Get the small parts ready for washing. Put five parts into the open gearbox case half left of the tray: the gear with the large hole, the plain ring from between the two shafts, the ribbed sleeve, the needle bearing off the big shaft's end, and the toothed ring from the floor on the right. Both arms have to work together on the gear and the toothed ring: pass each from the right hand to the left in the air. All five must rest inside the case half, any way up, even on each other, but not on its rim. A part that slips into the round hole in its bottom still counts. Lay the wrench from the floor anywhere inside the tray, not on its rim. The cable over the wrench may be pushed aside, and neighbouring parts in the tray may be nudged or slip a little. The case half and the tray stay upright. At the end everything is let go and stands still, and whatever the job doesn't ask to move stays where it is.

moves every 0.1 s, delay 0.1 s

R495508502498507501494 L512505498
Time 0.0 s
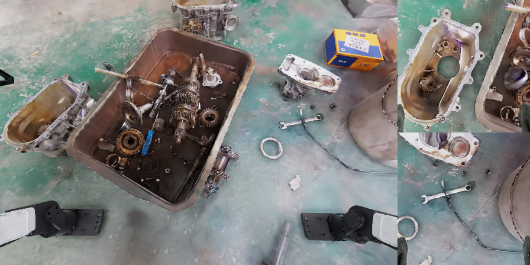C566 R616565302501588547600501495098 L392566310499587549600501501098

R490516503497513503495 L523509497498501500500
R486523507495520504491 L532511496499501500495
R487523508495525504493 L534508495501499500495
R488522510495528504490 L535507495501497501494
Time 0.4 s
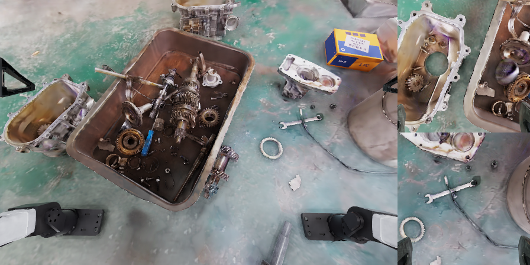C566 R610572304503591542599505484087 L403572309502589545600500494094

R489525511494530504493 L534507496500496500500
R489526512494531504491 L533509497500495500495
R489526512495531504494 L533510498501495500500
R489525512496532503491 L533511498500495500495
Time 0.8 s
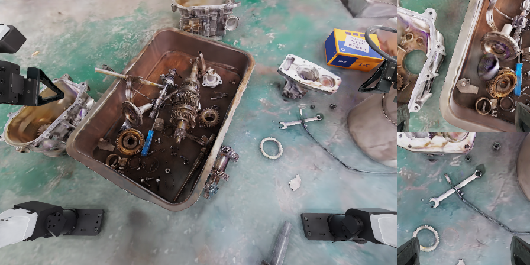C566 R605580308508594532591506458075 L417576307503590543600501491088

R488525511496531503493 L533511499500495500500
R487525512496531503490 L534513500499495500495
R487526512496531504493 L535514500499496501500
R486525512496530504490 L535514501499496501495
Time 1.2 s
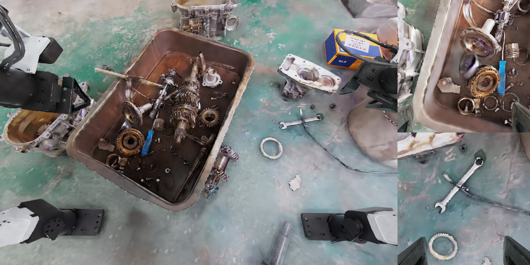C566 R600588311512597523577506437063 L428579305503591541599501490083

R485524512496530503493 L535514501499496500500
R484522513497529503491 L535514501499496500495
R484520514498529503493 L536513501500496500500
R484518514499529503490 L537512501500497500495
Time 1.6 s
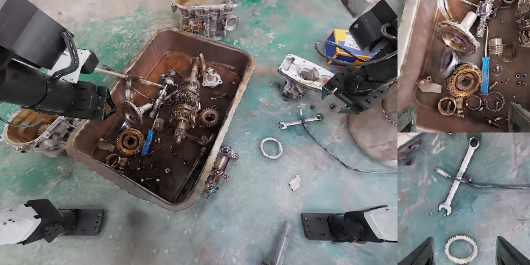C566 R595600314514599509554500416049 L443586304502593537599502488076

R482519513498529504493 L538510502500497499500
R483525511498526504493 L539508503501497498495
R483530509499524505500 L541505505502497497500
R486534509500518504500 L542504504502498498495
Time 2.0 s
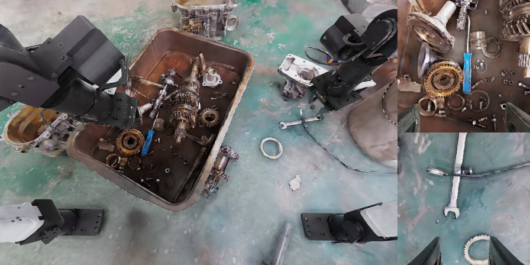C566 R591609317512599503530499405039 L456593302501595533599503487071

R489540504498513503500 L542504504502498498500
R493536501497507501500 L543505504502498497495
R495529500498504501500 L543505504501498497500
R496516500 L541509504501499497495
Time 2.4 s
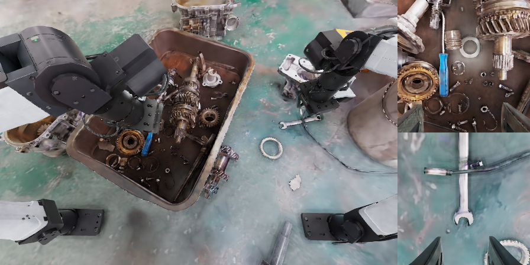C566 R589620319511599501520499402039 L469598301501595530599504486065

R496508499 L539513503
R497505499 L526508503501499498500
R497504499 L520510504501498498500
R497505499 L517511506502498497500
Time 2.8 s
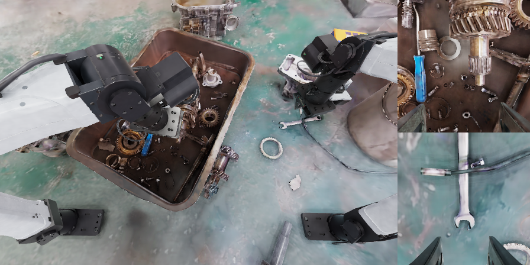C566 R589621319510599501519499402039 L477603300500596529599504485062

R497504499 L517514505502499497500
R497504499 L511513502
R498503500 L506515501
L505515503
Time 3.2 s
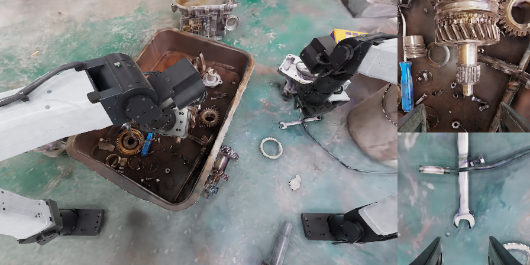C566 R588622319510599500519499402039 L481607302503595531599501486062

L504515503
L503514502
L503513502
L503512503
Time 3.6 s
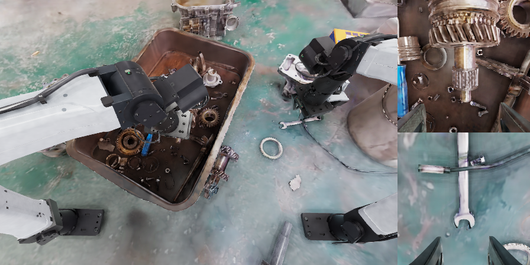C566 R588622319510599500519498402039 L482610302503595531599501486062

L503512503
L503512503
L502509503
L501507502
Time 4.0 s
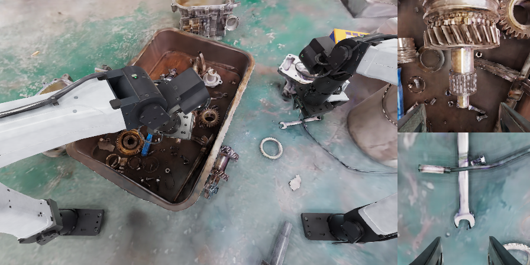C566 R588622319510599500519498402039 L483613303503595531599501486062

L501505501
L501504501
L501504502
L501504502
L500503501
L500502501
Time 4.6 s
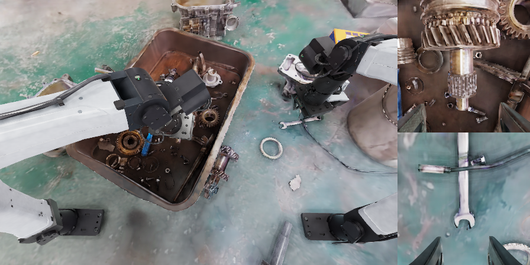C566 R588622319510599500519498402039 L484614303503595530599501486062

hold
hold
hold
hold
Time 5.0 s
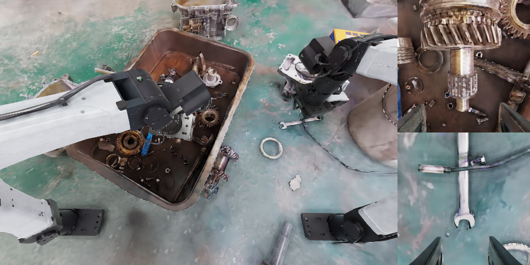C566 R588622319510599500519498402039 L484615303503595530599502486062

hold
R501507499 L499507501
R502514498 L498514501
R502520496 L496521500
R503522495 L495521500
R503522497 L497520500
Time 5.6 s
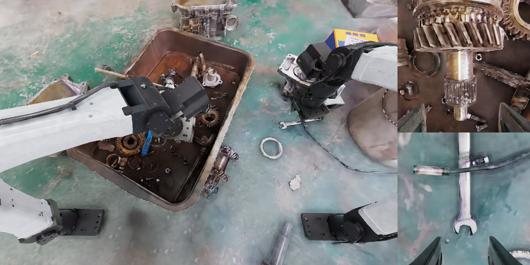C566 R588628319510600501519500402039 L484620303504595531599500486062

R503522498 L497520501
R503520499 L498519502
R503518498 L497517502
R503511499 L497511502
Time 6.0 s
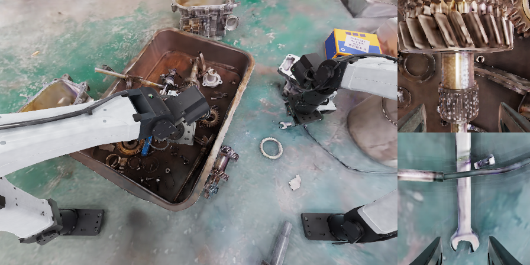C566 R588635319510600501519499402039 L485626304504595531599500486062

R503509499 L497510503
R503509500 L498510504
R503510500 L497511504
R503507499 L496508503
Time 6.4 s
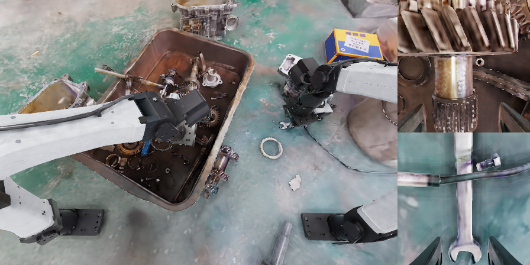C566 R588639319510600501519499402039 L485629304504595531599500486062

R503506500 L496504503
R502506501 L496502503
R502508501 L496501503
R503508500 L496502503
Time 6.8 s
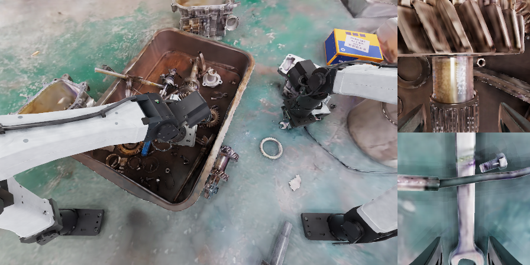C566 R588641319510600501519499402039 L485630304504595531599501486062

R503505500 L496501503
R503504499 L497501502
R503503499 L498501500
R503503499
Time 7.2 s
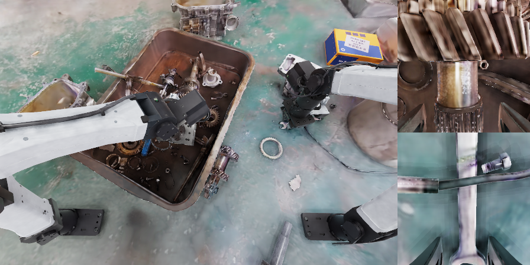C566 R588641319510600501519499402039 L484630305503595531599501486062

R503504499
R503503499
R503504499
R503504499
R503503499499501499461 L500500500500500500460
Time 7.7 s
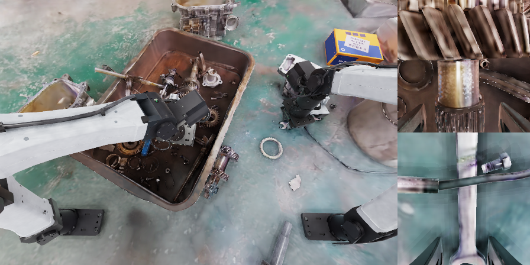C566 R588641319510600501519499402039 L484630305503595531599502486062

R503503499499501499461 L500500500500500500460
R503503497498501500486 L500500500499500500480
R502502498498500500489 L501500500499500499484
R502502497498500500489 L501500500500500499484
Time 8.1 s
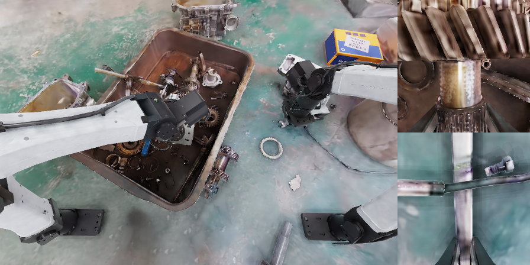C566 R588641320511599502519500402012 L484630305503595531599502486037

R502502497498500500489 L501500500500500499484
R502502498
R502502497
R502502498
R502502498
R501502498
R500501498
R500501498
R500501498
R494496499 L499499489
R489491499 L497499479
R479490499 L496498469
R467490501 L493498462
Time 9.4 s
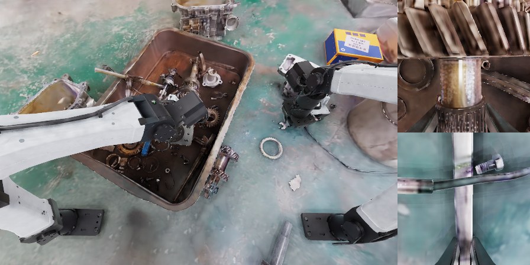C566 R587641317512599497520495402012 L484630303504595532599500486037

R459490503505501502490 L495490462
R457490504505502502490 L496483465
R458490505505503502490 L496467477
R457490506506504502490 L497453489501498497490
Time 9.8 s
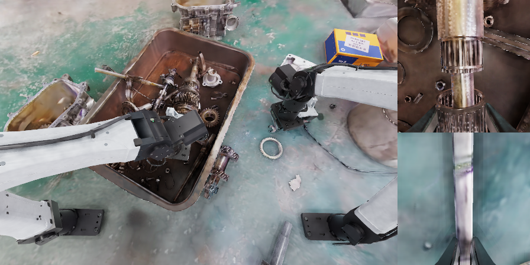C566 R576641315512599496522494403012 L481631293501596529599504484037

R460481508506504502490 L493445497503497495490
R463472509505504502490 L493442501505496492490
R471460512506504502490 L482448502506493491490
R478451514508504502490 L474455503506490492490
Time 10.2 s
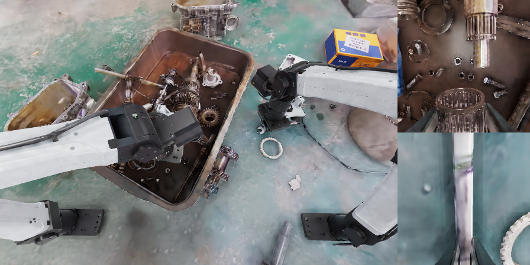C566 R564636314513599494522491403012 L476618290500596529599504486037

R482447512508499503490 L465464503506488493490
R483446509509494503490 L458474500505487496490
R481446506509486504490 L456478501505486496490
R480445504509480505490 L456477502506486497490
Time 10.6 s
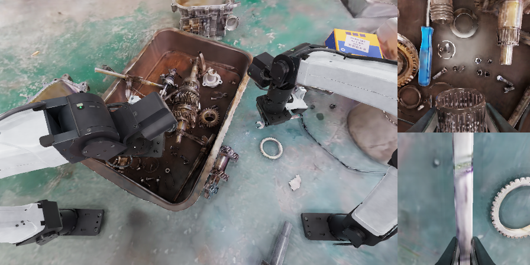C566 R560626313514599492525489404012 L464611290502595531600498498037

R480444504510475505490 L455476502506486497490
R481443504511473506490 L455477502506486497490
R480447502510471506490 L455479503506486497490
R480450500510471506490 L455480504506486497490
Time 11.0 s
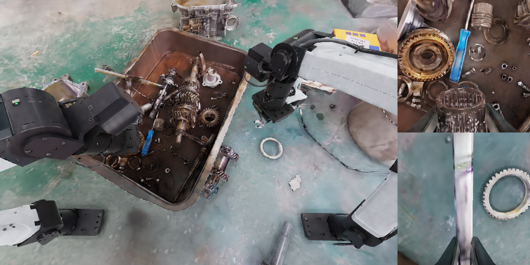C566 R555616311513599495549489413012 L450606291501594534599495512037

R477456498510470506490 L455482505506486497490
R475459495510471506490 L455483507506486498490
R473464493509471506490 L455484509505486498490
R471467492509471506490 L456486511505487499490
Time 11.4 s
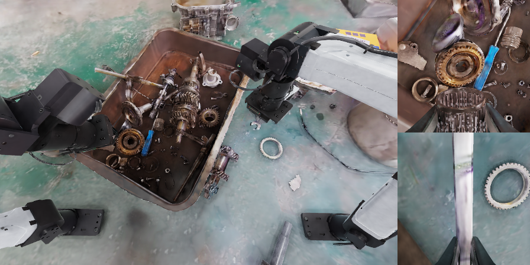C566 R549612308512599498570490429012 L437602293499593537596491527037

R469470492509471506490 L458488512505489499490
R468470492509471506490 L460490513504490499490
R467471492508471507490 L464491518504491498490
R467473493508472507490 L467491522504491497490
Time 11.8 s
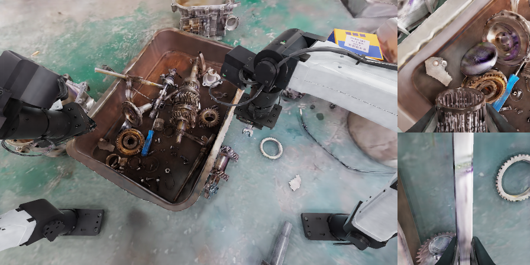C566 R538610302510599501589491456012 L421600300493591540589488544037

R467476492507472506490 L470492523504492497490
R466479491506472506490 L472493526504492497490
R464482491505471506490 L474493528504493497490
R465485490504471505490 L474490530504492497490
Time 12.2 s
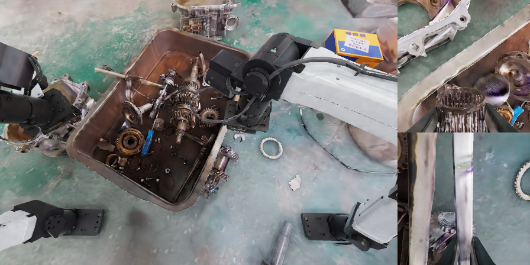C566 R529608297507600505598494483012 L409601308490591540582485556037

R465486490504471505490 L475486532505492497490
R464485489505471505490 L475483535507492497490
R464484489505471505490 L474484534507491497490
R464484489505471506490 L474484534507491497490
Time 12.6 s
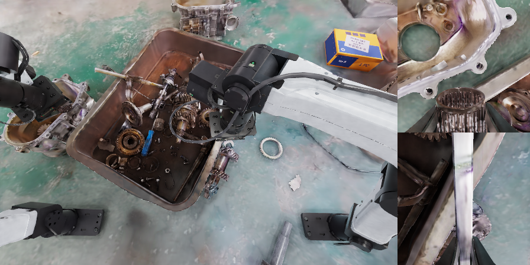C566 R520608293504600506600495509012 L401602317488591541575482564037

R465484489504472506490 L474484534506490497490
R465483488504472506490 L474484535506490498490
R464483487504471507490 L473484535507490498490
R465484486505471507490 L472484535507489497490
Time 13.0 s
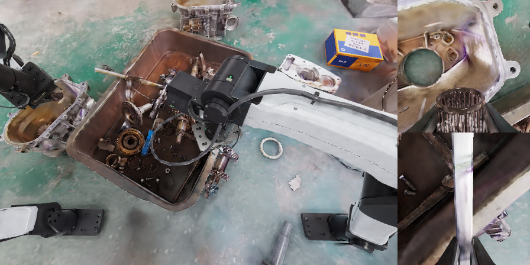C566 R509609287500600506592497540012 L390602328485590541565478573037

R465484486505471508490 L473492531507489497490
R464483487505471508490 L475501528507489497490
R462483488505471509490 L484513519505492498490
R461483488505471509490 L491520512504494498490
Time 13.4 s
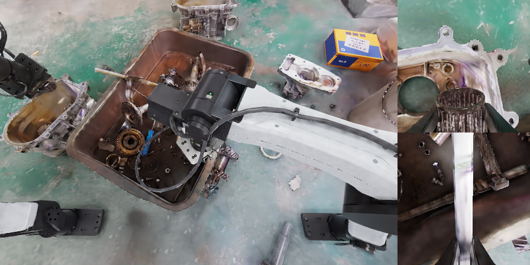C566 R501609283496600507579499561012 L382604336482588543557474578037

R461482486505471508490 L499530503502497498490
R461482485505471508490 L501537498499498498490
R465489484504470508490 L501538498
R469495482504470507490 L501536499
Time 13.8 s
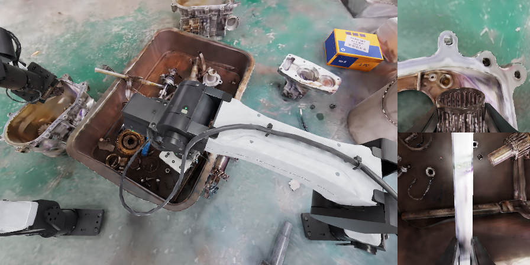C566 R489609278491599507555499583012 L381616338481587545555471578037

R476506484503475506490 L501531500
R479515487503479507490 L501526500
R488524491501486503490 L500521502
R494521494501491501490 L500519503
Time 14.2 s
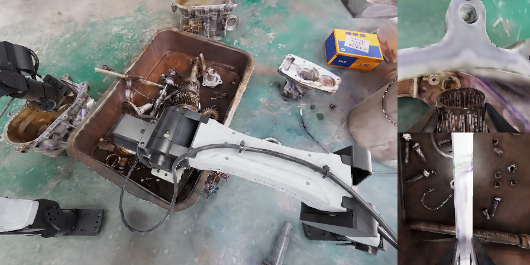C566 R484622274491599504536499593012 L381626338482588545555472578037

R490514498501495502490 L500514502
R492517498500497501490 L500510501
R493516498500498500490 L500504502
R494515497 L500501502
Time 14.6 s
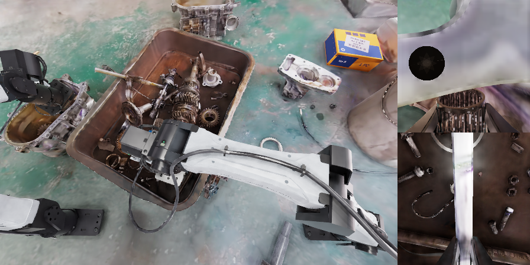C566 R483629274492600504533499594012 L380631339482588544555472579037

R494510497500499502490
R494506497
R494504498
R493503498
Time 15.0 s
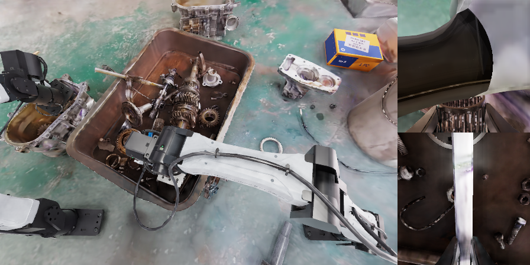C566 R483635274494600503533499595012 L380631339482588544555472579037

R493502498
R493502498501499502490
R494500498
R493503498
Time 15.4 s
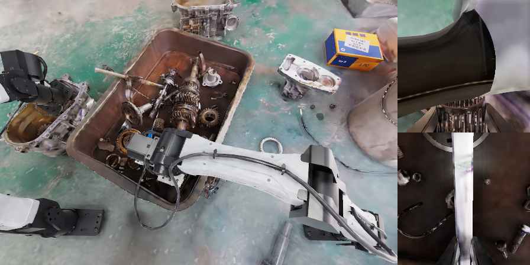C566 R482637274493600503533499595012 L380631339482588544554471579037

R493506498
R493506498
R493506498
R495503497
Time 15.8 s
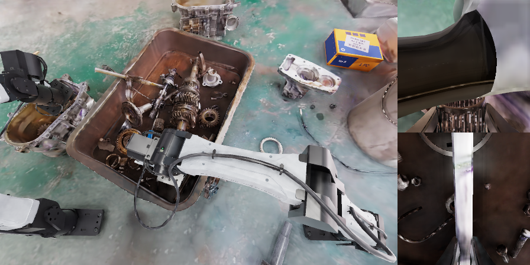C566 R482638274493600503532499595012 L380631339482588544554471579037

R496501497
R496501497
R496501497
R496501497
R497500498
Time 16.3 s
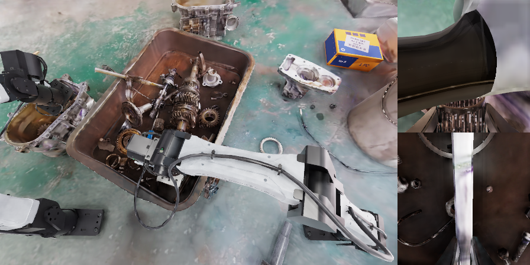C566 R481638274493600504532499595012 L380631339482588544554471579037

R497500498
R498500498
R498500498
R499500498
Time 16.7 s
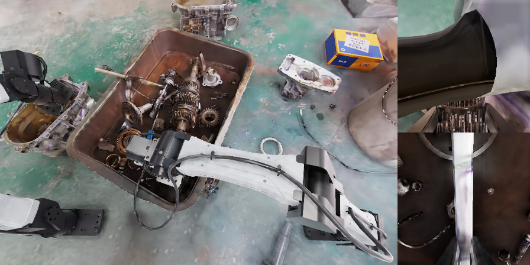C566 R481639274492600504532499595012 L380631339482588544554471579037

hold
hold
hold
R500499500499500500520 L500499501501500500514
R500499500499500500520 L500499501501500500511
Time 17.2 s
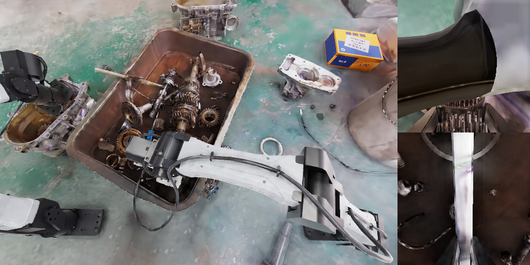C566 R481639274492600504532498595014 L380631339482588544554471579038

R500498500499500500515 L501499500500500500508
R498493503
R498493503
R497493504
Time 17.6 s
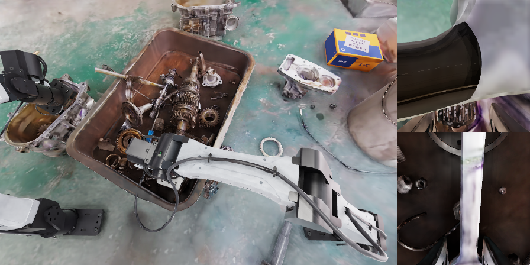C566 R481640272494600502531500595031 L380631339482588545554471579047

R495482505501500503500 L500488503
R494471505501500503500 L500476505
R495461505502501505500 L499462509
R497458505502501506500 L499454509503500501500
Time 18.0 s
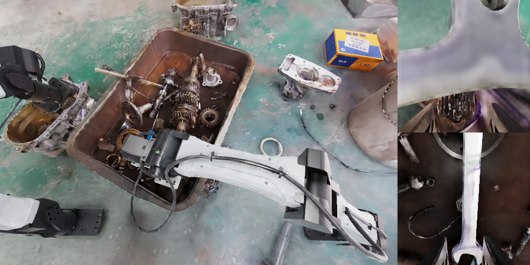C566 R480633273491600503531500595031 L380627339482589542554473580047

R499456504503501506500 L499449506504500501500
R495445505504501510500 L500444505505500501500
R495437509504501511500 L501443504505501501500
R499432511504501510500 L502444503505502501500
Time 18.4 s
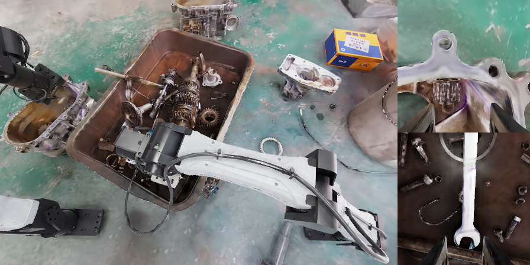C566 R480625273491600503531500595031 L380613340482590541554474580047

R506438518504502510508 L511455497504509503500
R515454524503503508508 L519464491503516504500
R526471532502504503512 L525476487500523505500
R531475537502504503509 L529483489500527505500
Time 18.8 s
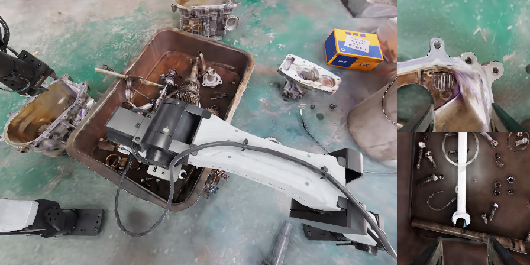C566 R483611277485599505532500595043 L383603338485589543562475575047

R529478539502503502512 L530488490499529506500
R528480538502503501509 L530493488498530506500
R528482538501502500512 L530496486496530506500
R527482538501502501509 L530498484496530506500
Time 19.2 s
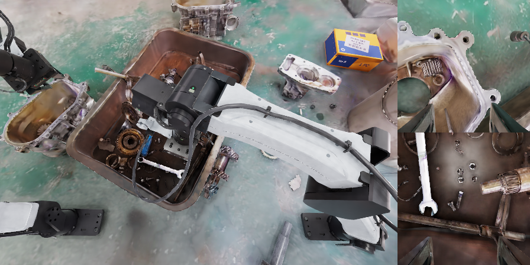C566 R492609290487599506536499593059 L392600337493589545580479556047

R525482539501502502512 L531498484496530506500
R526487539501502501509 L531497485497530506500
R524490539501502501512 L530498484497530506500
R524496539500502500509 L529497485497530506500
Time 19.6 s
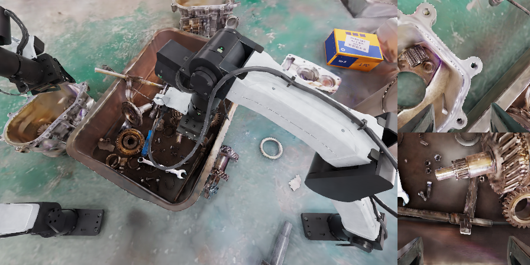C566 R499604300486599507539499592073 L400600334499591541593485535047

R526501537500502500512 L529496485498530505500
R527502537500502501509 L530495486498530505500
R529507533500502501511 L530493487499530505500
R530511529500502501508 L530491488500530505500
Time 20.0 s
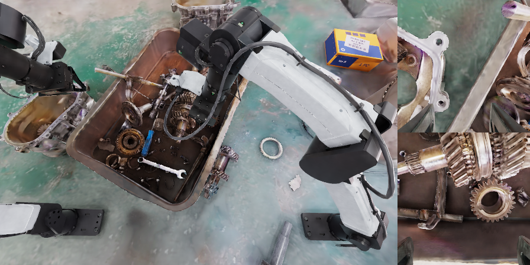C566 R507606313486599507542499591090 L409602330506594535599491508047

R524518520500501500506 L529489490501530505500
R516517515 L529490490500530504500
R507511508501500501500 L529491490500530504500
R504507504 L529494491499530504500
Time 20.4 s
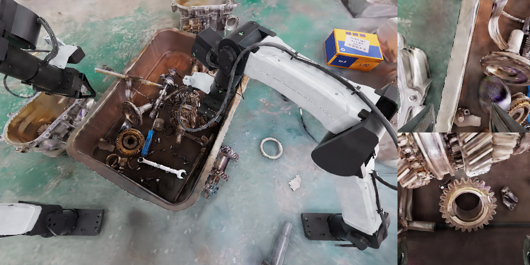C566 R513618320488599506543500590097 L419600326511595530597496476047

R503499504 L529498491499530505500
R505499502 L529501492499530505500
R505498501 L529503491499530505500
R505498501 L529503492499530505500
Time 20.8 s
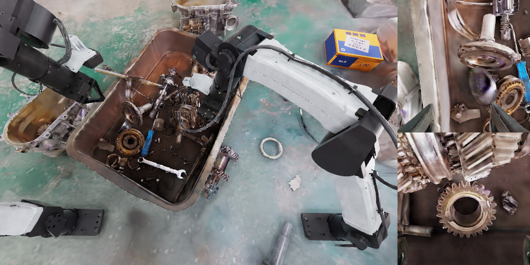C566 R512618321487599507543500590097 L427599324514596525588499453047

R506498501 L529504492500529505500
R505498501 L529504493501529504500
R505496501 L528505493502529505500
R503493502 L527505495502529505500
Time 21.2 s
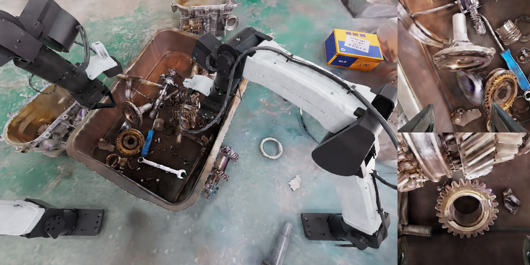C566 R513619321488599506543500590097 L437601321516597521571503430047

R502493501 L528506496503530505505
R500492501 L527506498504529505505
R500493500 L528507499504529505505
R500495500 L528506501505529505500
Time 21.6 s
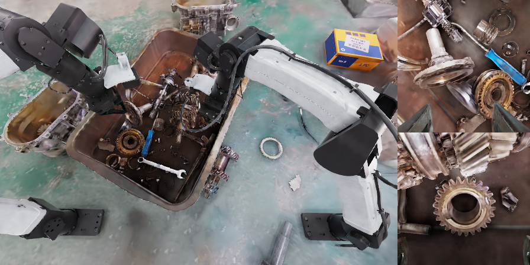C566 R514618321487599506544500590097 L446603319517597517548507413052

R500498500 L527507501505529505500
L526507500506529505500
L525514499506529505500
L524520498506527504500
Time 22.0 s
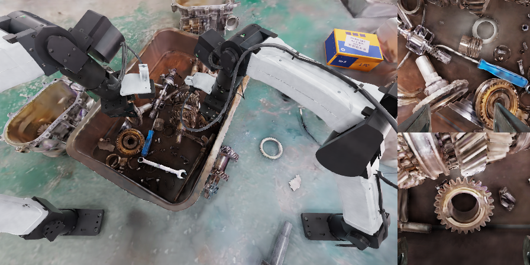C566 R513617321486599507544500590097 L457605318519597516518513403053

L515518497503520504500
L506525495500514505500
L503527497499509505500
L503529497499507504500
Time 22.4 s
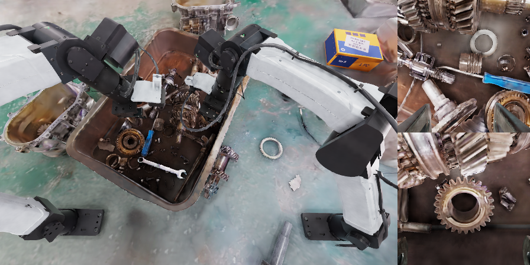C566 R514617321487599507544500590097 L462609319521596518503518402053

L503527497498506504500
L502523496498505504500
L500518496498504503500
L500517496499503503500
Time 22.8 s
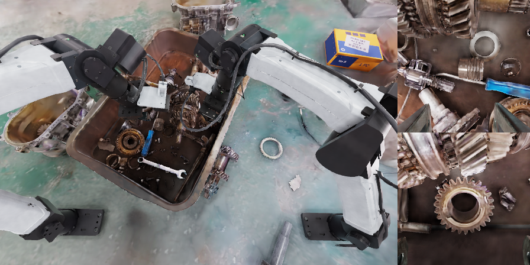C566 R514617321487599507544500590097 L464614319520596517499518402053

L500517497499503502500
L500518497498503503500
L500519496498502503500
L500518496498502503500
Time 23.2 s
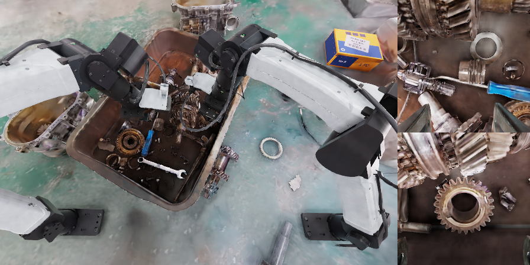C566 R514617321487599507544500590097 L464616320520596518499518402053

L499515495498502503500
L498513495498502503500
L498512495498502502500
L498511495498502502500
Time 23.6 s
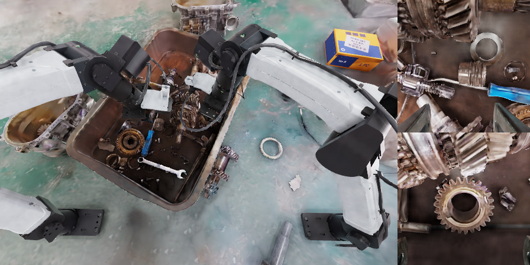C566 R514617321487599507544500590097 L465617320520596517499518402053

L498511495498502502500
L499511495498502502500
L499509496
L500505497
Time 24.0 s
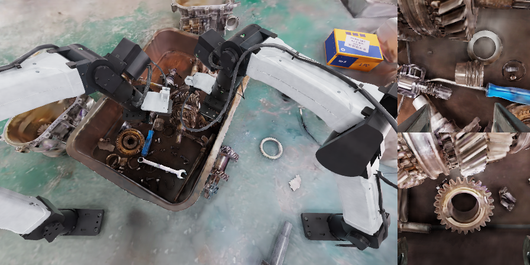C566 R514617321487599507544500590097 L464620319519597516497516401053

L500502499
hold
hold
hold
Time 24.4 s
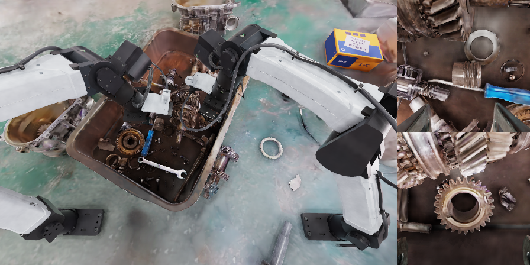C566 R514617321487599507544500590097 L464620318519597515497516401053

R499508500 L501508499
R498516500 L502516499500499500500
R498520499 L501521498499498501500
R498519498 L501523498499497501500
R497517499 L501521499499496501500
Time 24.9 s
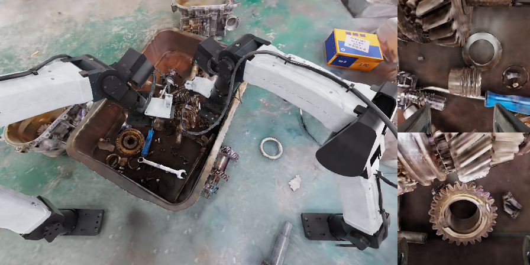C566 R513624322486599507544500590097 L465626318519597516496517402053

R497516498 L501518500499496500500
R497510498 L500511500499497500500
R498511498 L500509501500497500500
R497512498 L501509502
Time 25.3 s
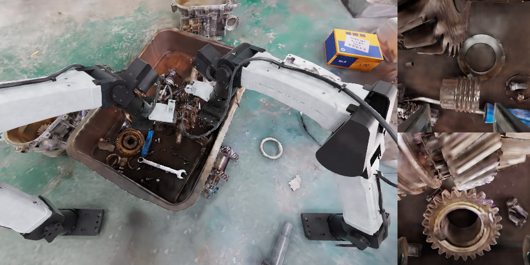C566 R512628322486599507544499590097 L466631318519597516497517401053

R497513498 L500510501
R498511497 L499507500
R498512497 L500506500
R497514498 L501506502
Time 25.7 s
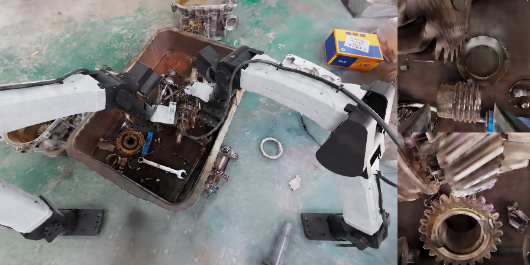C566 R512629323485599508544499590097 L466634319519597516497517402053

R497516498 L501508502
R497517498 L500508501
R498517497497500498500 L500505501
R500517496497500498500
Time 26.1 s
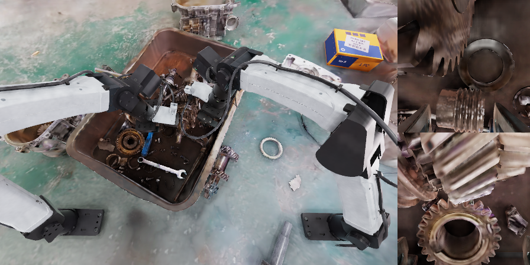C566 R511629324484598509544499590097 L466637319518597516497517402053

R499517496497500498500
R500517495497500497500
R499515496497500497500
R499515496497500497500
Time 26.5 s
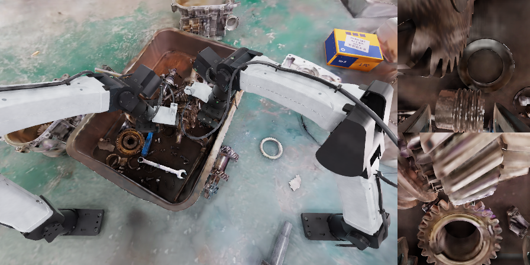C566 R511630323484598509544499590097 L466637319519597516497517402053

R500512497498500498500
R499505499
R499499500500500500460 L500500501499498500466
R499499500500500500460 L500500501499498500466
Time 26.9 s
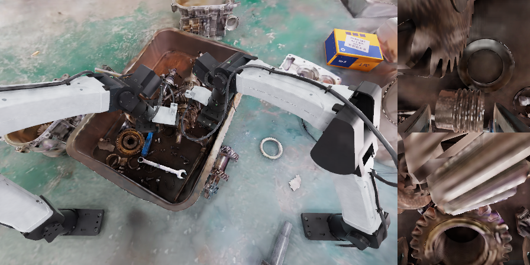C566 R512634323486599506544501590076 L466636319519597516497517402036

R499498501501500500474 L500501501499498500484
R500498502501500500476 L500501501499498500484
R500498502501500500476 L500501501499498500484
R500498502501500500476
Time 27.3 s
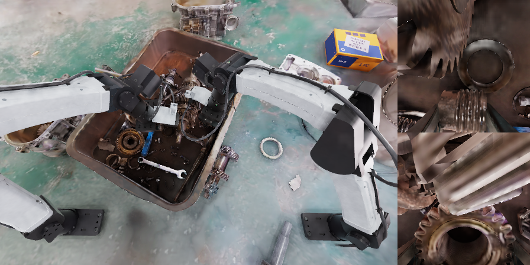C566 R512634322486599506544501590075 L466637319519597516497517401036

R500498502
R499498502
R499498502
R499498502
R499498501
R499499501
R499499501
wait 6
R499483502 L500484503
R498468504 L501468505
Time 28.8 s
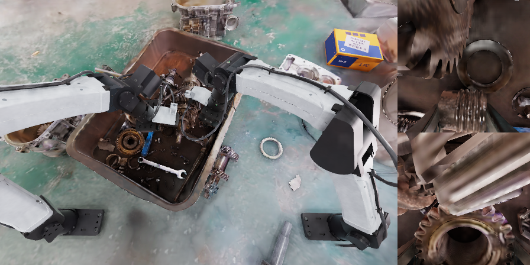C566 R512634322487599505544501590075 L466637318518597515498516401036

R499457502502500503490 L503455508
R499451502505500507490 L505447510505500497490
R502449498506500510490 L502443508505501496490
R504438495507501514490 L498438506505501496490
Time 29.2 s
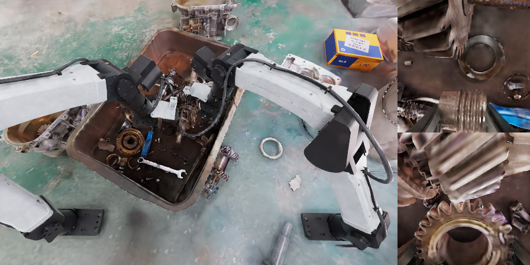C566 R512629323488599505544501590075 L465629318514599510499510401036

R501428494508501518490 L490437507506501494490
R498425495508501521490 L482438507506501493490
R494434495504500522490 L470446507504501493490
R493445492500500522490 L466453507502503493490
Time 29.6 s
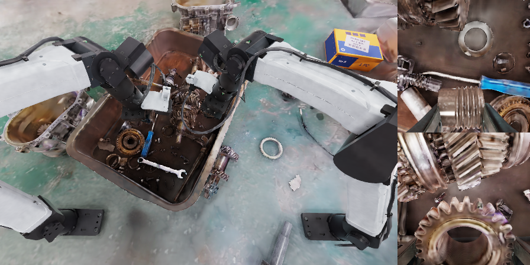C566 R511613323473595514545499589075 L459616318513599509502509400022

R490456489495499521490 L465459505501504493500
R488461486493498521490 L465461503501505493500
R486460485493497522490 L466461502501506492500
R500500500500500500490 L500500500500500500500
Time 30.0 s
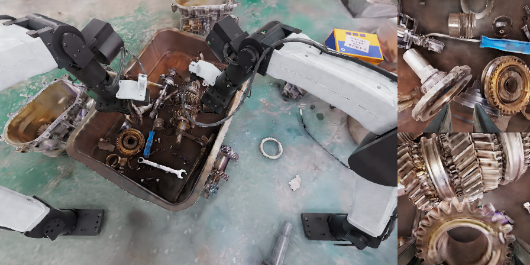C566 R507610323460591510545510589075 L445610319514599502505502400020

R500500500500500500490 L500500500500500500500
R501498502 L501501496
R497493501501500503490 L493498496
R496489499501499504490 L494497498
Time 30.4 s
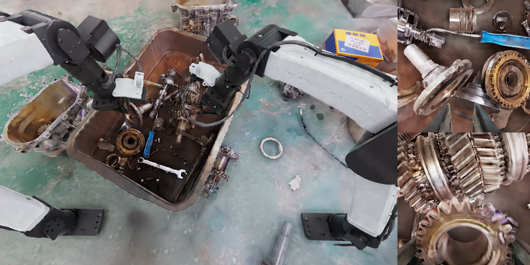C566 R508612324462592510546510588075 L447611320514599503505503400020

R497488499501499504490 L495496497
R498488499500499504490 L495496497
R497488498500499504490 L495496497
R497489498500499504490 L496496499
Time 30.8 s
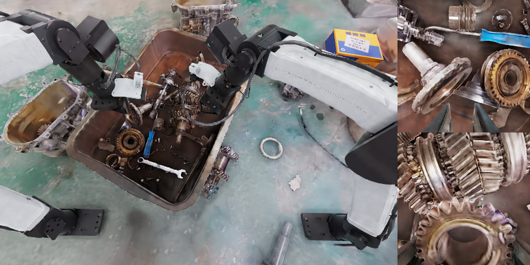C566 R508612324462592510546509588075 L446611319513599502505502400020

R497489497500499503490 L498496499
R497489498501499503490 L500496499
R498490499 L501496499
R499490499 L501497499
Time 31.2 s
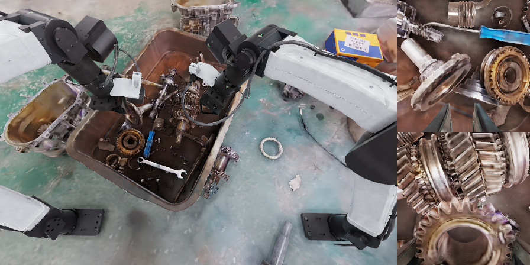C566 R508612324461592509545511588075 L445611319513599502505501400020

R499491499 L501497499
R500491499 L501497499
R500491500 L501497499
R501493500 L501497499
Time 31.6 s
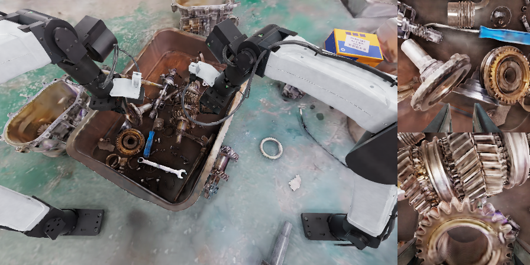C566 R508611323460591509545511589075 L445611319513599502505502400020

R500495500
hold
R501502500
R501503500
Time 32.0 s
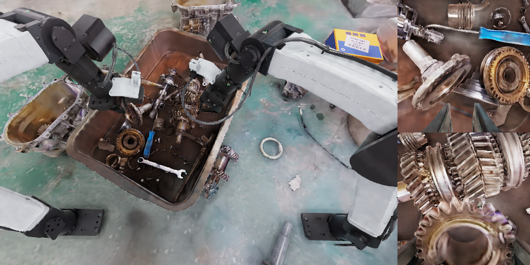C566 R507609324459591510545510589075 L445610319514599503505502400020

R501503500
R500503500 L511498499501500499512
R500503500 L522495499502501499512
R500502500 L533494498504500498522
R501502500 L541493498505500497516
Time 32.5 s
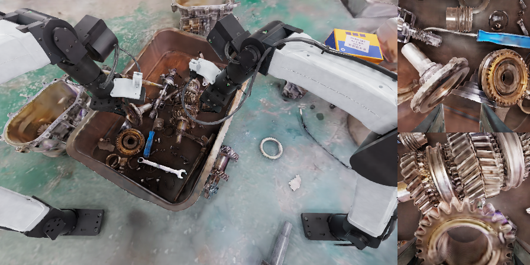C566 R507609324459591510545510589075 L449610317514599502503502400040

R501502500 L531493502505499497508
R500502500 L525501507505498497510
R500502499 L522508509505497497510
R500502500 L521514506503498498505
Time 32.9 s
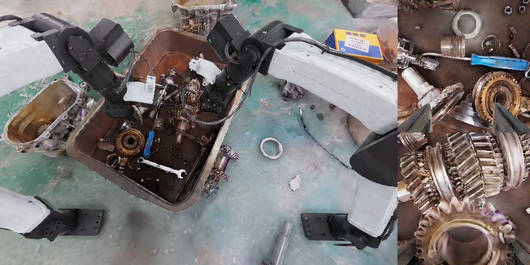C566 R507609324459591510545510589075 L457610317518598507502507400056

R501502500 L514515500
R501502500 L510517501
R500502500 L508519504
R500502500 L508521504
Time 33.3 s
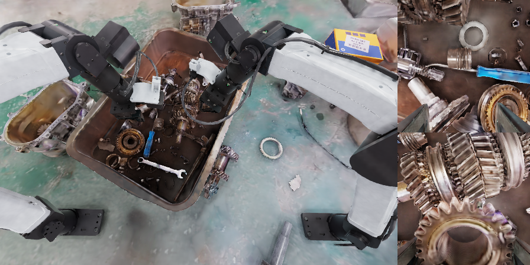C566 R507609324459591510545510589075 L460611317519598509503509400056

L507522503
R501502500 L507522503498499502500
R500502500 L507522503
L507521503
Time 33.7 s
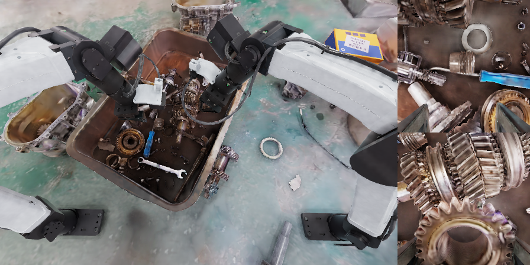C566 R507609324459591510545510589075 L461614318520598509503509400056

L506520502498499502500
L506517501498499502500
L505515501498499502500
L505514501
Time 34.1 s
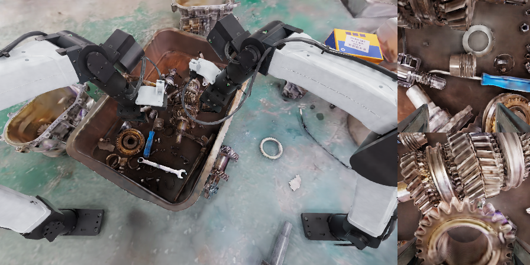C566 R507609324459591510545510589075 L461616318520598509503509400056

L505514501
L505514501
L503511501
L501506501
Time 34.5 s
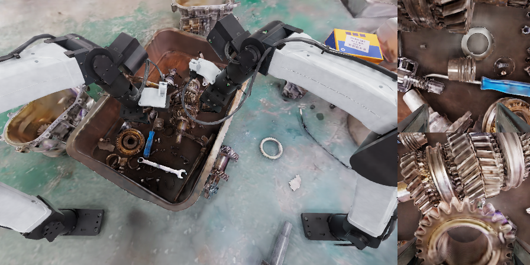C566 R507609324459591510545510589075 L463619318519598507504507400056

L500502502
hold
hold
hold
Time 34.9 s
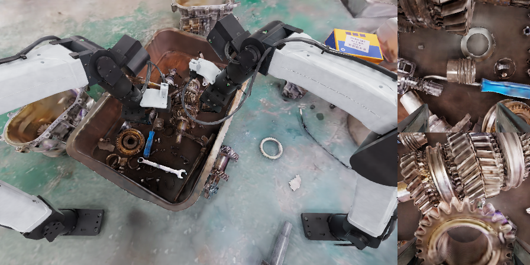C566 R507609324459591510545510589075 L463619319518598508504507400056

L501507501
L502514500
L502521498500500502500
L502524497
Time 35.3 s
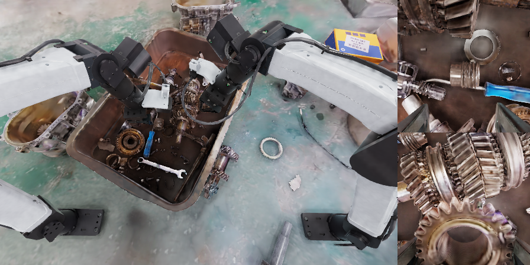C566 R507609324459591510545510589075 L463622319519598509504509400056

L502522499
L501521500
L500518500
L500516499
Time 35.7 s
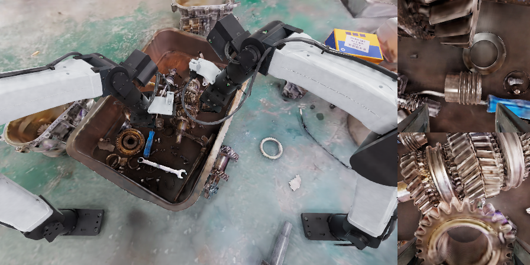C566 R507609324459591510545510589075 L465630320517598509504509400056

L500511499
L500509499
L500508500
L500509500
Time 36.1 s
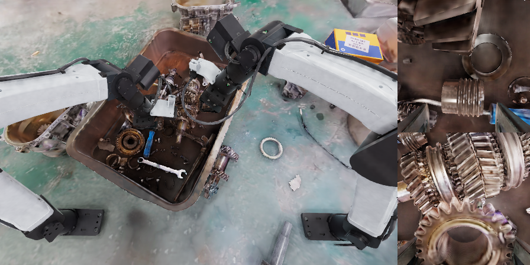C566 R507609324459591510545510589075 L465633320517598509504509400056

L500509500
L500508500
L500508500
L500506499
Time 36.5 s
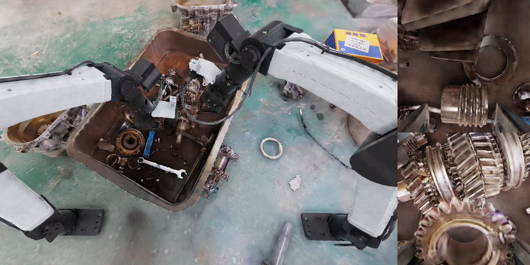C566 R507609324459591510545510589075 L465636320517598509504509400056

L499504498
L499503498
L499503498
L499503498
L499503498
L499503498
L499503498
L499503498500500501463
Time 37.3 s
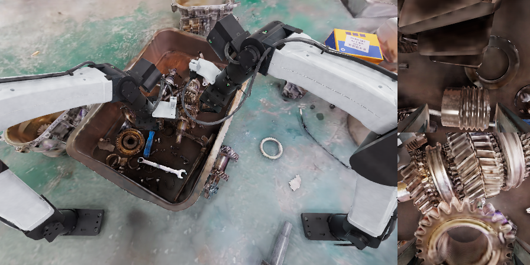C566 R508609324459591510545510589075 L466636320517598509504509400056

L499503498500500501463
L499503498500500501483
L499503498499500501485
L499503498499500501485
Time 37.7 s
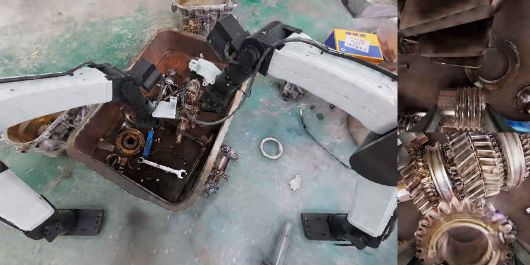C566 R508609324459591510545510589075 L466636321517598509504509400036

L499503498499500501485
L499503498
L499503498
L499503498
L499503498
L499503498
L499503498
L499503498
L499503498
R498488502502500498490 L499493500
R495476505504500495490 L500483501
R492467504504500500490 L502470504
R488463499505499506490 L505459509503500498490
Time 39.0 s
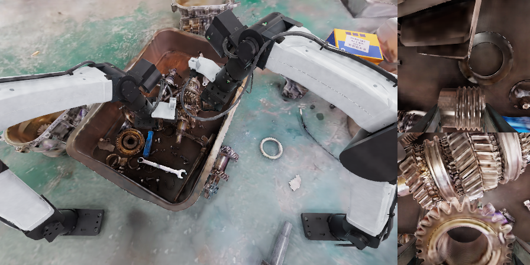C566 R508605325464593511546508588075 L464635319514599506504505400036

R488472491500498511490 L506450511505500497490
R488478487495498514490 L504445509504500497490
R486476485493498517490 L497440508505500496490
R487472482491498519490 L491438509506500495490
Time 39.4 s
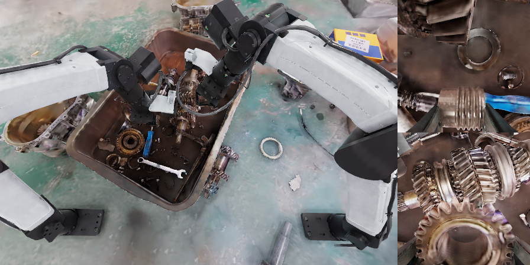C566 R504604324456589509543513589075 L464625319512599503504503400036

R486466482492497521490 L480443507505501494490
R487460483492498522490 L470447509504501493490
R490460483491498522490 L465452509503501493490
R490461483490498522490 L465455506503503492490
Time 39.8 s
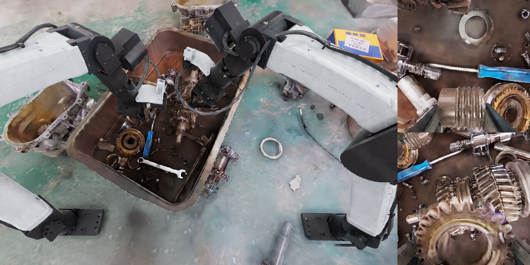C566 R499601322442581503539525589075 L454616319511599500506500400036

R490462482489497522490 L466456505503504492490
R489463481489497521490 L466457504503504492490
R489462480489496522490 L466459503504504492490
R490460479489496522490 L464461501504504492490
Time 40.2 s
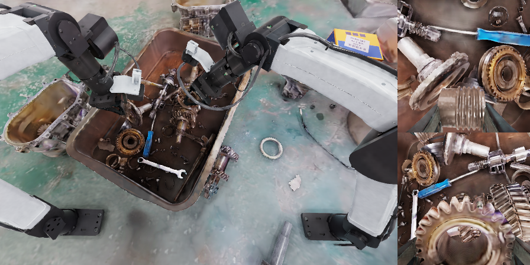C566 R494598321429570497533538586075 L442610320513599496507495400036

R491459479489496522490 L464463499504505492490
R492458479489496522490 L463465498506505492490
R493459478488495522490 L463468496507505492490
R494460477488495521490 L463469494506505493490
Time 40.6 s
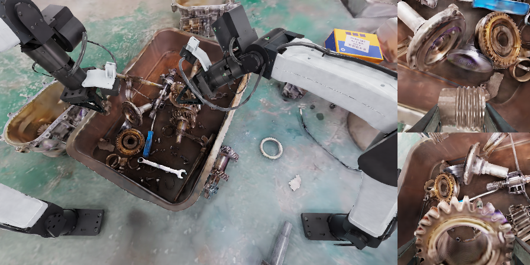C566 R489594320417555492524548584075 L428605320516598494507493400036

R494460478487494520490 L462474490506505494490
R495460478487494520490 L462478489506505494490
R494460478487494520490 L462480487506505494490
R495461477486493519490 L461482485506505496490
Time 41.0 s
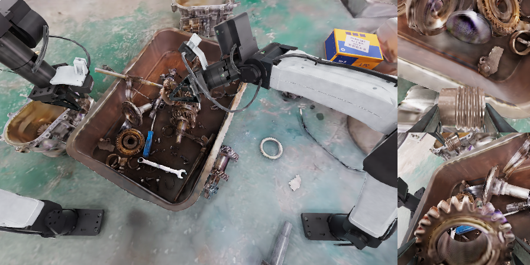C566 R485591319409539488514556581075 L415602318519598495506494400036

R495462476486493518490 L462484485507506497490
R496464477486493517490 L462484485507506497490
R496468478485493515490 L461484485506506498490
R494472478484492514490 L460485485505505500490
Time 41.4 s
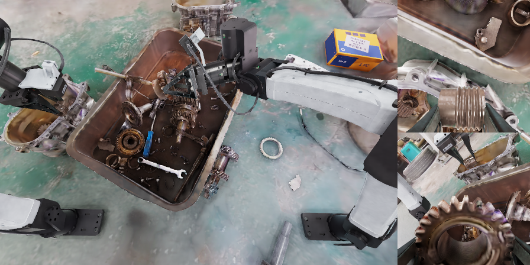C566 R482583319403518485499562578075 L401601316520598497506496400036

R491478478484492512490 L461485486505505501490
R489489481482492510490 L463490485504505502490
R487502486480494508490 L464496484502505502490
R486508490479495506490 L474508486500505501490
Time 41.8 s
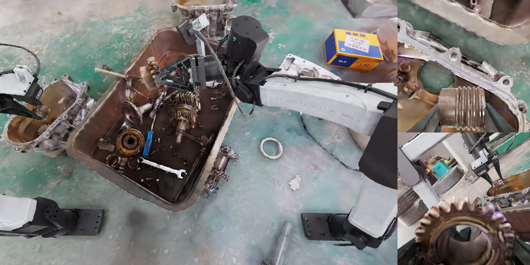C566 R479571314403495477479562576075 L388601312520598497505496400036

R485506494479496506490 L483520488498505500490
R486495494480497509490 L491530492495504498490
R486483495482499512490 L494535496492503496490
R487472498483501513490 L496534497490501496490
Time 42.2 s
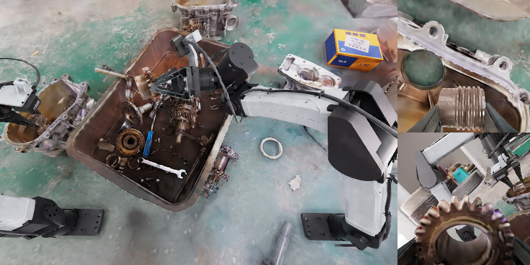C566 R474574310407481470465569564075 L383611309520597490502490401036

R491472503487503510490 L497530497492501496490
R495477507490504507490 L497526497494500497490
R497482510493505505490 L497521498496500498490
R498485510495506505490 L497519498497500498490
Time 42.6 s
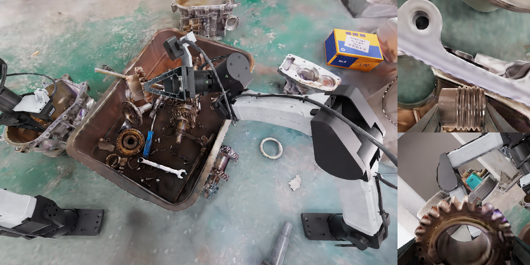C566 R472571308408474469460571558075 L383621309523596482501481402036

R498486509496506505490 L497516499
R498486509497506505490 L497516500
R499487508497506505490 L498509499
R499489506498505504490 L498502498
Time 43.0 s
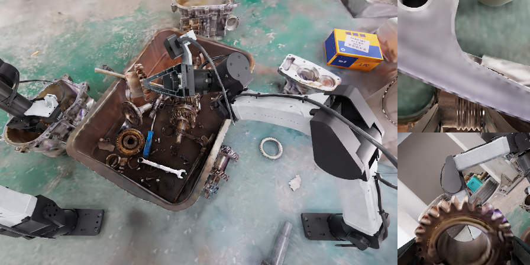C566 R472569309408472471461572557075 L382628309523595480501479402036

R499493504499503502490 L498498498
R499496501 L498497499
R499497499 L498497499
R500499498 L497497499
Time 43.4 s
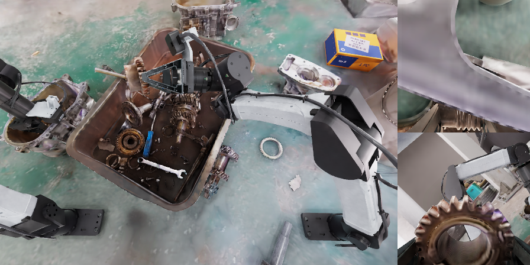C566 R472568311408469476461572557075 L382629309523595480501479402036

L498497499500500499514
L498497499500500499512
L499497500500501499508
L500497500
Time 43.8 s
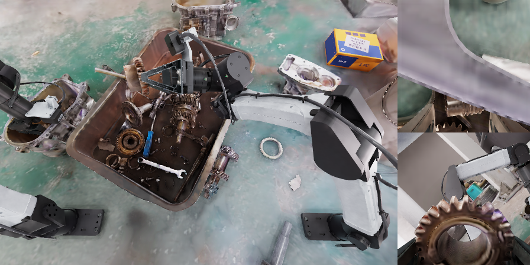C566 R472568311408469475461572557075 L382629308524595479501479402047

L500498502
L500498503
L499486505502500500500
L498475507503500501500
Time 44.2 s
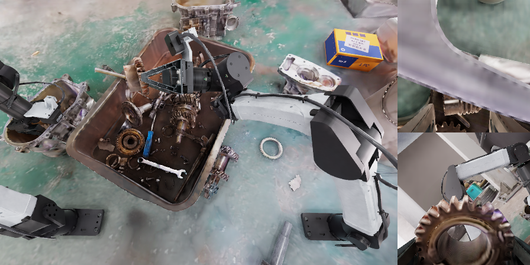C566 R472568311408469475461572557075 L382627308524595479500478402047

L498465507507500502500
L499458506510499503500
L500453503512500504500
L501449504513499504500
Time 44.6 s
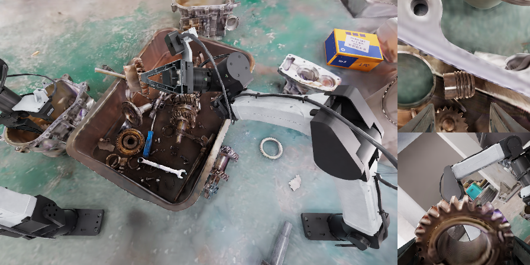C566 R472568311408470475461572557075 L381619309523595481500481402047

L502450503512499503500
L511455500513497500509
L519459498516496497509
L530464496518493494517
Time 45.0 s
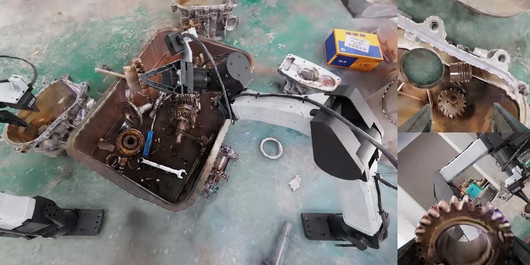C566 R472568311408470475461572557075 L383603310522597494501494400055

L539470495519491491513
L546477496519489488519
L548481499518488486514
L551481499516489484516
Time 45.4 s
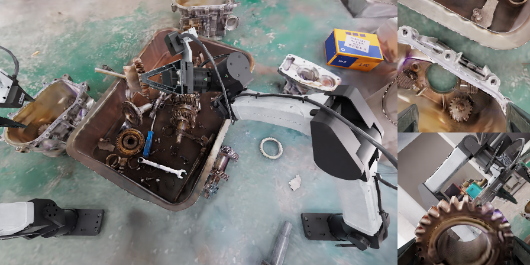C566 R472568311408470475461572557075 L393593308528594517510515402080

L551480498515490483510
L551480497515491481511
L550481496514492480507
L550481496513495478505
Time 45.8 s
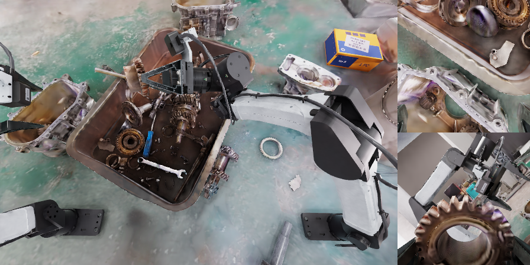C566 R472568311408470475461572557075 L407587308538584537520532407095

L550481496512497476500
L550482494512499474500
L551483491511501474500
L551482490509504473500
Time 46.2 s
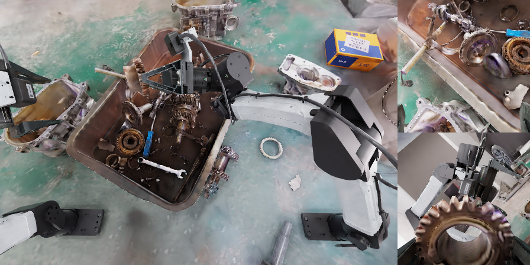C566 R472568311408470475461572557075 L420580309553566552528545415097

L550482490508506473500
L549483491506508473500
L549484489503511473500
L547485488501513474500
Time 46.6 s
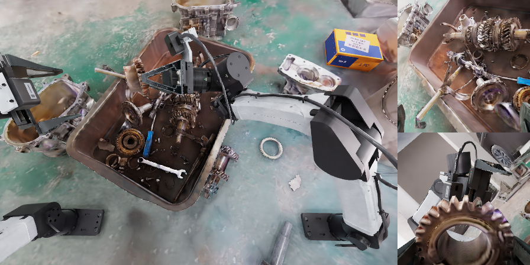C566 R472568311408470475461572557075 L433573309569545557531552420097

L546487488499515475500
L532494487496511482500
L528495487494511485500
L526493490497511486500
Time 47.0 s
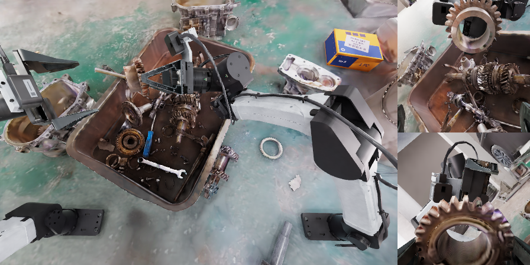C566 R472568311408470475461572557075 L445567308584525548532550420097

L527492491498512487500
L519502492494508491500
L516502493493507492500
L515500494495506493500
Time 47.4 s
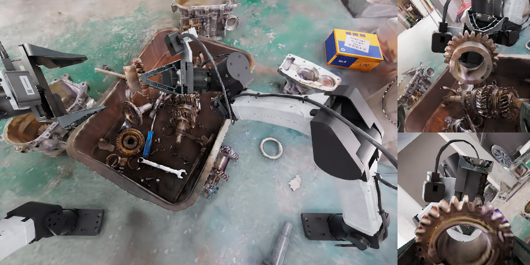C566 R472568311408470475461572557075 L452563307590514541530550419097

L514499494496506493500
L513502494496506494500
L512502494496505495500
L512503495495505496500
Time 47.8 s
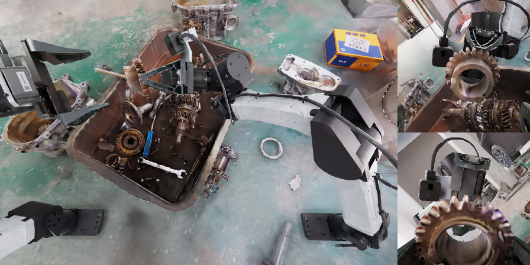C566 R472568311408470475461572557075 L455560307592509538529550418097

L511502495496505496500
L510501496497505496500
L508503495497504497500
L506505494496503498500
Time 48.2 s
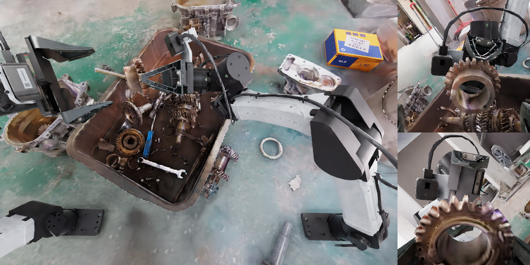C566 R472568311408470475461572557075 L457559307594506534527549417097

L505506495496502498500
L504506495497502499500
L504506495497502499500
L504506495497502499500
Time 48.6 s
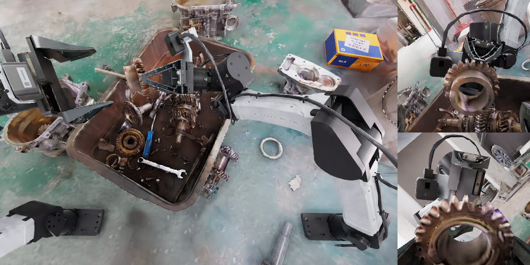C566 R472568310408470475461572557075 L457559306594505533527548416097

L503504496
L502502498
L501500498
hold
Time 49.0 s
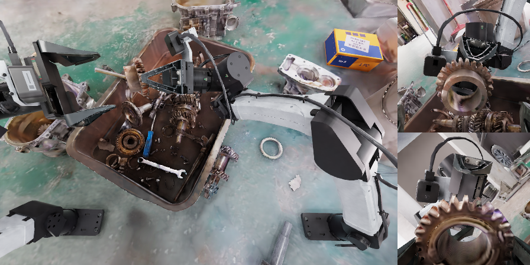C566 R472568310408470475461572557075 L458561306595506532526546415097

hold
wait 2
L505502503
L511506507
L514511511
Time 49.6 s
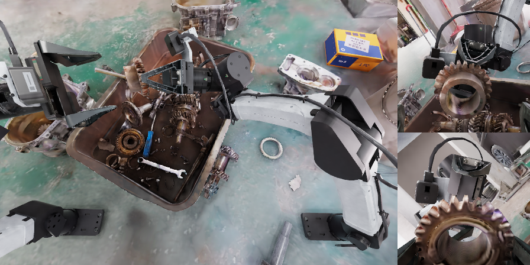C566 R472568310408470475461572557075 L460560305595504530525547415097

L513516515497497501500
L508513513497496501500
L507509513498496501500
L507507512498496501500
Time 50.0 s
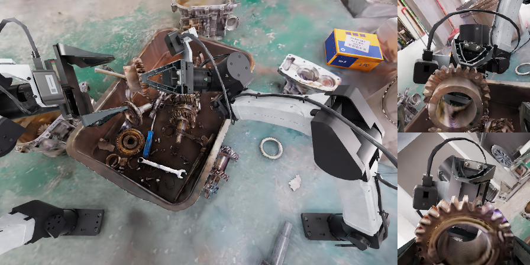C566 R472568310408470475461572557075 L464563306596504529523547415097

L507507512498496501500
L504504511499496500500
L504503511499496500500
L505504511499496501500
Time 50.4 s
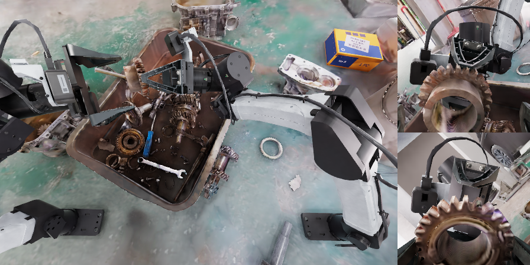C566 R472568310408470475461572557075 L467564307596504529524547415097

L507505511498497501500
L506503511499497501500
L503500511500497500500
L501497510501496500500
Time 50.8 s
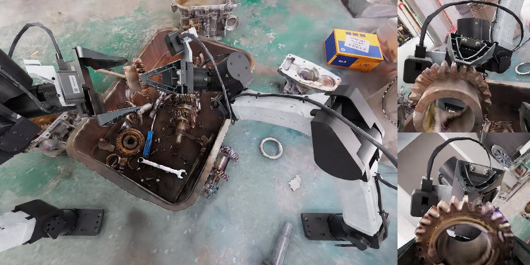C566 R472568310408470475461572557075 L469566308596506529523545414097

L500497508501497500500
L500497508500497500500
L500497508
L500497508
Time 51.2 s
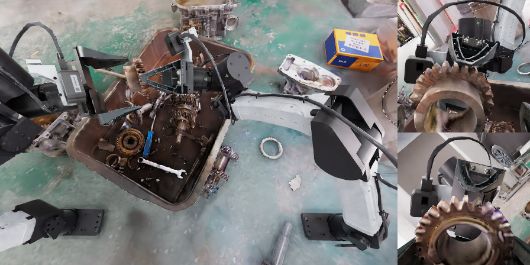C566 R472568310408470475461572557075 L469566309595506530524545414097

L500496506501498500460
L500495504502498500460
L500494503502499500460
L500496501501500500472
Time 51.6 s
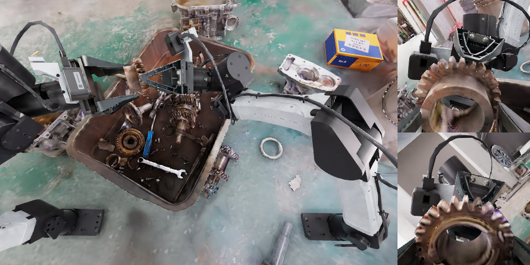C566 R472568310408470475461572557075 L469566311594506533526545415055

L500497499501501500479
L500498499501501500479
L500498499501501500479
L500498499
L500498499
L500498499
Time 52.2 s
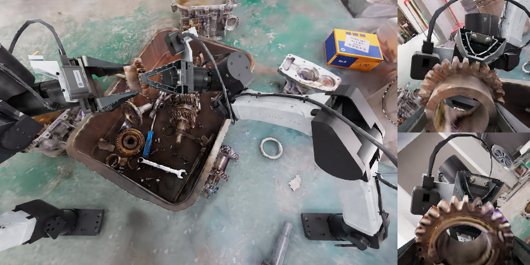C566 R472567310408470475461572557075 L469566311594506533527546415052

hold
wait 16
R499501501499500500524
R499501501499500500524
R499502500499500499518
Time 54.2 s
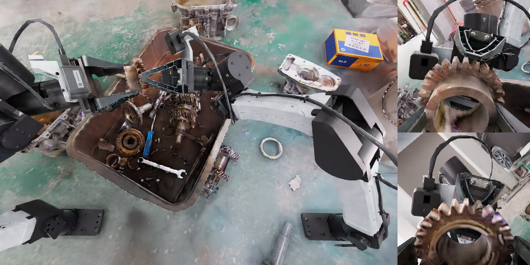C566 R472566311408468477460571558097 L469566310595507530524545414052

R499506498 L499497502
R498509497500497498500 L498497503501497499490
R498509497500497497500 L498497504501497499490
R509513503500497497500 L488492500501497500490
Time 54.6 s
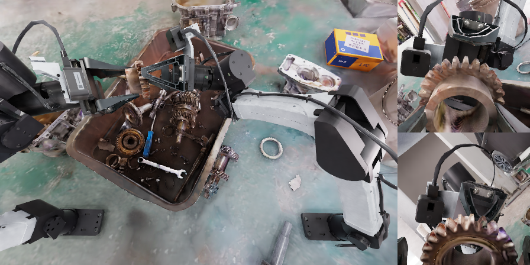C566 R472565311408468477460571558097 L469566310595507530524545414052

R520516508500498497500 L478488496500496501490
R531518507499499494500 L466489496501493505490
R541518509497501489500 L459487499504491508490
R544511503499502485500 L459491503506489511490
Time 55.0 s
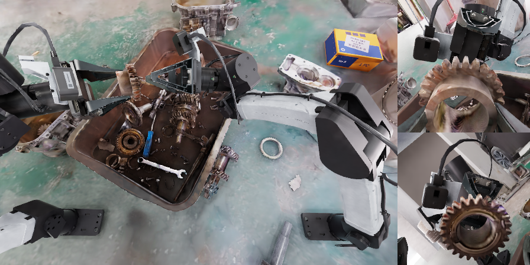C566 R480570313407472477464574556097 L460569310592516536528539412052

R543508496501502482500 L461493506508489514490
R540511491504503480500 L461497508508489516490
R539517490507503479500 L460499511508488518490
R538520491509503480500 L459500511507489519490
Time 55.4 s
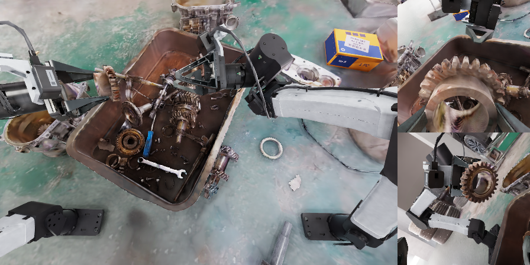C566 R492573312401497484489587547097 L447572312582532548533541415052

R538520493512502481500 L459501511506491520490
R537521494512502481500 L460502511505493521490
R537521495513501482500 L460505513503494521490
R536519499514502482500 L460509513500496521490
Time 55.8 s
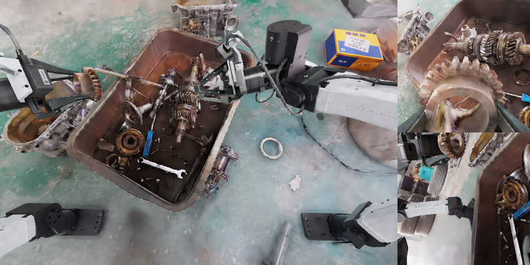C566 R505581307404525485516589543097 L433575315567549556533548419052

R534516503514502482500 L459511512497497521490
R533511506515502482500 L460511511496498521490
R533509506515502481500 L460511511496499521490
R534511506513503480500 L460511510494501520490
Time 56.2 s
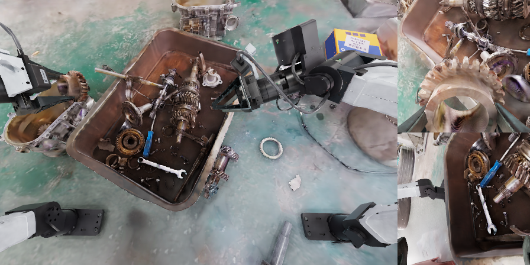C566 R517588304414549487540581543097 L420581319551567554527547416052

R535513507512503479500 L459512509492502520490
R537516507510504478500 L459513509490504519490
R538517506508504477500 L459513509489505518490
R539518504507504476500 L458514509488506516490
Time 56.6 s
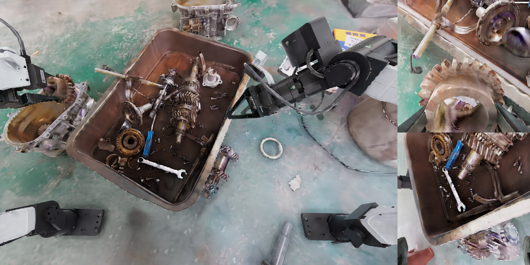C566 R529594301429570491561567543097 L407586322535583544517540410052

R539518504506504476500 L458515508487507515490
R540518504505504476500 L458516506485508515490
R540518504505505476500 L459517504483509514490
R541518503504505475500 L462522499484509513490
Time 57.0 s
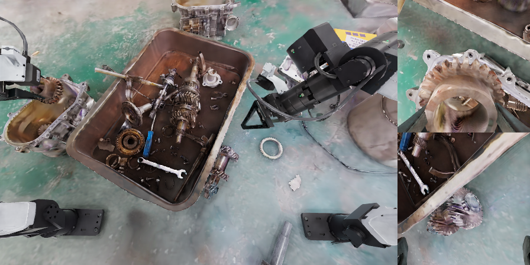C566 R540600299447585494576551541097 L395591325525592529507529404052

R542519501503505474500 L465527495484509512490
R543521499502505474500 L474533490487507509490
R544523498501505473500 L482537488490505507490
R544527493500506474500 L491541487492503503490
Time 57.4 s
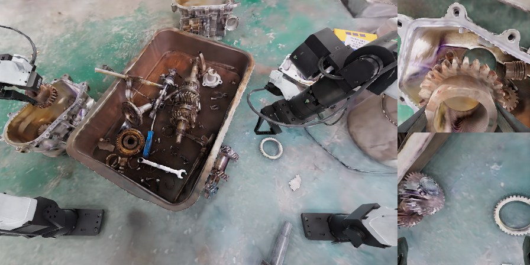C566 R552604298470596497588528538097 L385599327514598517497517402052

R544532490499506475500 L497546485492501500490
R538538490498506478500 L499546485493500499490
R532539491498505482500 L500544487493500498490
R521530494499503488500 L500532486493500498490
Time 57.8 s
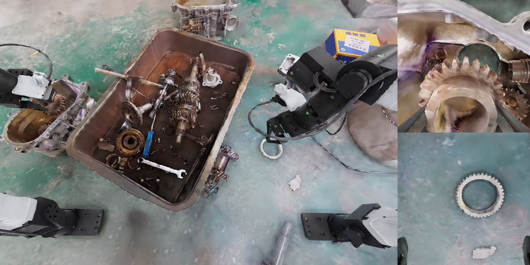C566 R563613295492600498594508533097 L384611327511598515494516401052

R513528497499502492500 L500526487494499498490
R506528500499501495500 L500524488494499498490
R505529498497501496500 L500523488494499498490
R504528496496501496500 L500522487493499498490
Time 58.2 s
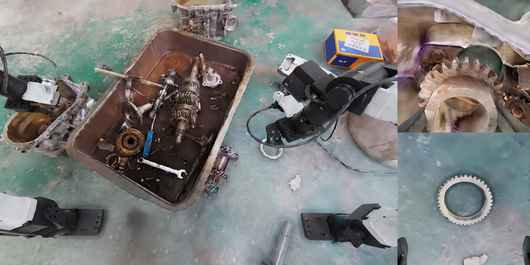C566 R566620296498600501595501532097 L383617327511598515494516402052

R504524495495501496500 L500523487493499498490
R505520494494501496500 L500523487493499498490
R504517494495500496500 L500523487493499498490
R504516494495500496500 L501522487494499497490
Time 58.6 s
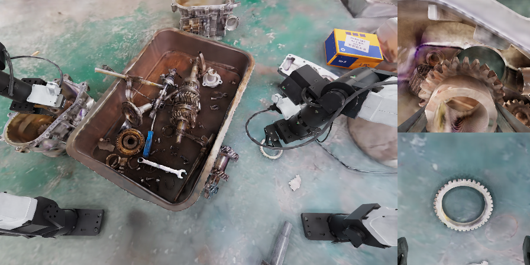C566 R566622296499600501595501531097 L383620327511598515494516401052

R504516494495500496500 L501519487494499497490
R503516494495500497500 L501519487493499497490
R503512495496500498500 L501520488494499497490
R501506497 L501519488494499498490
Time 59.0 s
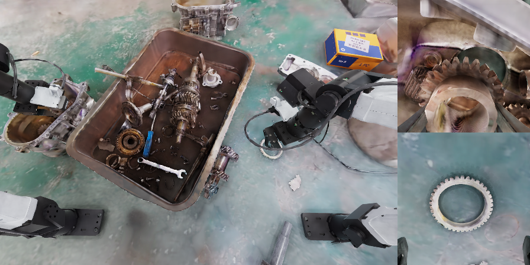C566 R567625295501600497595500531097 L383623328511598515494516401052

R500503499 L502516486494499497490
L502514485493499497490
L502513486494499497490
L501513486494499497490
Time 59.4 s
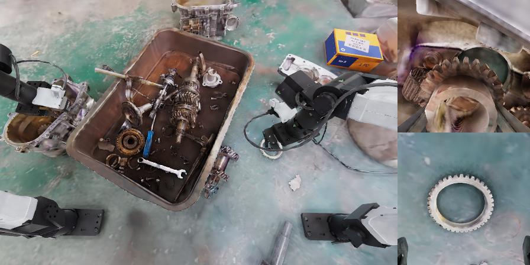C566 R567626294502600497595500531097 L383623328511598515494516401052

L502513486494499497490
L502510489495500498490
L502506493496500498490
L502502496
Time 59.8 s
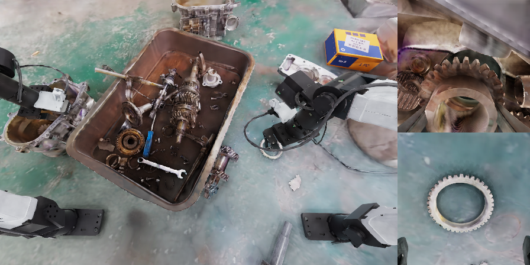C566 R567626294502600497595500531097 L383626326512599512495512401052

L501501498
hold
hold
hold
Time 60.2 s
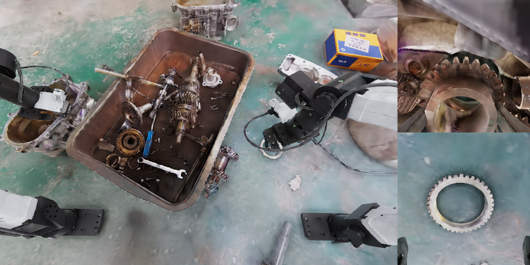C566 R567626294502600497595500531097 L383627325512599510495511401052

hold
hold
hold
L500499500501500500514
L500499500501500500512
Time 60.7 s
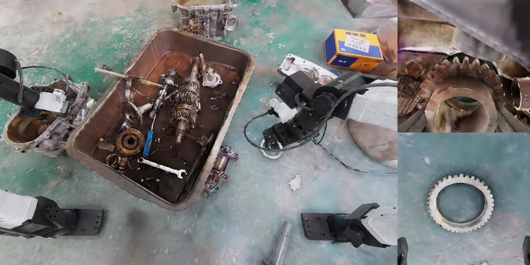C566 R567626294502600497595500531097 L383627325513599510495511401053

L500499500500500500509
hold
hold
hold
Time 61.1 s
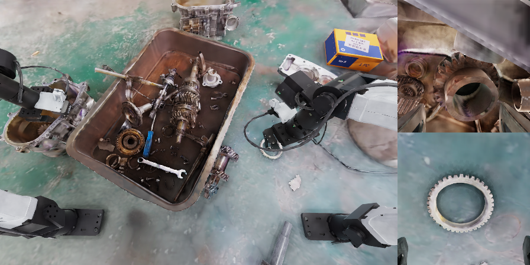C566 R567626294502600497595500531097 L383627325514598510495511401063

L497488503
L496476507
L495464510
L496461509502500502500
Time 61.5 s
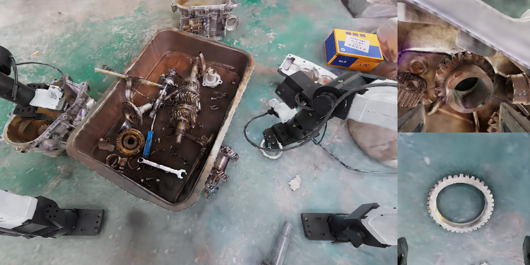C566 R567626294502600497595500531097 L383621325514599509495510401063

L497461506
L497459505
L505462505
L512465503
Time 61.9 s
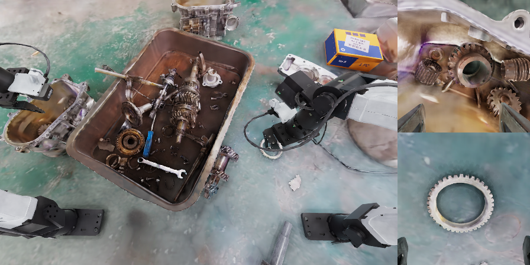C566 R567626294502600497595500531097 L383606326514599509495510401063

L525476503500500500500
L536484504
L542491505500500499500
L544492504
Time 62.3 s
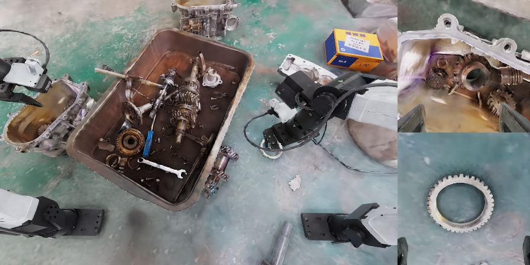C566 R567626294502600497595500531097 L392601327515599508492509401063

L544493504500498498500
L544493504500498498500
L544493505499497498500
L545493506499497497500
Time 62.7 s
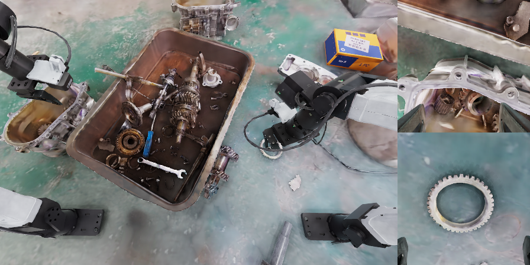C566 R567626294502600497595500531097 L406600327516599506490507401063

L546495508499497497500
L546500508498497497500
L546504509496497497500
L545506510496497497500
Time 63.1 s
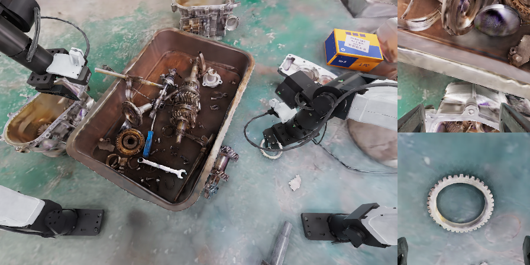C566 R567626294502600497595500531097 L421598329519598506489509401063

L545507511496497497495
L545506512496498497495
L545507513497498496492
L545509513497498496495
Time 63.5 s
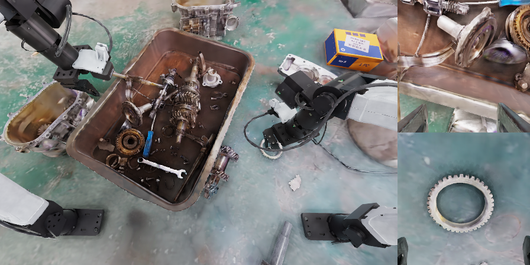C566 R567626294502600497595500531097 L435598333521598504488507401056

L545509514497498496492
L546510516498498496494
L545511516498498496490
L544512516498498496493
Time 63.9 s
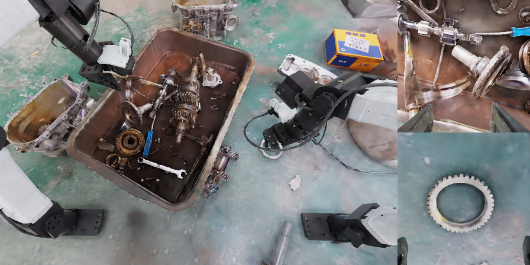C566 R567626294502600497595500531097 L447600337525597504488508401047

L544512517498499496490
L543513517498499496493
L543516516497499496490
L543520514497499496493
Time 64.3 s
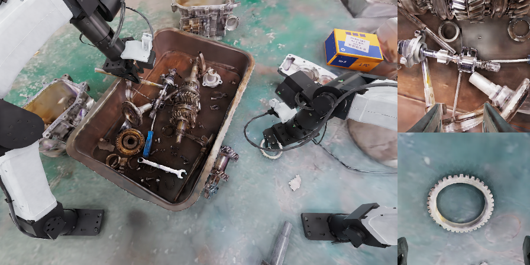C566 R567626294502600497595500531097 L461602344529595505487509401032

L531517508497499497500
L524523503496499499500
L519525502496499499500
L518528503496499500500
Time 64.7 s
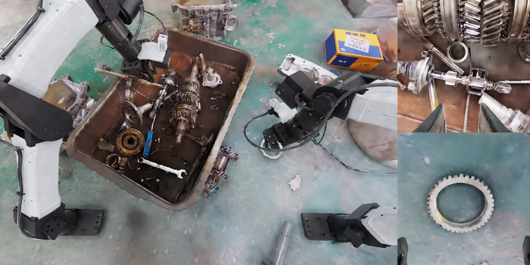C566 R567626294502600497595500531097 L468606346531595503488507401030

L516525502496500500500
L513525500495500501495
L511521501496500501495
L510519500496499501500
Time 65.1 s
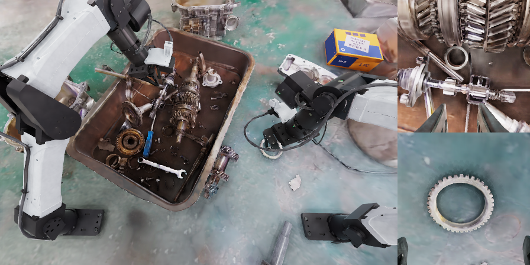C566 R567626294502600497595500531097 L470612347531595501487505401026

L509519499496499501500
L509519498496500501500
L509519498496500501500
L509519498496500501500
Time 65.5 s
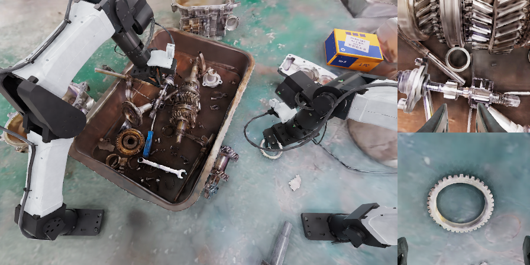C566 R567626294502600497595500531097 L470615348530595499488503401025

L509518498496500501500
L508515497497500501500
L508512497
L508511496497500501500
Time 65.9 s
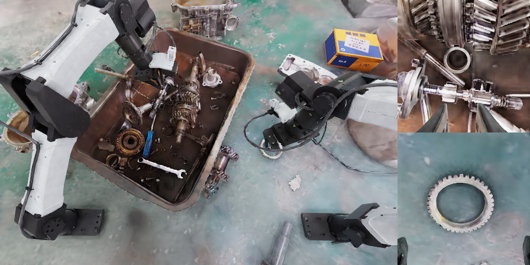C566 R567626294502600497595500531097 L470617348529596498488502401025

L507511495497500501500
L508511497
L507511496
L506511496497500501500
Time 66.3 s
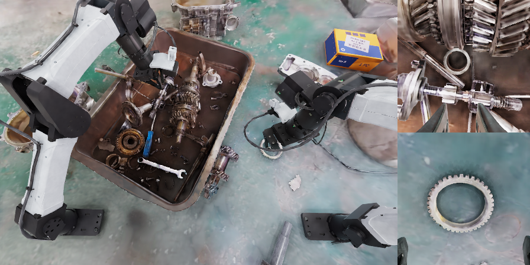C566 R567626294502600497595500531097 L471617347529596498487501401025

L503509498
L501504500
hold
L500498501
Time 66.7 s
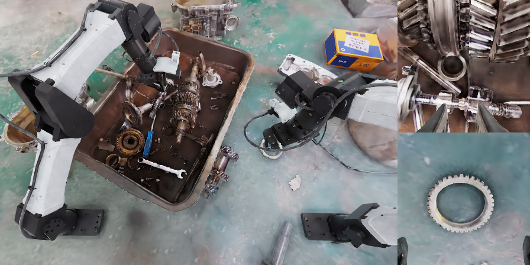C566 R567626294502600497595500531097 L472620347528596495488499401025

L500498500
L500498500
L500498500
L500498500
L500498500
L499498500
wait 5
L500497500
L500497501
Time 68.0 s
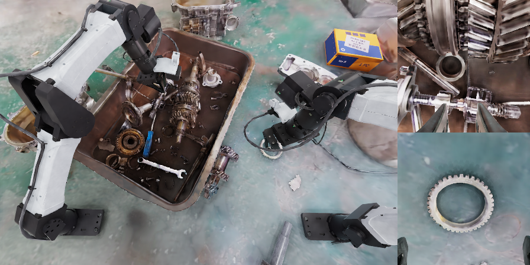C566 R567626294502600497595500531097 L472621346528596495488498401025

L500496501
L501496501
R499507499 L508498498
R499515498 L515500496502500498500
R499521496 L518506495
R499523495 L517509490
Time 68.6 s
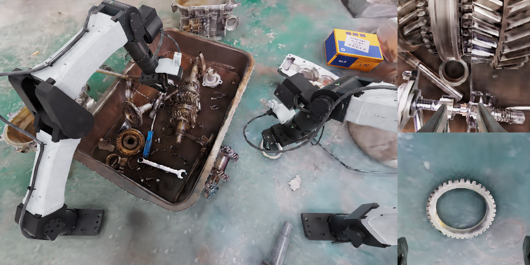C566 R567629295501600498595500531097 L474622347529596496487500401025

R498521496 L510512493
R499519497 L504514496
R499517498 L501514499
R499517499 L500513500
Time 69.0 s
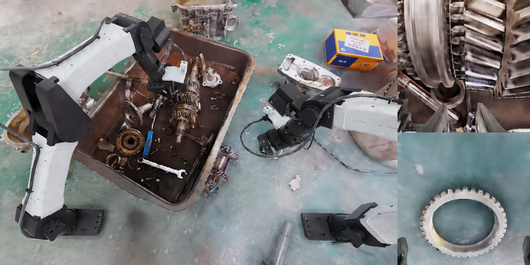C566 R566636294501600498595500531097 L478628345529596496487500401025

R499516500 L501510500
R499516500 L501509500
R499510499 L500504500
R500505498 L500503500
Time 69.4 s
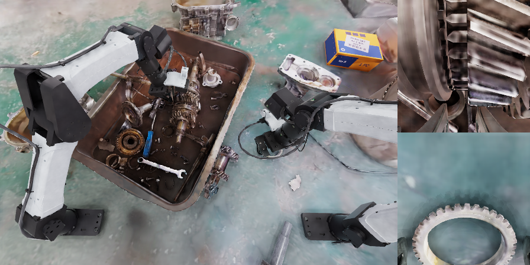C566 R566641295501600498595500531097 L478634345529596495487499401025

R500502498 L501504500
R500502498 L501502500
R500502498 L501502501
R500502498 L501503501
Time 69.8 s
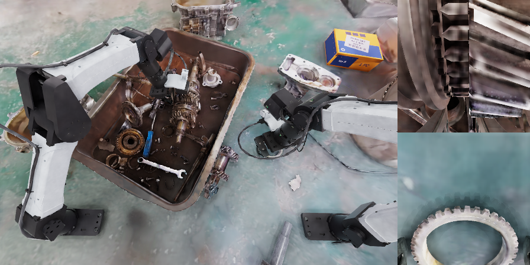C566 R566641295501600497595500531097 L478636345529596496487499401025

R500502498 L501505501
R500502498 L501505500
R500502498 L501506501
R500502498 L500506500
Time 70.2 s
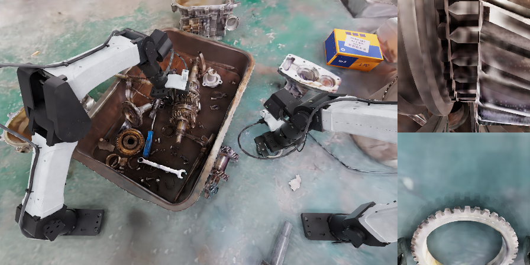C566 R566641295502600498595499531097 L478637346530595497487501401025

R500502498 L500505499
R500502498 L500505499
R500502498 L500504499
R500502498 L500504499
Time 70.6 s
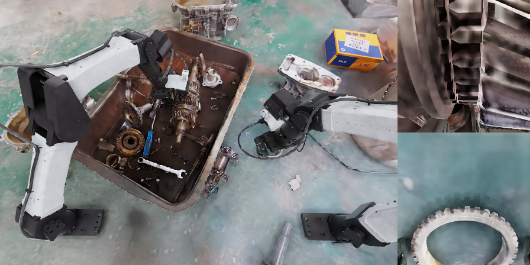C566 R566641295502600498595499531097 L478637346530595497487501401025

R500502499 L500504499
R500502498 L500503499
R500502498 L500503499
R500502498499500499460 L500502500499500501475
R500502498499500499460 L500502499499500501475
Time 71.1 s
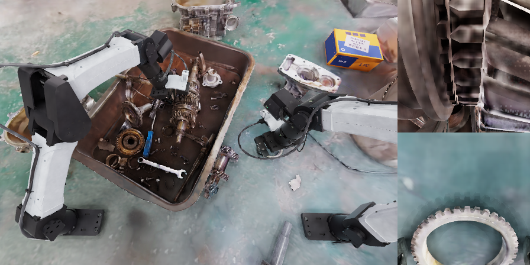C566 R566641295502600498595499531078 L478637345530595496488500401007

R501502498499501499481 L500502500499500501493
R501502499499501499481 L500502501500500501495
R501502498499501499481 L501502502500500500495
R501502498 L500502501500500500495
R501502498 L500502501
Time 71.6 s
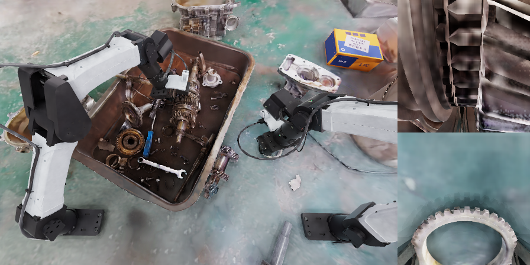C566 R566641295502600498595499531078 L479637345530595496488500401005

R501502498 L500502501
R501502498
R501502498
R501502498 L499502500
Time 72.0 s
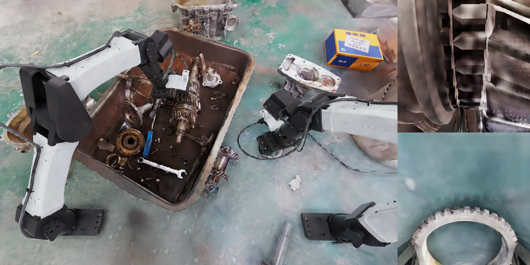C566 R566641295502600498595499531078 L479637346530595496488500401005

R501502498
R501502498 L499502499
R501502498
R501502498 L499502499
R501502498 L499502499
R501502498 L499502499
R501502498
R501502498
R501502498 L499502499
R501502498 L499502499
R501502498
R501502498
R501502498
R501502498
R501502498
R501502498
R501502498
R501502498
R501502498 L499501499499500501514
R501502498 L499501499499500501508
R501502498 L499501499500500501505
R501502498
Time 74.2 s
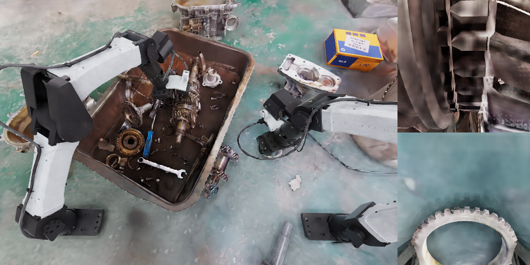C566 R566641295502600498595499531078 L479638345530595496488499401014

R501502498 L500497500
R501502498 L499497501
R501502498 L499497501
R501502498 L500497502
R501502498 L500497501
R501502498 L500497502
R501502498 L500497502
R501502498 L500497502
R501502498 L500497502
R501502498 L501497502
R501502498 L501497502
R501502498 L501497502
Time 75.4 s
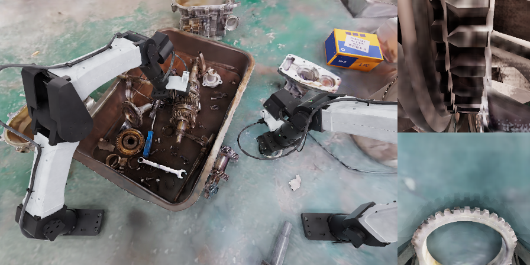C566 R566641295502600498595499531078 L478638345529596496488499401014

R501502498 L501497502
R501502498 L501497501
R501502498 L502498501
R501502498 L501497501
R501502498 L501498500
R501502498 L502498500
R501502498 L501498499
R501502498 L501498499
R501502498
R501502498 L501498500
R501502498
R501502498 L501498500
R501502498 L502498500
R501502498 L501499500
R501502498 L501499500
R501502498
R501502498 L501500499
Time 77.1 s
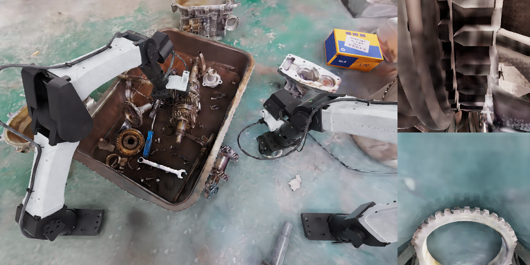C566 R566641295502600498595499531078 L478638346529596496488500401014

R501502498 L500502499
R501502498 L500502499500500500486
R501502498 L499502499499500500486
R501502498 L499502499500500500494
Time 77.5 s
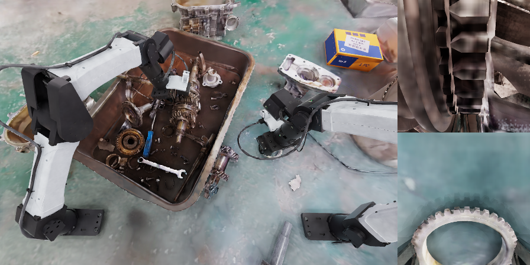C566 R566641295502600498595499531078 L479638345529596496488500401006

R501502498 L499502499500500500494
R501502498 L499502499500500500495
R501502498 L499502499
R501502498 L499502499
R501502498 L499502498
R501502498 L499502498
R501502498 L499502499
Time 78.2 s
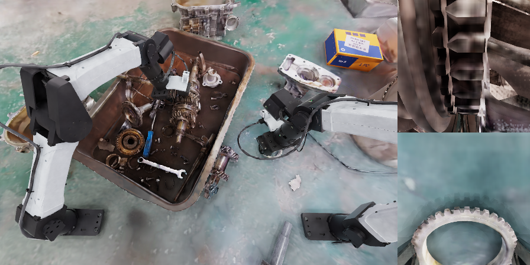C566 R566641295502600498595499531078 L479638345530595497488500401006

R501502498 L499502499
R501502498 L500502499
R501502498 L500502499
R501502498 L500502499
R501502498
R501502498
R501502498
R501502498
R501502498
R501502498
R498490502 L499494501
R496479505 L498487502
R491457507500499503490 L500469506502500499495
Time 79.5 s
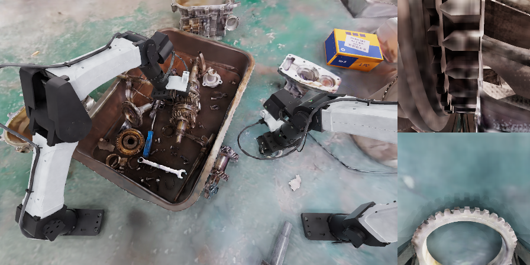C566 R566641294503600495595499531078 L478638345529596495488499401006

R484439514504498508490 L504455511505500497495
R473431517507496516490 L504447509507500496495
R464429516508494523490 L504445505507500495495
R458436514507492528490 L498444491504501496495
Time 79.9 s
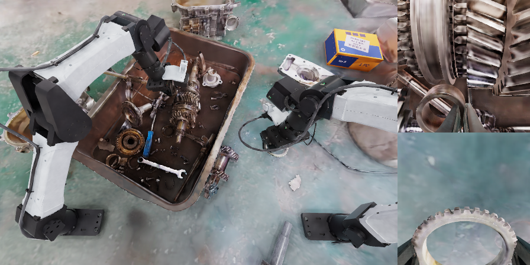C566 R562626295497600493595505532078 L477624344529596496488500401006

R456442511505491530490 L494437483505500496495
R459448509504491528490 L487439480505500497495
R463450507504492526490 L482441479505500497495
R465451507505492524490 L474456481503500498495
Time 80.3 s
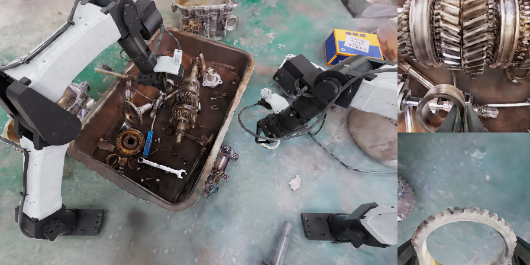C566 R552617296477597493590524538078 L475611339529596496488500401006

R467451507505492524490 L466471484
R467450508505493524490 L458482490502499500495
R467450507505493524490 L454485494503499501495
R468450508505493524490 L456485497504499500495
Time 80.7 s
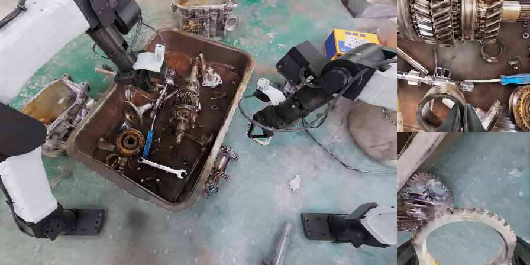C566 R543608297459591491581541543078 L462604332528596493491496401006

R467451508505492524490 L456486499505500500495
R467453507505492524490 L456487499505500500495
R467456507504492523490 L456487499506501500495
R467459505503493523490 L456488499506501500495
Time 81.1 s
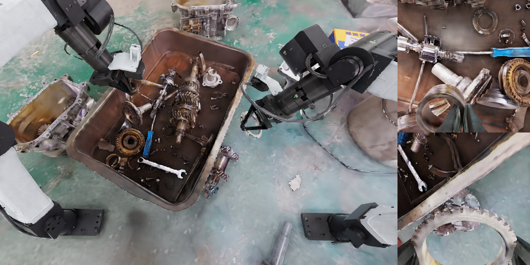C566 R534599299443581490569554547078 L447603330527596493494495400006

R466461505503493523490 L455488498506501500495
R467460503503492522490 L456489498506501501495
R465461502502492522490 L456489497506502501495
R464461502501492523490 L455489495506502501495
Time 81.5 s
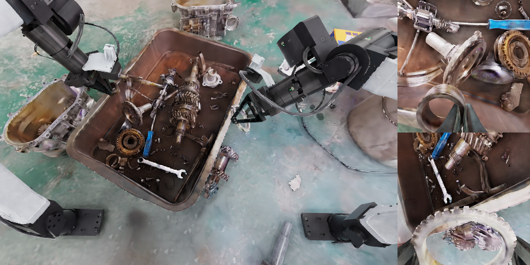C566 R527594301431572489558563552078 L435602329528596495496496400006

R465463500500493522490 L455490494505502502495
R465464499500492522490 L454490494506502502495
R464464498500492522490 L454492493505502502495
R466467498499492521490 L454492491505502503495
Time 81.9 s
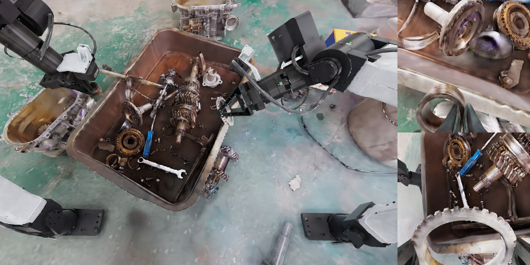C566 R514588304418555487539572558078 L419601328528596498498499400006

R467469497497492520490 L454492491504502503495
R468471496497492519490 L454492490504502503495
R469473496496492519490 L454492490504502503495
R469475495496491518490 L454493489504502504495
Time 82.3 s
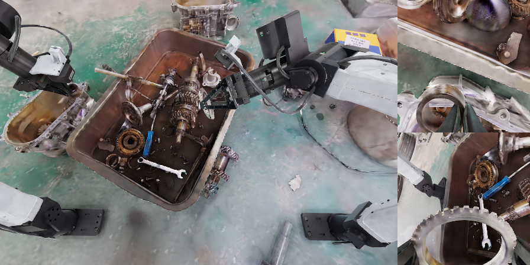C566 R503582306409538483520576562078 L404600326528596500500500400006

R470479495494491517490 L454494487504503504495
R471483495493491515490 L456495486503503504495
R472483496493491513490 L463505485503503504495
R473483497493492513490 L470515486502503503495
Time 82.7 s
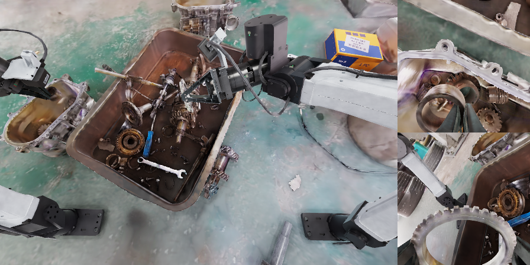C566 R492579307405520477500577564078 L391601322527596501502501400006

R469478499494492515490 L481527490502503503495
R467473501495491515490 L488533495502503503495
R470473501494492513490 L493531496501502503495
R469469502495492514490 L494526498501501503495
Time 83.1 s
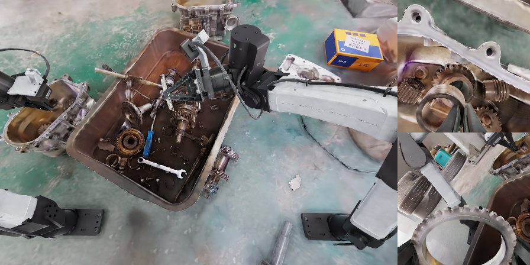C566 R480577308405502469481576563078 L388613320527596500500500400006

R467465502496492515490 L493525500501501503495
R472467503496493513490 L494520500
R480472501495495509490 L494519501
R486473502496496507490 L493519502
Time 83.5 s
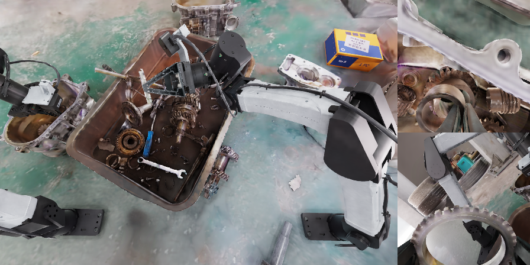C566 R471572309408488462466572560078 L387620320526596501500501400006

R492474503498498506490 L493518502
R497477502500500504490 L494517501
R500479502501501503490 L494513500
R500479502502501504490 L494509500
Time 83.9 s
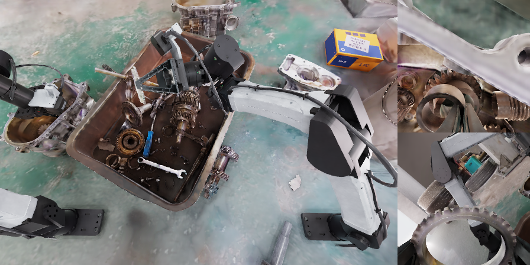C566 R468571309410484460463574555078 L387624321526596502500502400006

R500479502503501504490 L494507500
R500479502503501504490 L494506500
R501483501503502504490 L494506500
R501490501501502502490 L494506500
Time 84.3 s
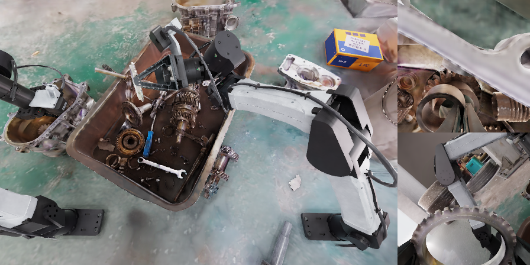C566 R468568309410483460461573557078 L387624321526597502499502400006

R501492501 L495505500499501501520
R501493501 L496503500499500501520
R501493500 L497501500500500500513
R501493500
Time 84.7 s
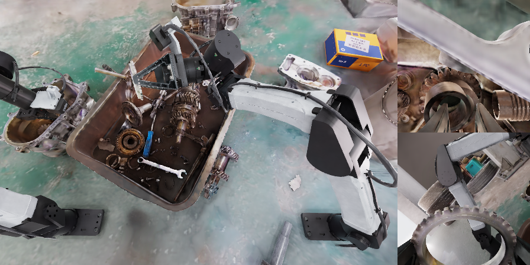C566 R468568309410483461461573557078 L386625321525597501499501400024

R501493499
R501494499
R502494498 L499486504
R502494498 L498471507
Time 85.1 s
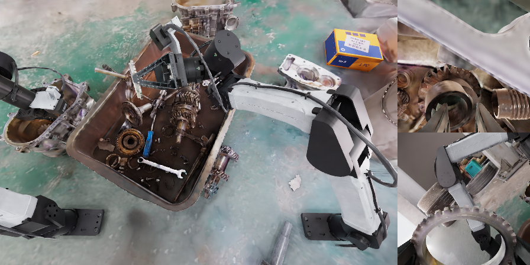C566 R468568310409483461462573557078 L386625321525597501499501400024

R502494498 L497464510
R501495498 L498459508503500501500
R501497499 L500457503
L501456502
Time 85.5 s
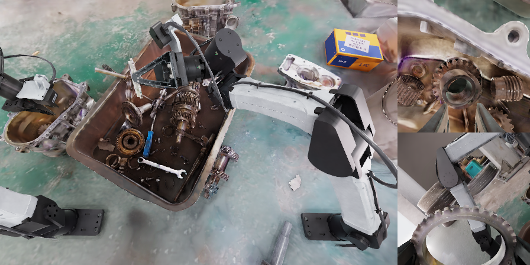C566 R468566309410482461461572558078 L385613322526597500499500400024

L508457499506498499505
L517461495509497497505
L529462491514494494510
L539460489518492491508
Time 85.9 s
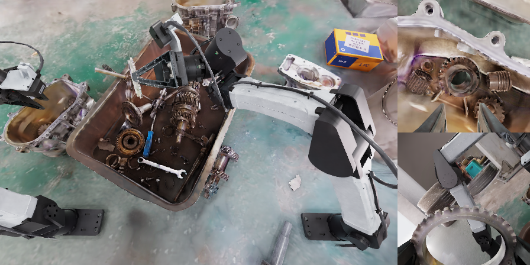C566 R468566309410482461461572558078 L386605322526596504500504400030

L546464490520490487512
L550469493519490485509
L552471494518491482511
L552471494517492481507
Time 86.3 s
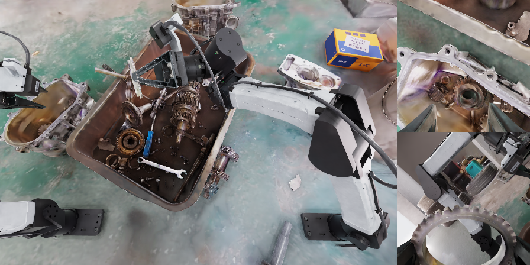C566 R468566309410482461461572558078 L398594320533590530510528404047

L553471493516494479507
L553471492514495477500
L552471491512497475500
L552472489511499474500
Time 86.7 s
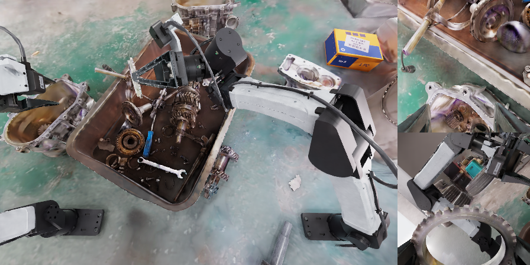C566 R468566309410482461461572558078 L409587320543577546519542411054

L552472488510502473500
L552472487509504473500
L552472487507506473500
L551474485505508473500
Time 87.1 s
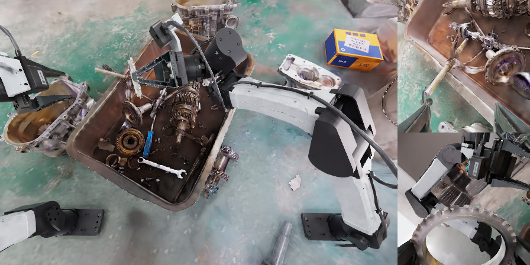C566 R468566309410482461461572558078 L425578320561555558529553420054

L550474484503510473500
L549475483501511474500
L548476483499514475500
L546477482498515476500
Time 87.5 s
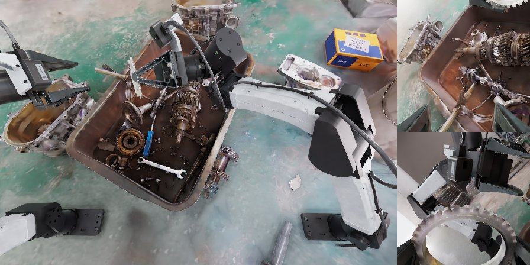C566 R468566309410482461461572558078 L439570319577533555532555423054

L532485483495512483500
L529487483493512485500
L528485487496512486500
L529487488496512487500
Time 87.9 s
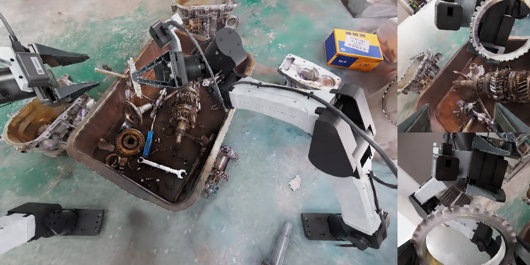C566 R468566309410482461461572558078 L447564318586520548532553421054

L520496488493509491500
L517496489493508492500
L515494490496507493500
L515494491496507494500
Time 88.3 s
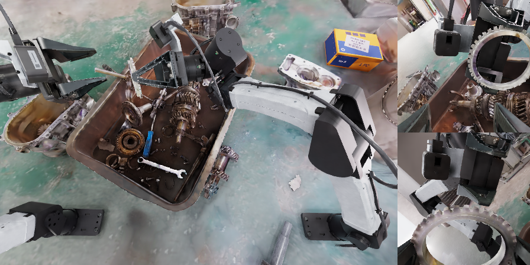C566 R468566309410482461461572558078 L453560316591510541530550419054

L513496491495506495500
L513496492496506495500
L512495492497506495500
L512496492496506495500
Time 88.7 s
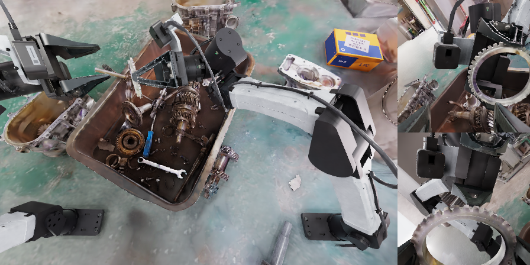C566 R468566309410482461461572558078 L456558316593506537530549418054

L511497492496506496500
L509499492496505497500
L507500492496504498500
L506500492497503499500
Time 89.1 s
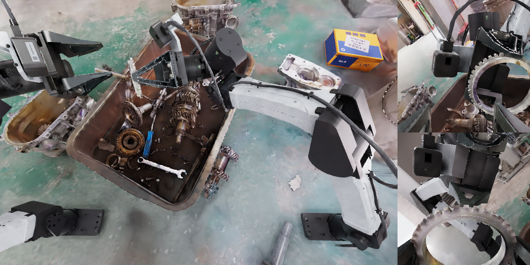C566 R468566309410482461461572558078 L457557316594505535529548417054

L505500492497503499500
L505500493498503499500
L505500493498503499500
L504500494498502499500
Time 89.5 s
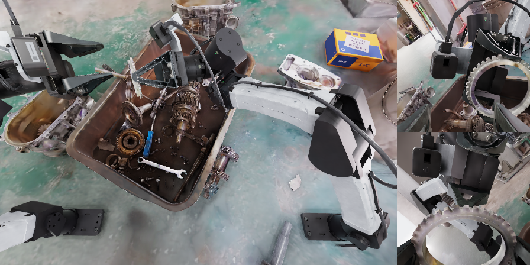C566 R468566309410482461461572558078 L458557315594505534528547416054

L502500495
L500499497
L500498498
L500497498
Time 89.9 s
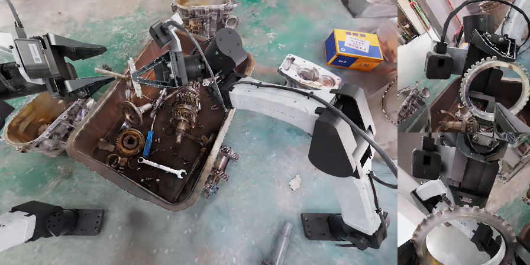C566 R468566309410482461461572558078 L459558315594505533527544415054

L500497498
L500498499
hold
hold
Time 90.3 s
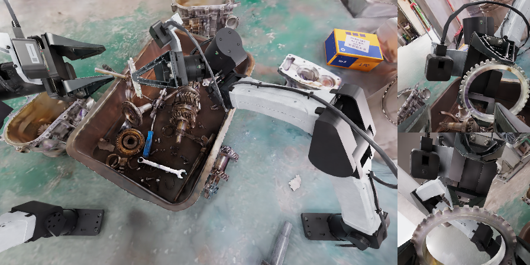C566 R468566309410482461461572558078 L459557314594504532527545415054

hold
L505503503
L511507506
L514510510
L513514514497498501500
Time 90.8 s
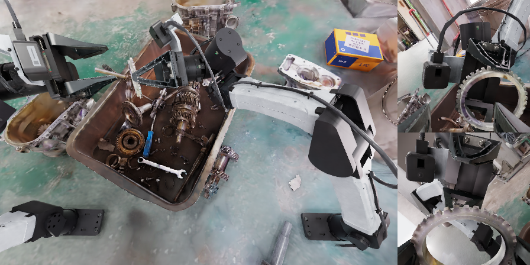C566 R468566309410482461461572558078 L462557313595503530525548416054

L508513514496497501500
L507510513497496501500
L507508512498496500500
L508507513498497500500
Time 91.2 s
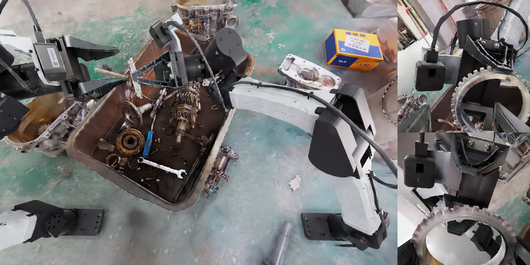C566 R468566309410482461461572557078 L465559314596503529524547415054

L504508512497497501500
L504508512497497501500
L505505511498497501500
L508505512499497501500
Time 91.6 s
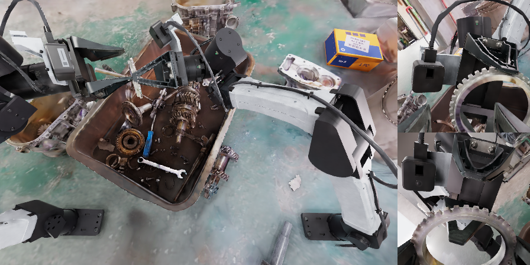C566 R468566309410482461461572557078 L467560315595504530525546415054

L506503512499497500500
L503501511500497500500
L501500510500497500500
L500500509
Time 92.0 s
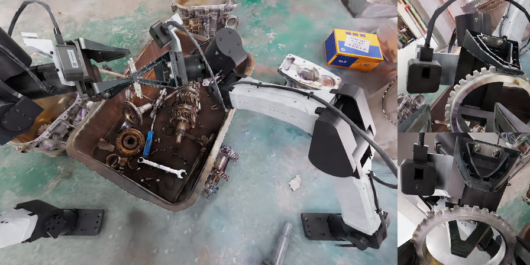C566 R468566309410482461461572557078 L469561316595504530525546415054

L500500509
L500501509
L500499507
L500496505500498500460
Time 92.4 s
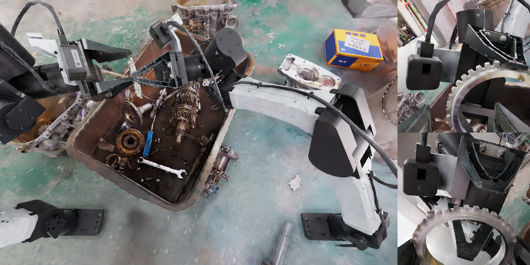C566 R468566309410482461461572557078 L469563318595505531526545414054

L500494503501499500460
L500495501501500500467
L500499500500500500485
L500500500500500500491
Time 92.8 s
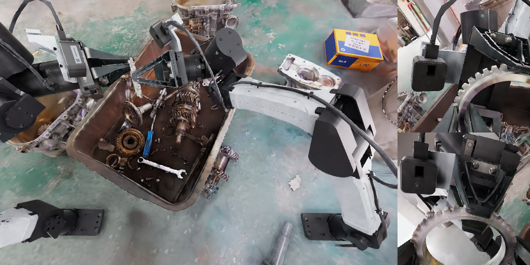C566 R468566310409482462461572558078 L469562318595504532527545415010

L500500500500500500491
L500500500500500500491
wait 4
R500500499500499500521
R500500499501499500521
R500500500500499500515
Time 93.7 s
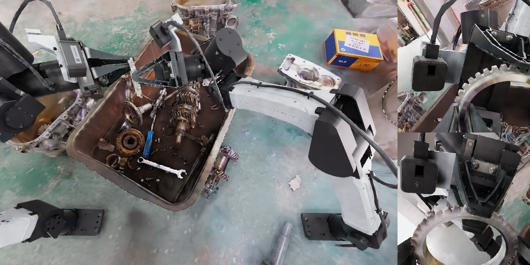C566 R468566309410482461461572557090 L469562318595504532527545415010

hold
hold
hold
R508503506 L489495496
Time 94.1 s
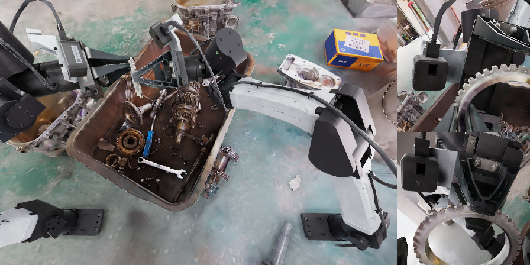C566 R468566309410483460461572557097 L469562319595504532527545415010

R517508511 L478490492500499501491
R526514514 L467490490501496505491
R535517519 L457491493503491508491
R540517519496501496500 L458495496506489511491
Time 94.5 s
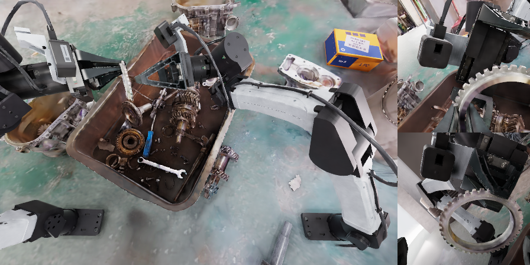C566 R473567310411480459458569559098 L462563318593511536529539413010

R540512513496500497500 L460498497508488513491
R540505504497499497500 L459502501508487514491
R540499500497499497500 L457504503508486516491
R528496499497500497500 L457505504507486517491
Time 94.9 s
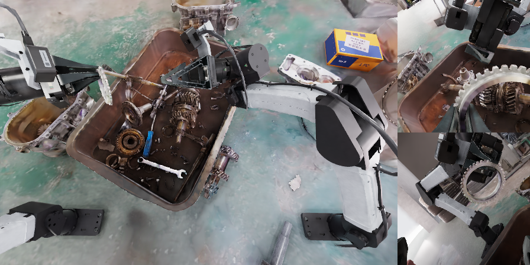C566 R487572314410481460459569559098 L447568317583527549536541416010

R515495500496500497500 L457505503507487518491
R506496499497500498500 L457506503506488519491
R504497499 L457507503504490519491
R504496500 L457507503503491520491
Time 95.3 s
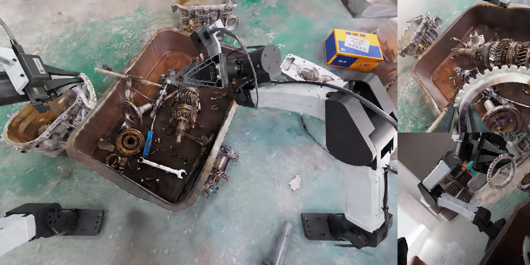C566 R490572314410482460460571557098 L433573318568543559540546421010

R504496500 L458508504501492520491
R503496500 L458511504499494520491
R502497501 L457515504497494520491
R502499502 L456515504496496520491
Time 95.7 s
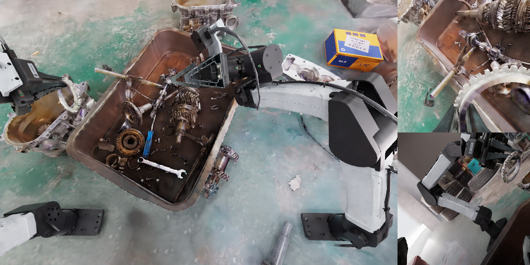C566 R491571313410482460460572557098 L421577319555556562538549422010

R501500503 L457515503495497520491
R500501502 L456515503493498520491
L456515501492499519491
L456515502491500519491
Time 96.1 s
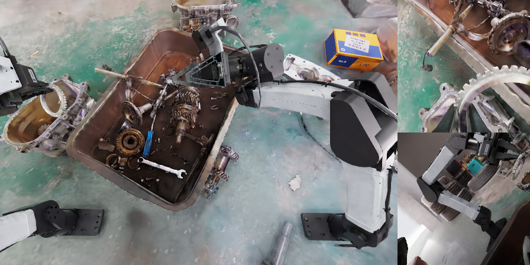C566 R491571313410482460460572557098 L406584320537574557532547418010

L456515501490501518491
L456516501488502517491
L456516500487503516491
L456517499486504515491
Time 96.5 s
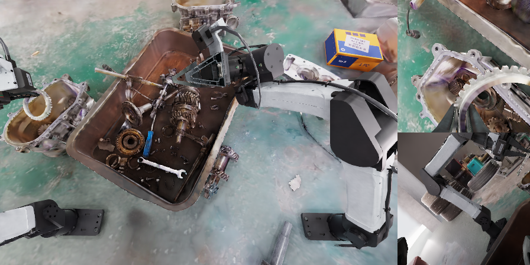C566 R491571313410482460460572557098 L394589320525585547526541412010

L456518497485505515491
L459522494486505514491
L463526492487504513491
L473532490489503510491
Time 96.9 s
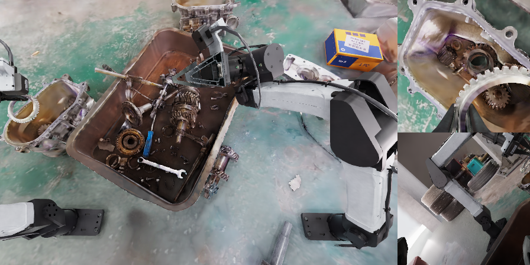C566 R491571313410482460460572557098 L381595321512594532518530406010

L482536490492503507491
L491542489494502503491
L496547489494501500491
L498545491495501499491
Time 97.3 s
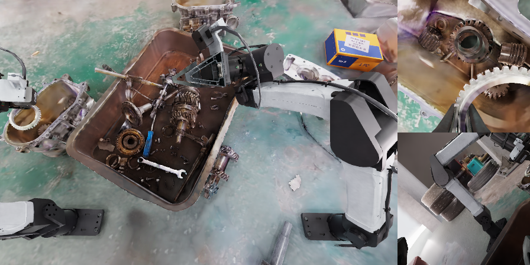C566 R491571314410482460460572557098 L375607319505596526513525404010

L499543493496500499491
L500538493497500498491
L501534492496500498491
L501530493497500497491
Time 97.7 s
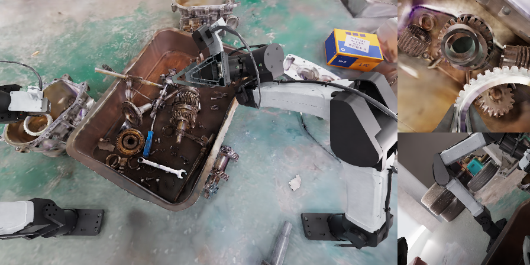C566 R491571314410482460460572557098 L375616320504597526512525404009

L500529495497500497491
L501523494497500497491
L501517492497500497491
L502511492497500498491
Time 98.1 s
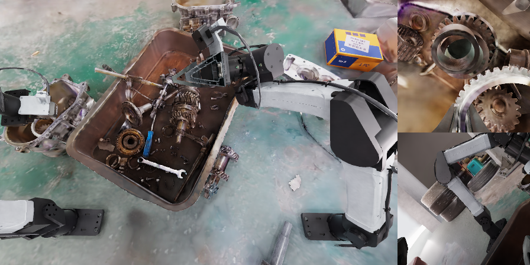C566 R491571314410482460460572557098 L374622321504597525512524404009

L502510492498500498491
L501510492498500498491
L502510492498500498491
L501507494498500498518
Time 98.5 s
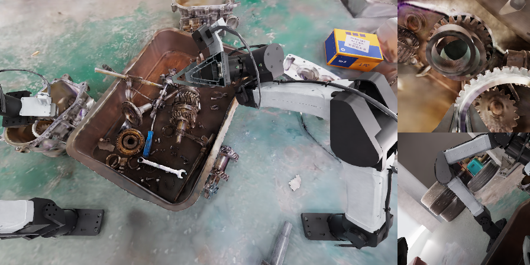C566 R491571314410482460460572557098 L374623319504597523513523403009

L501504497499500498518
L501503499500500499514
L502503499
L502502499
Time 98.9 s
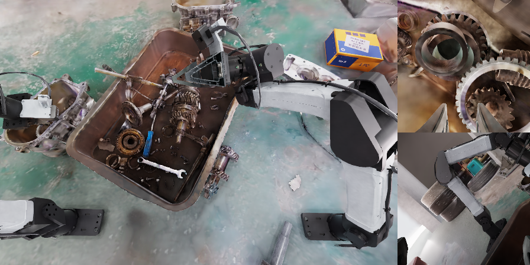C566 R491571314410482460460572557098 L374624319505597523513522403026

hold
L500489504
L498477506
L496462509
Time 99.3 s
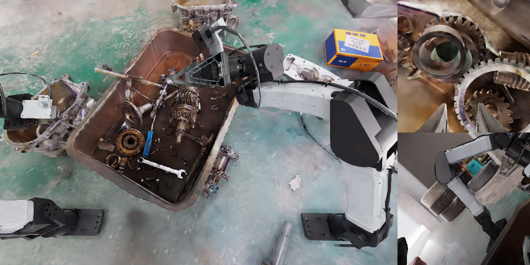C566 R491571314410482460460572557098 L375624318506597522513521403026

L495453512503500501500
L495451510503500501500
L496454508503500501500
L496466507503500502500
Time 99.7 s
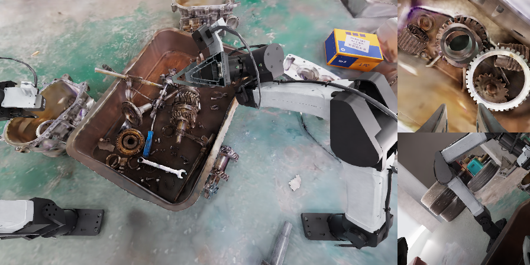C566 R491571314410482460460572557098 L374609320507598521513520403026

L498472504503500502500
L499475501
L499473501
L499474502
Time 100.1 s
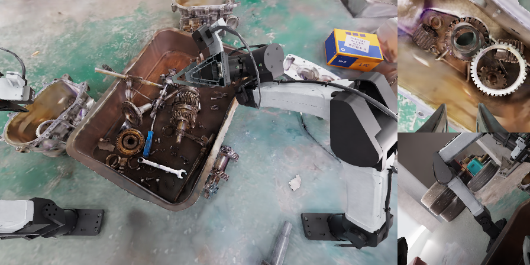C566 R491571314410482460460572557098 L374603320507597521513520403026

L499478501
L499483501
L499483501
L499482500
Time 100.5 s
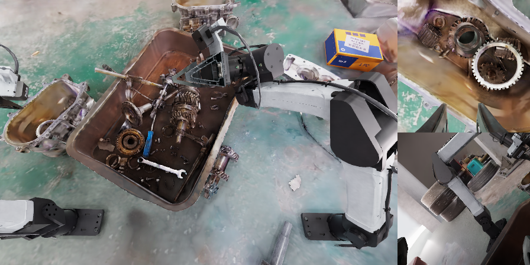C566 R491571314410482460460572557098 L374600319507597521513520403026

L499481501
L499481500
L499482500
L499485501
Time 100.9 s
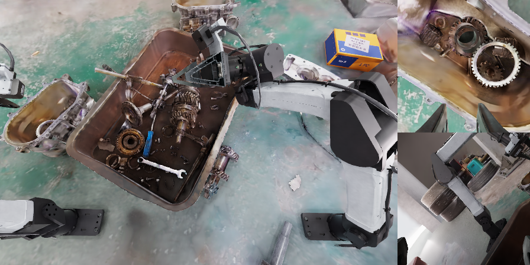C566 R491571314410482460460572557098 L374597319507597521513520403026

L499487501
L499488501
L499489501
L499489501
L499489501
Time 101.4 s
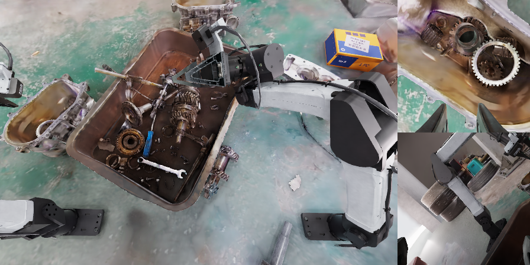C566 R491571314410482460460572557098 L374596319506597522513521403026

L499491501
L499493500
L500496499
L500497499
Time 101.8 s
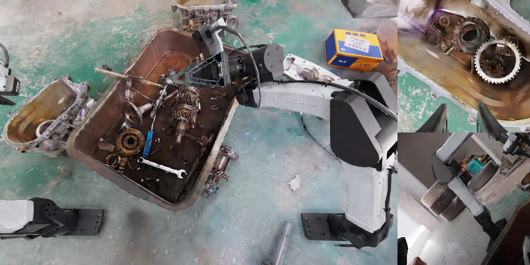C566 R491571314410482460460572557098 L374595320506597523513522403026

L500497499
L500497499
L500498499
hold
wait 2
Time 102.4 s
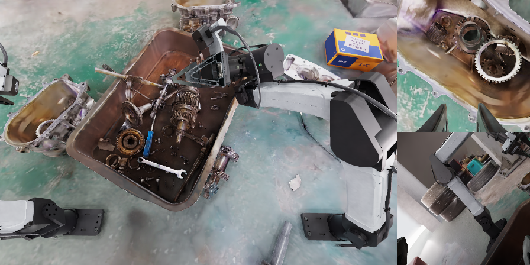C566 R491571314410482460460572557098 L374594319505597524513523404026

hold
hold
hold
hold
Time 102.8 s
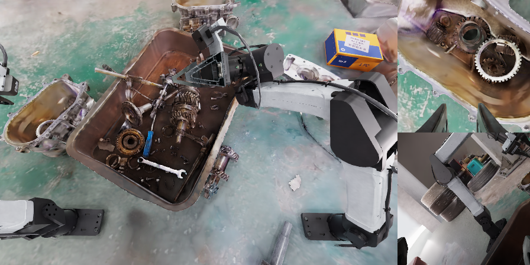C566 R491571314410482460460572557098 L374594319505597524513523403026

hold
hold
hold
hold
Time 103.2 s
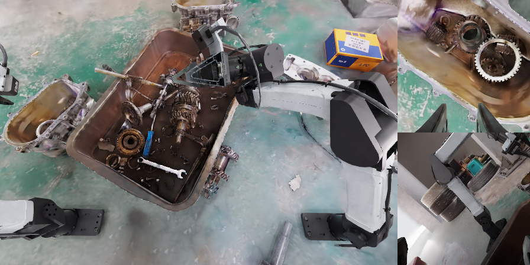C566 R491571314410482460460572557098 L374594319505597524513523403026

hold
hold
hold
hold
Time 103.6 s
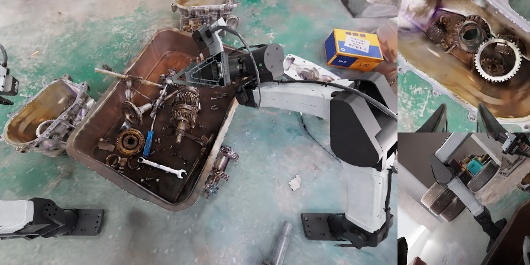C566 R491571314410482460460572557098 L374594319505597524513523403026

done
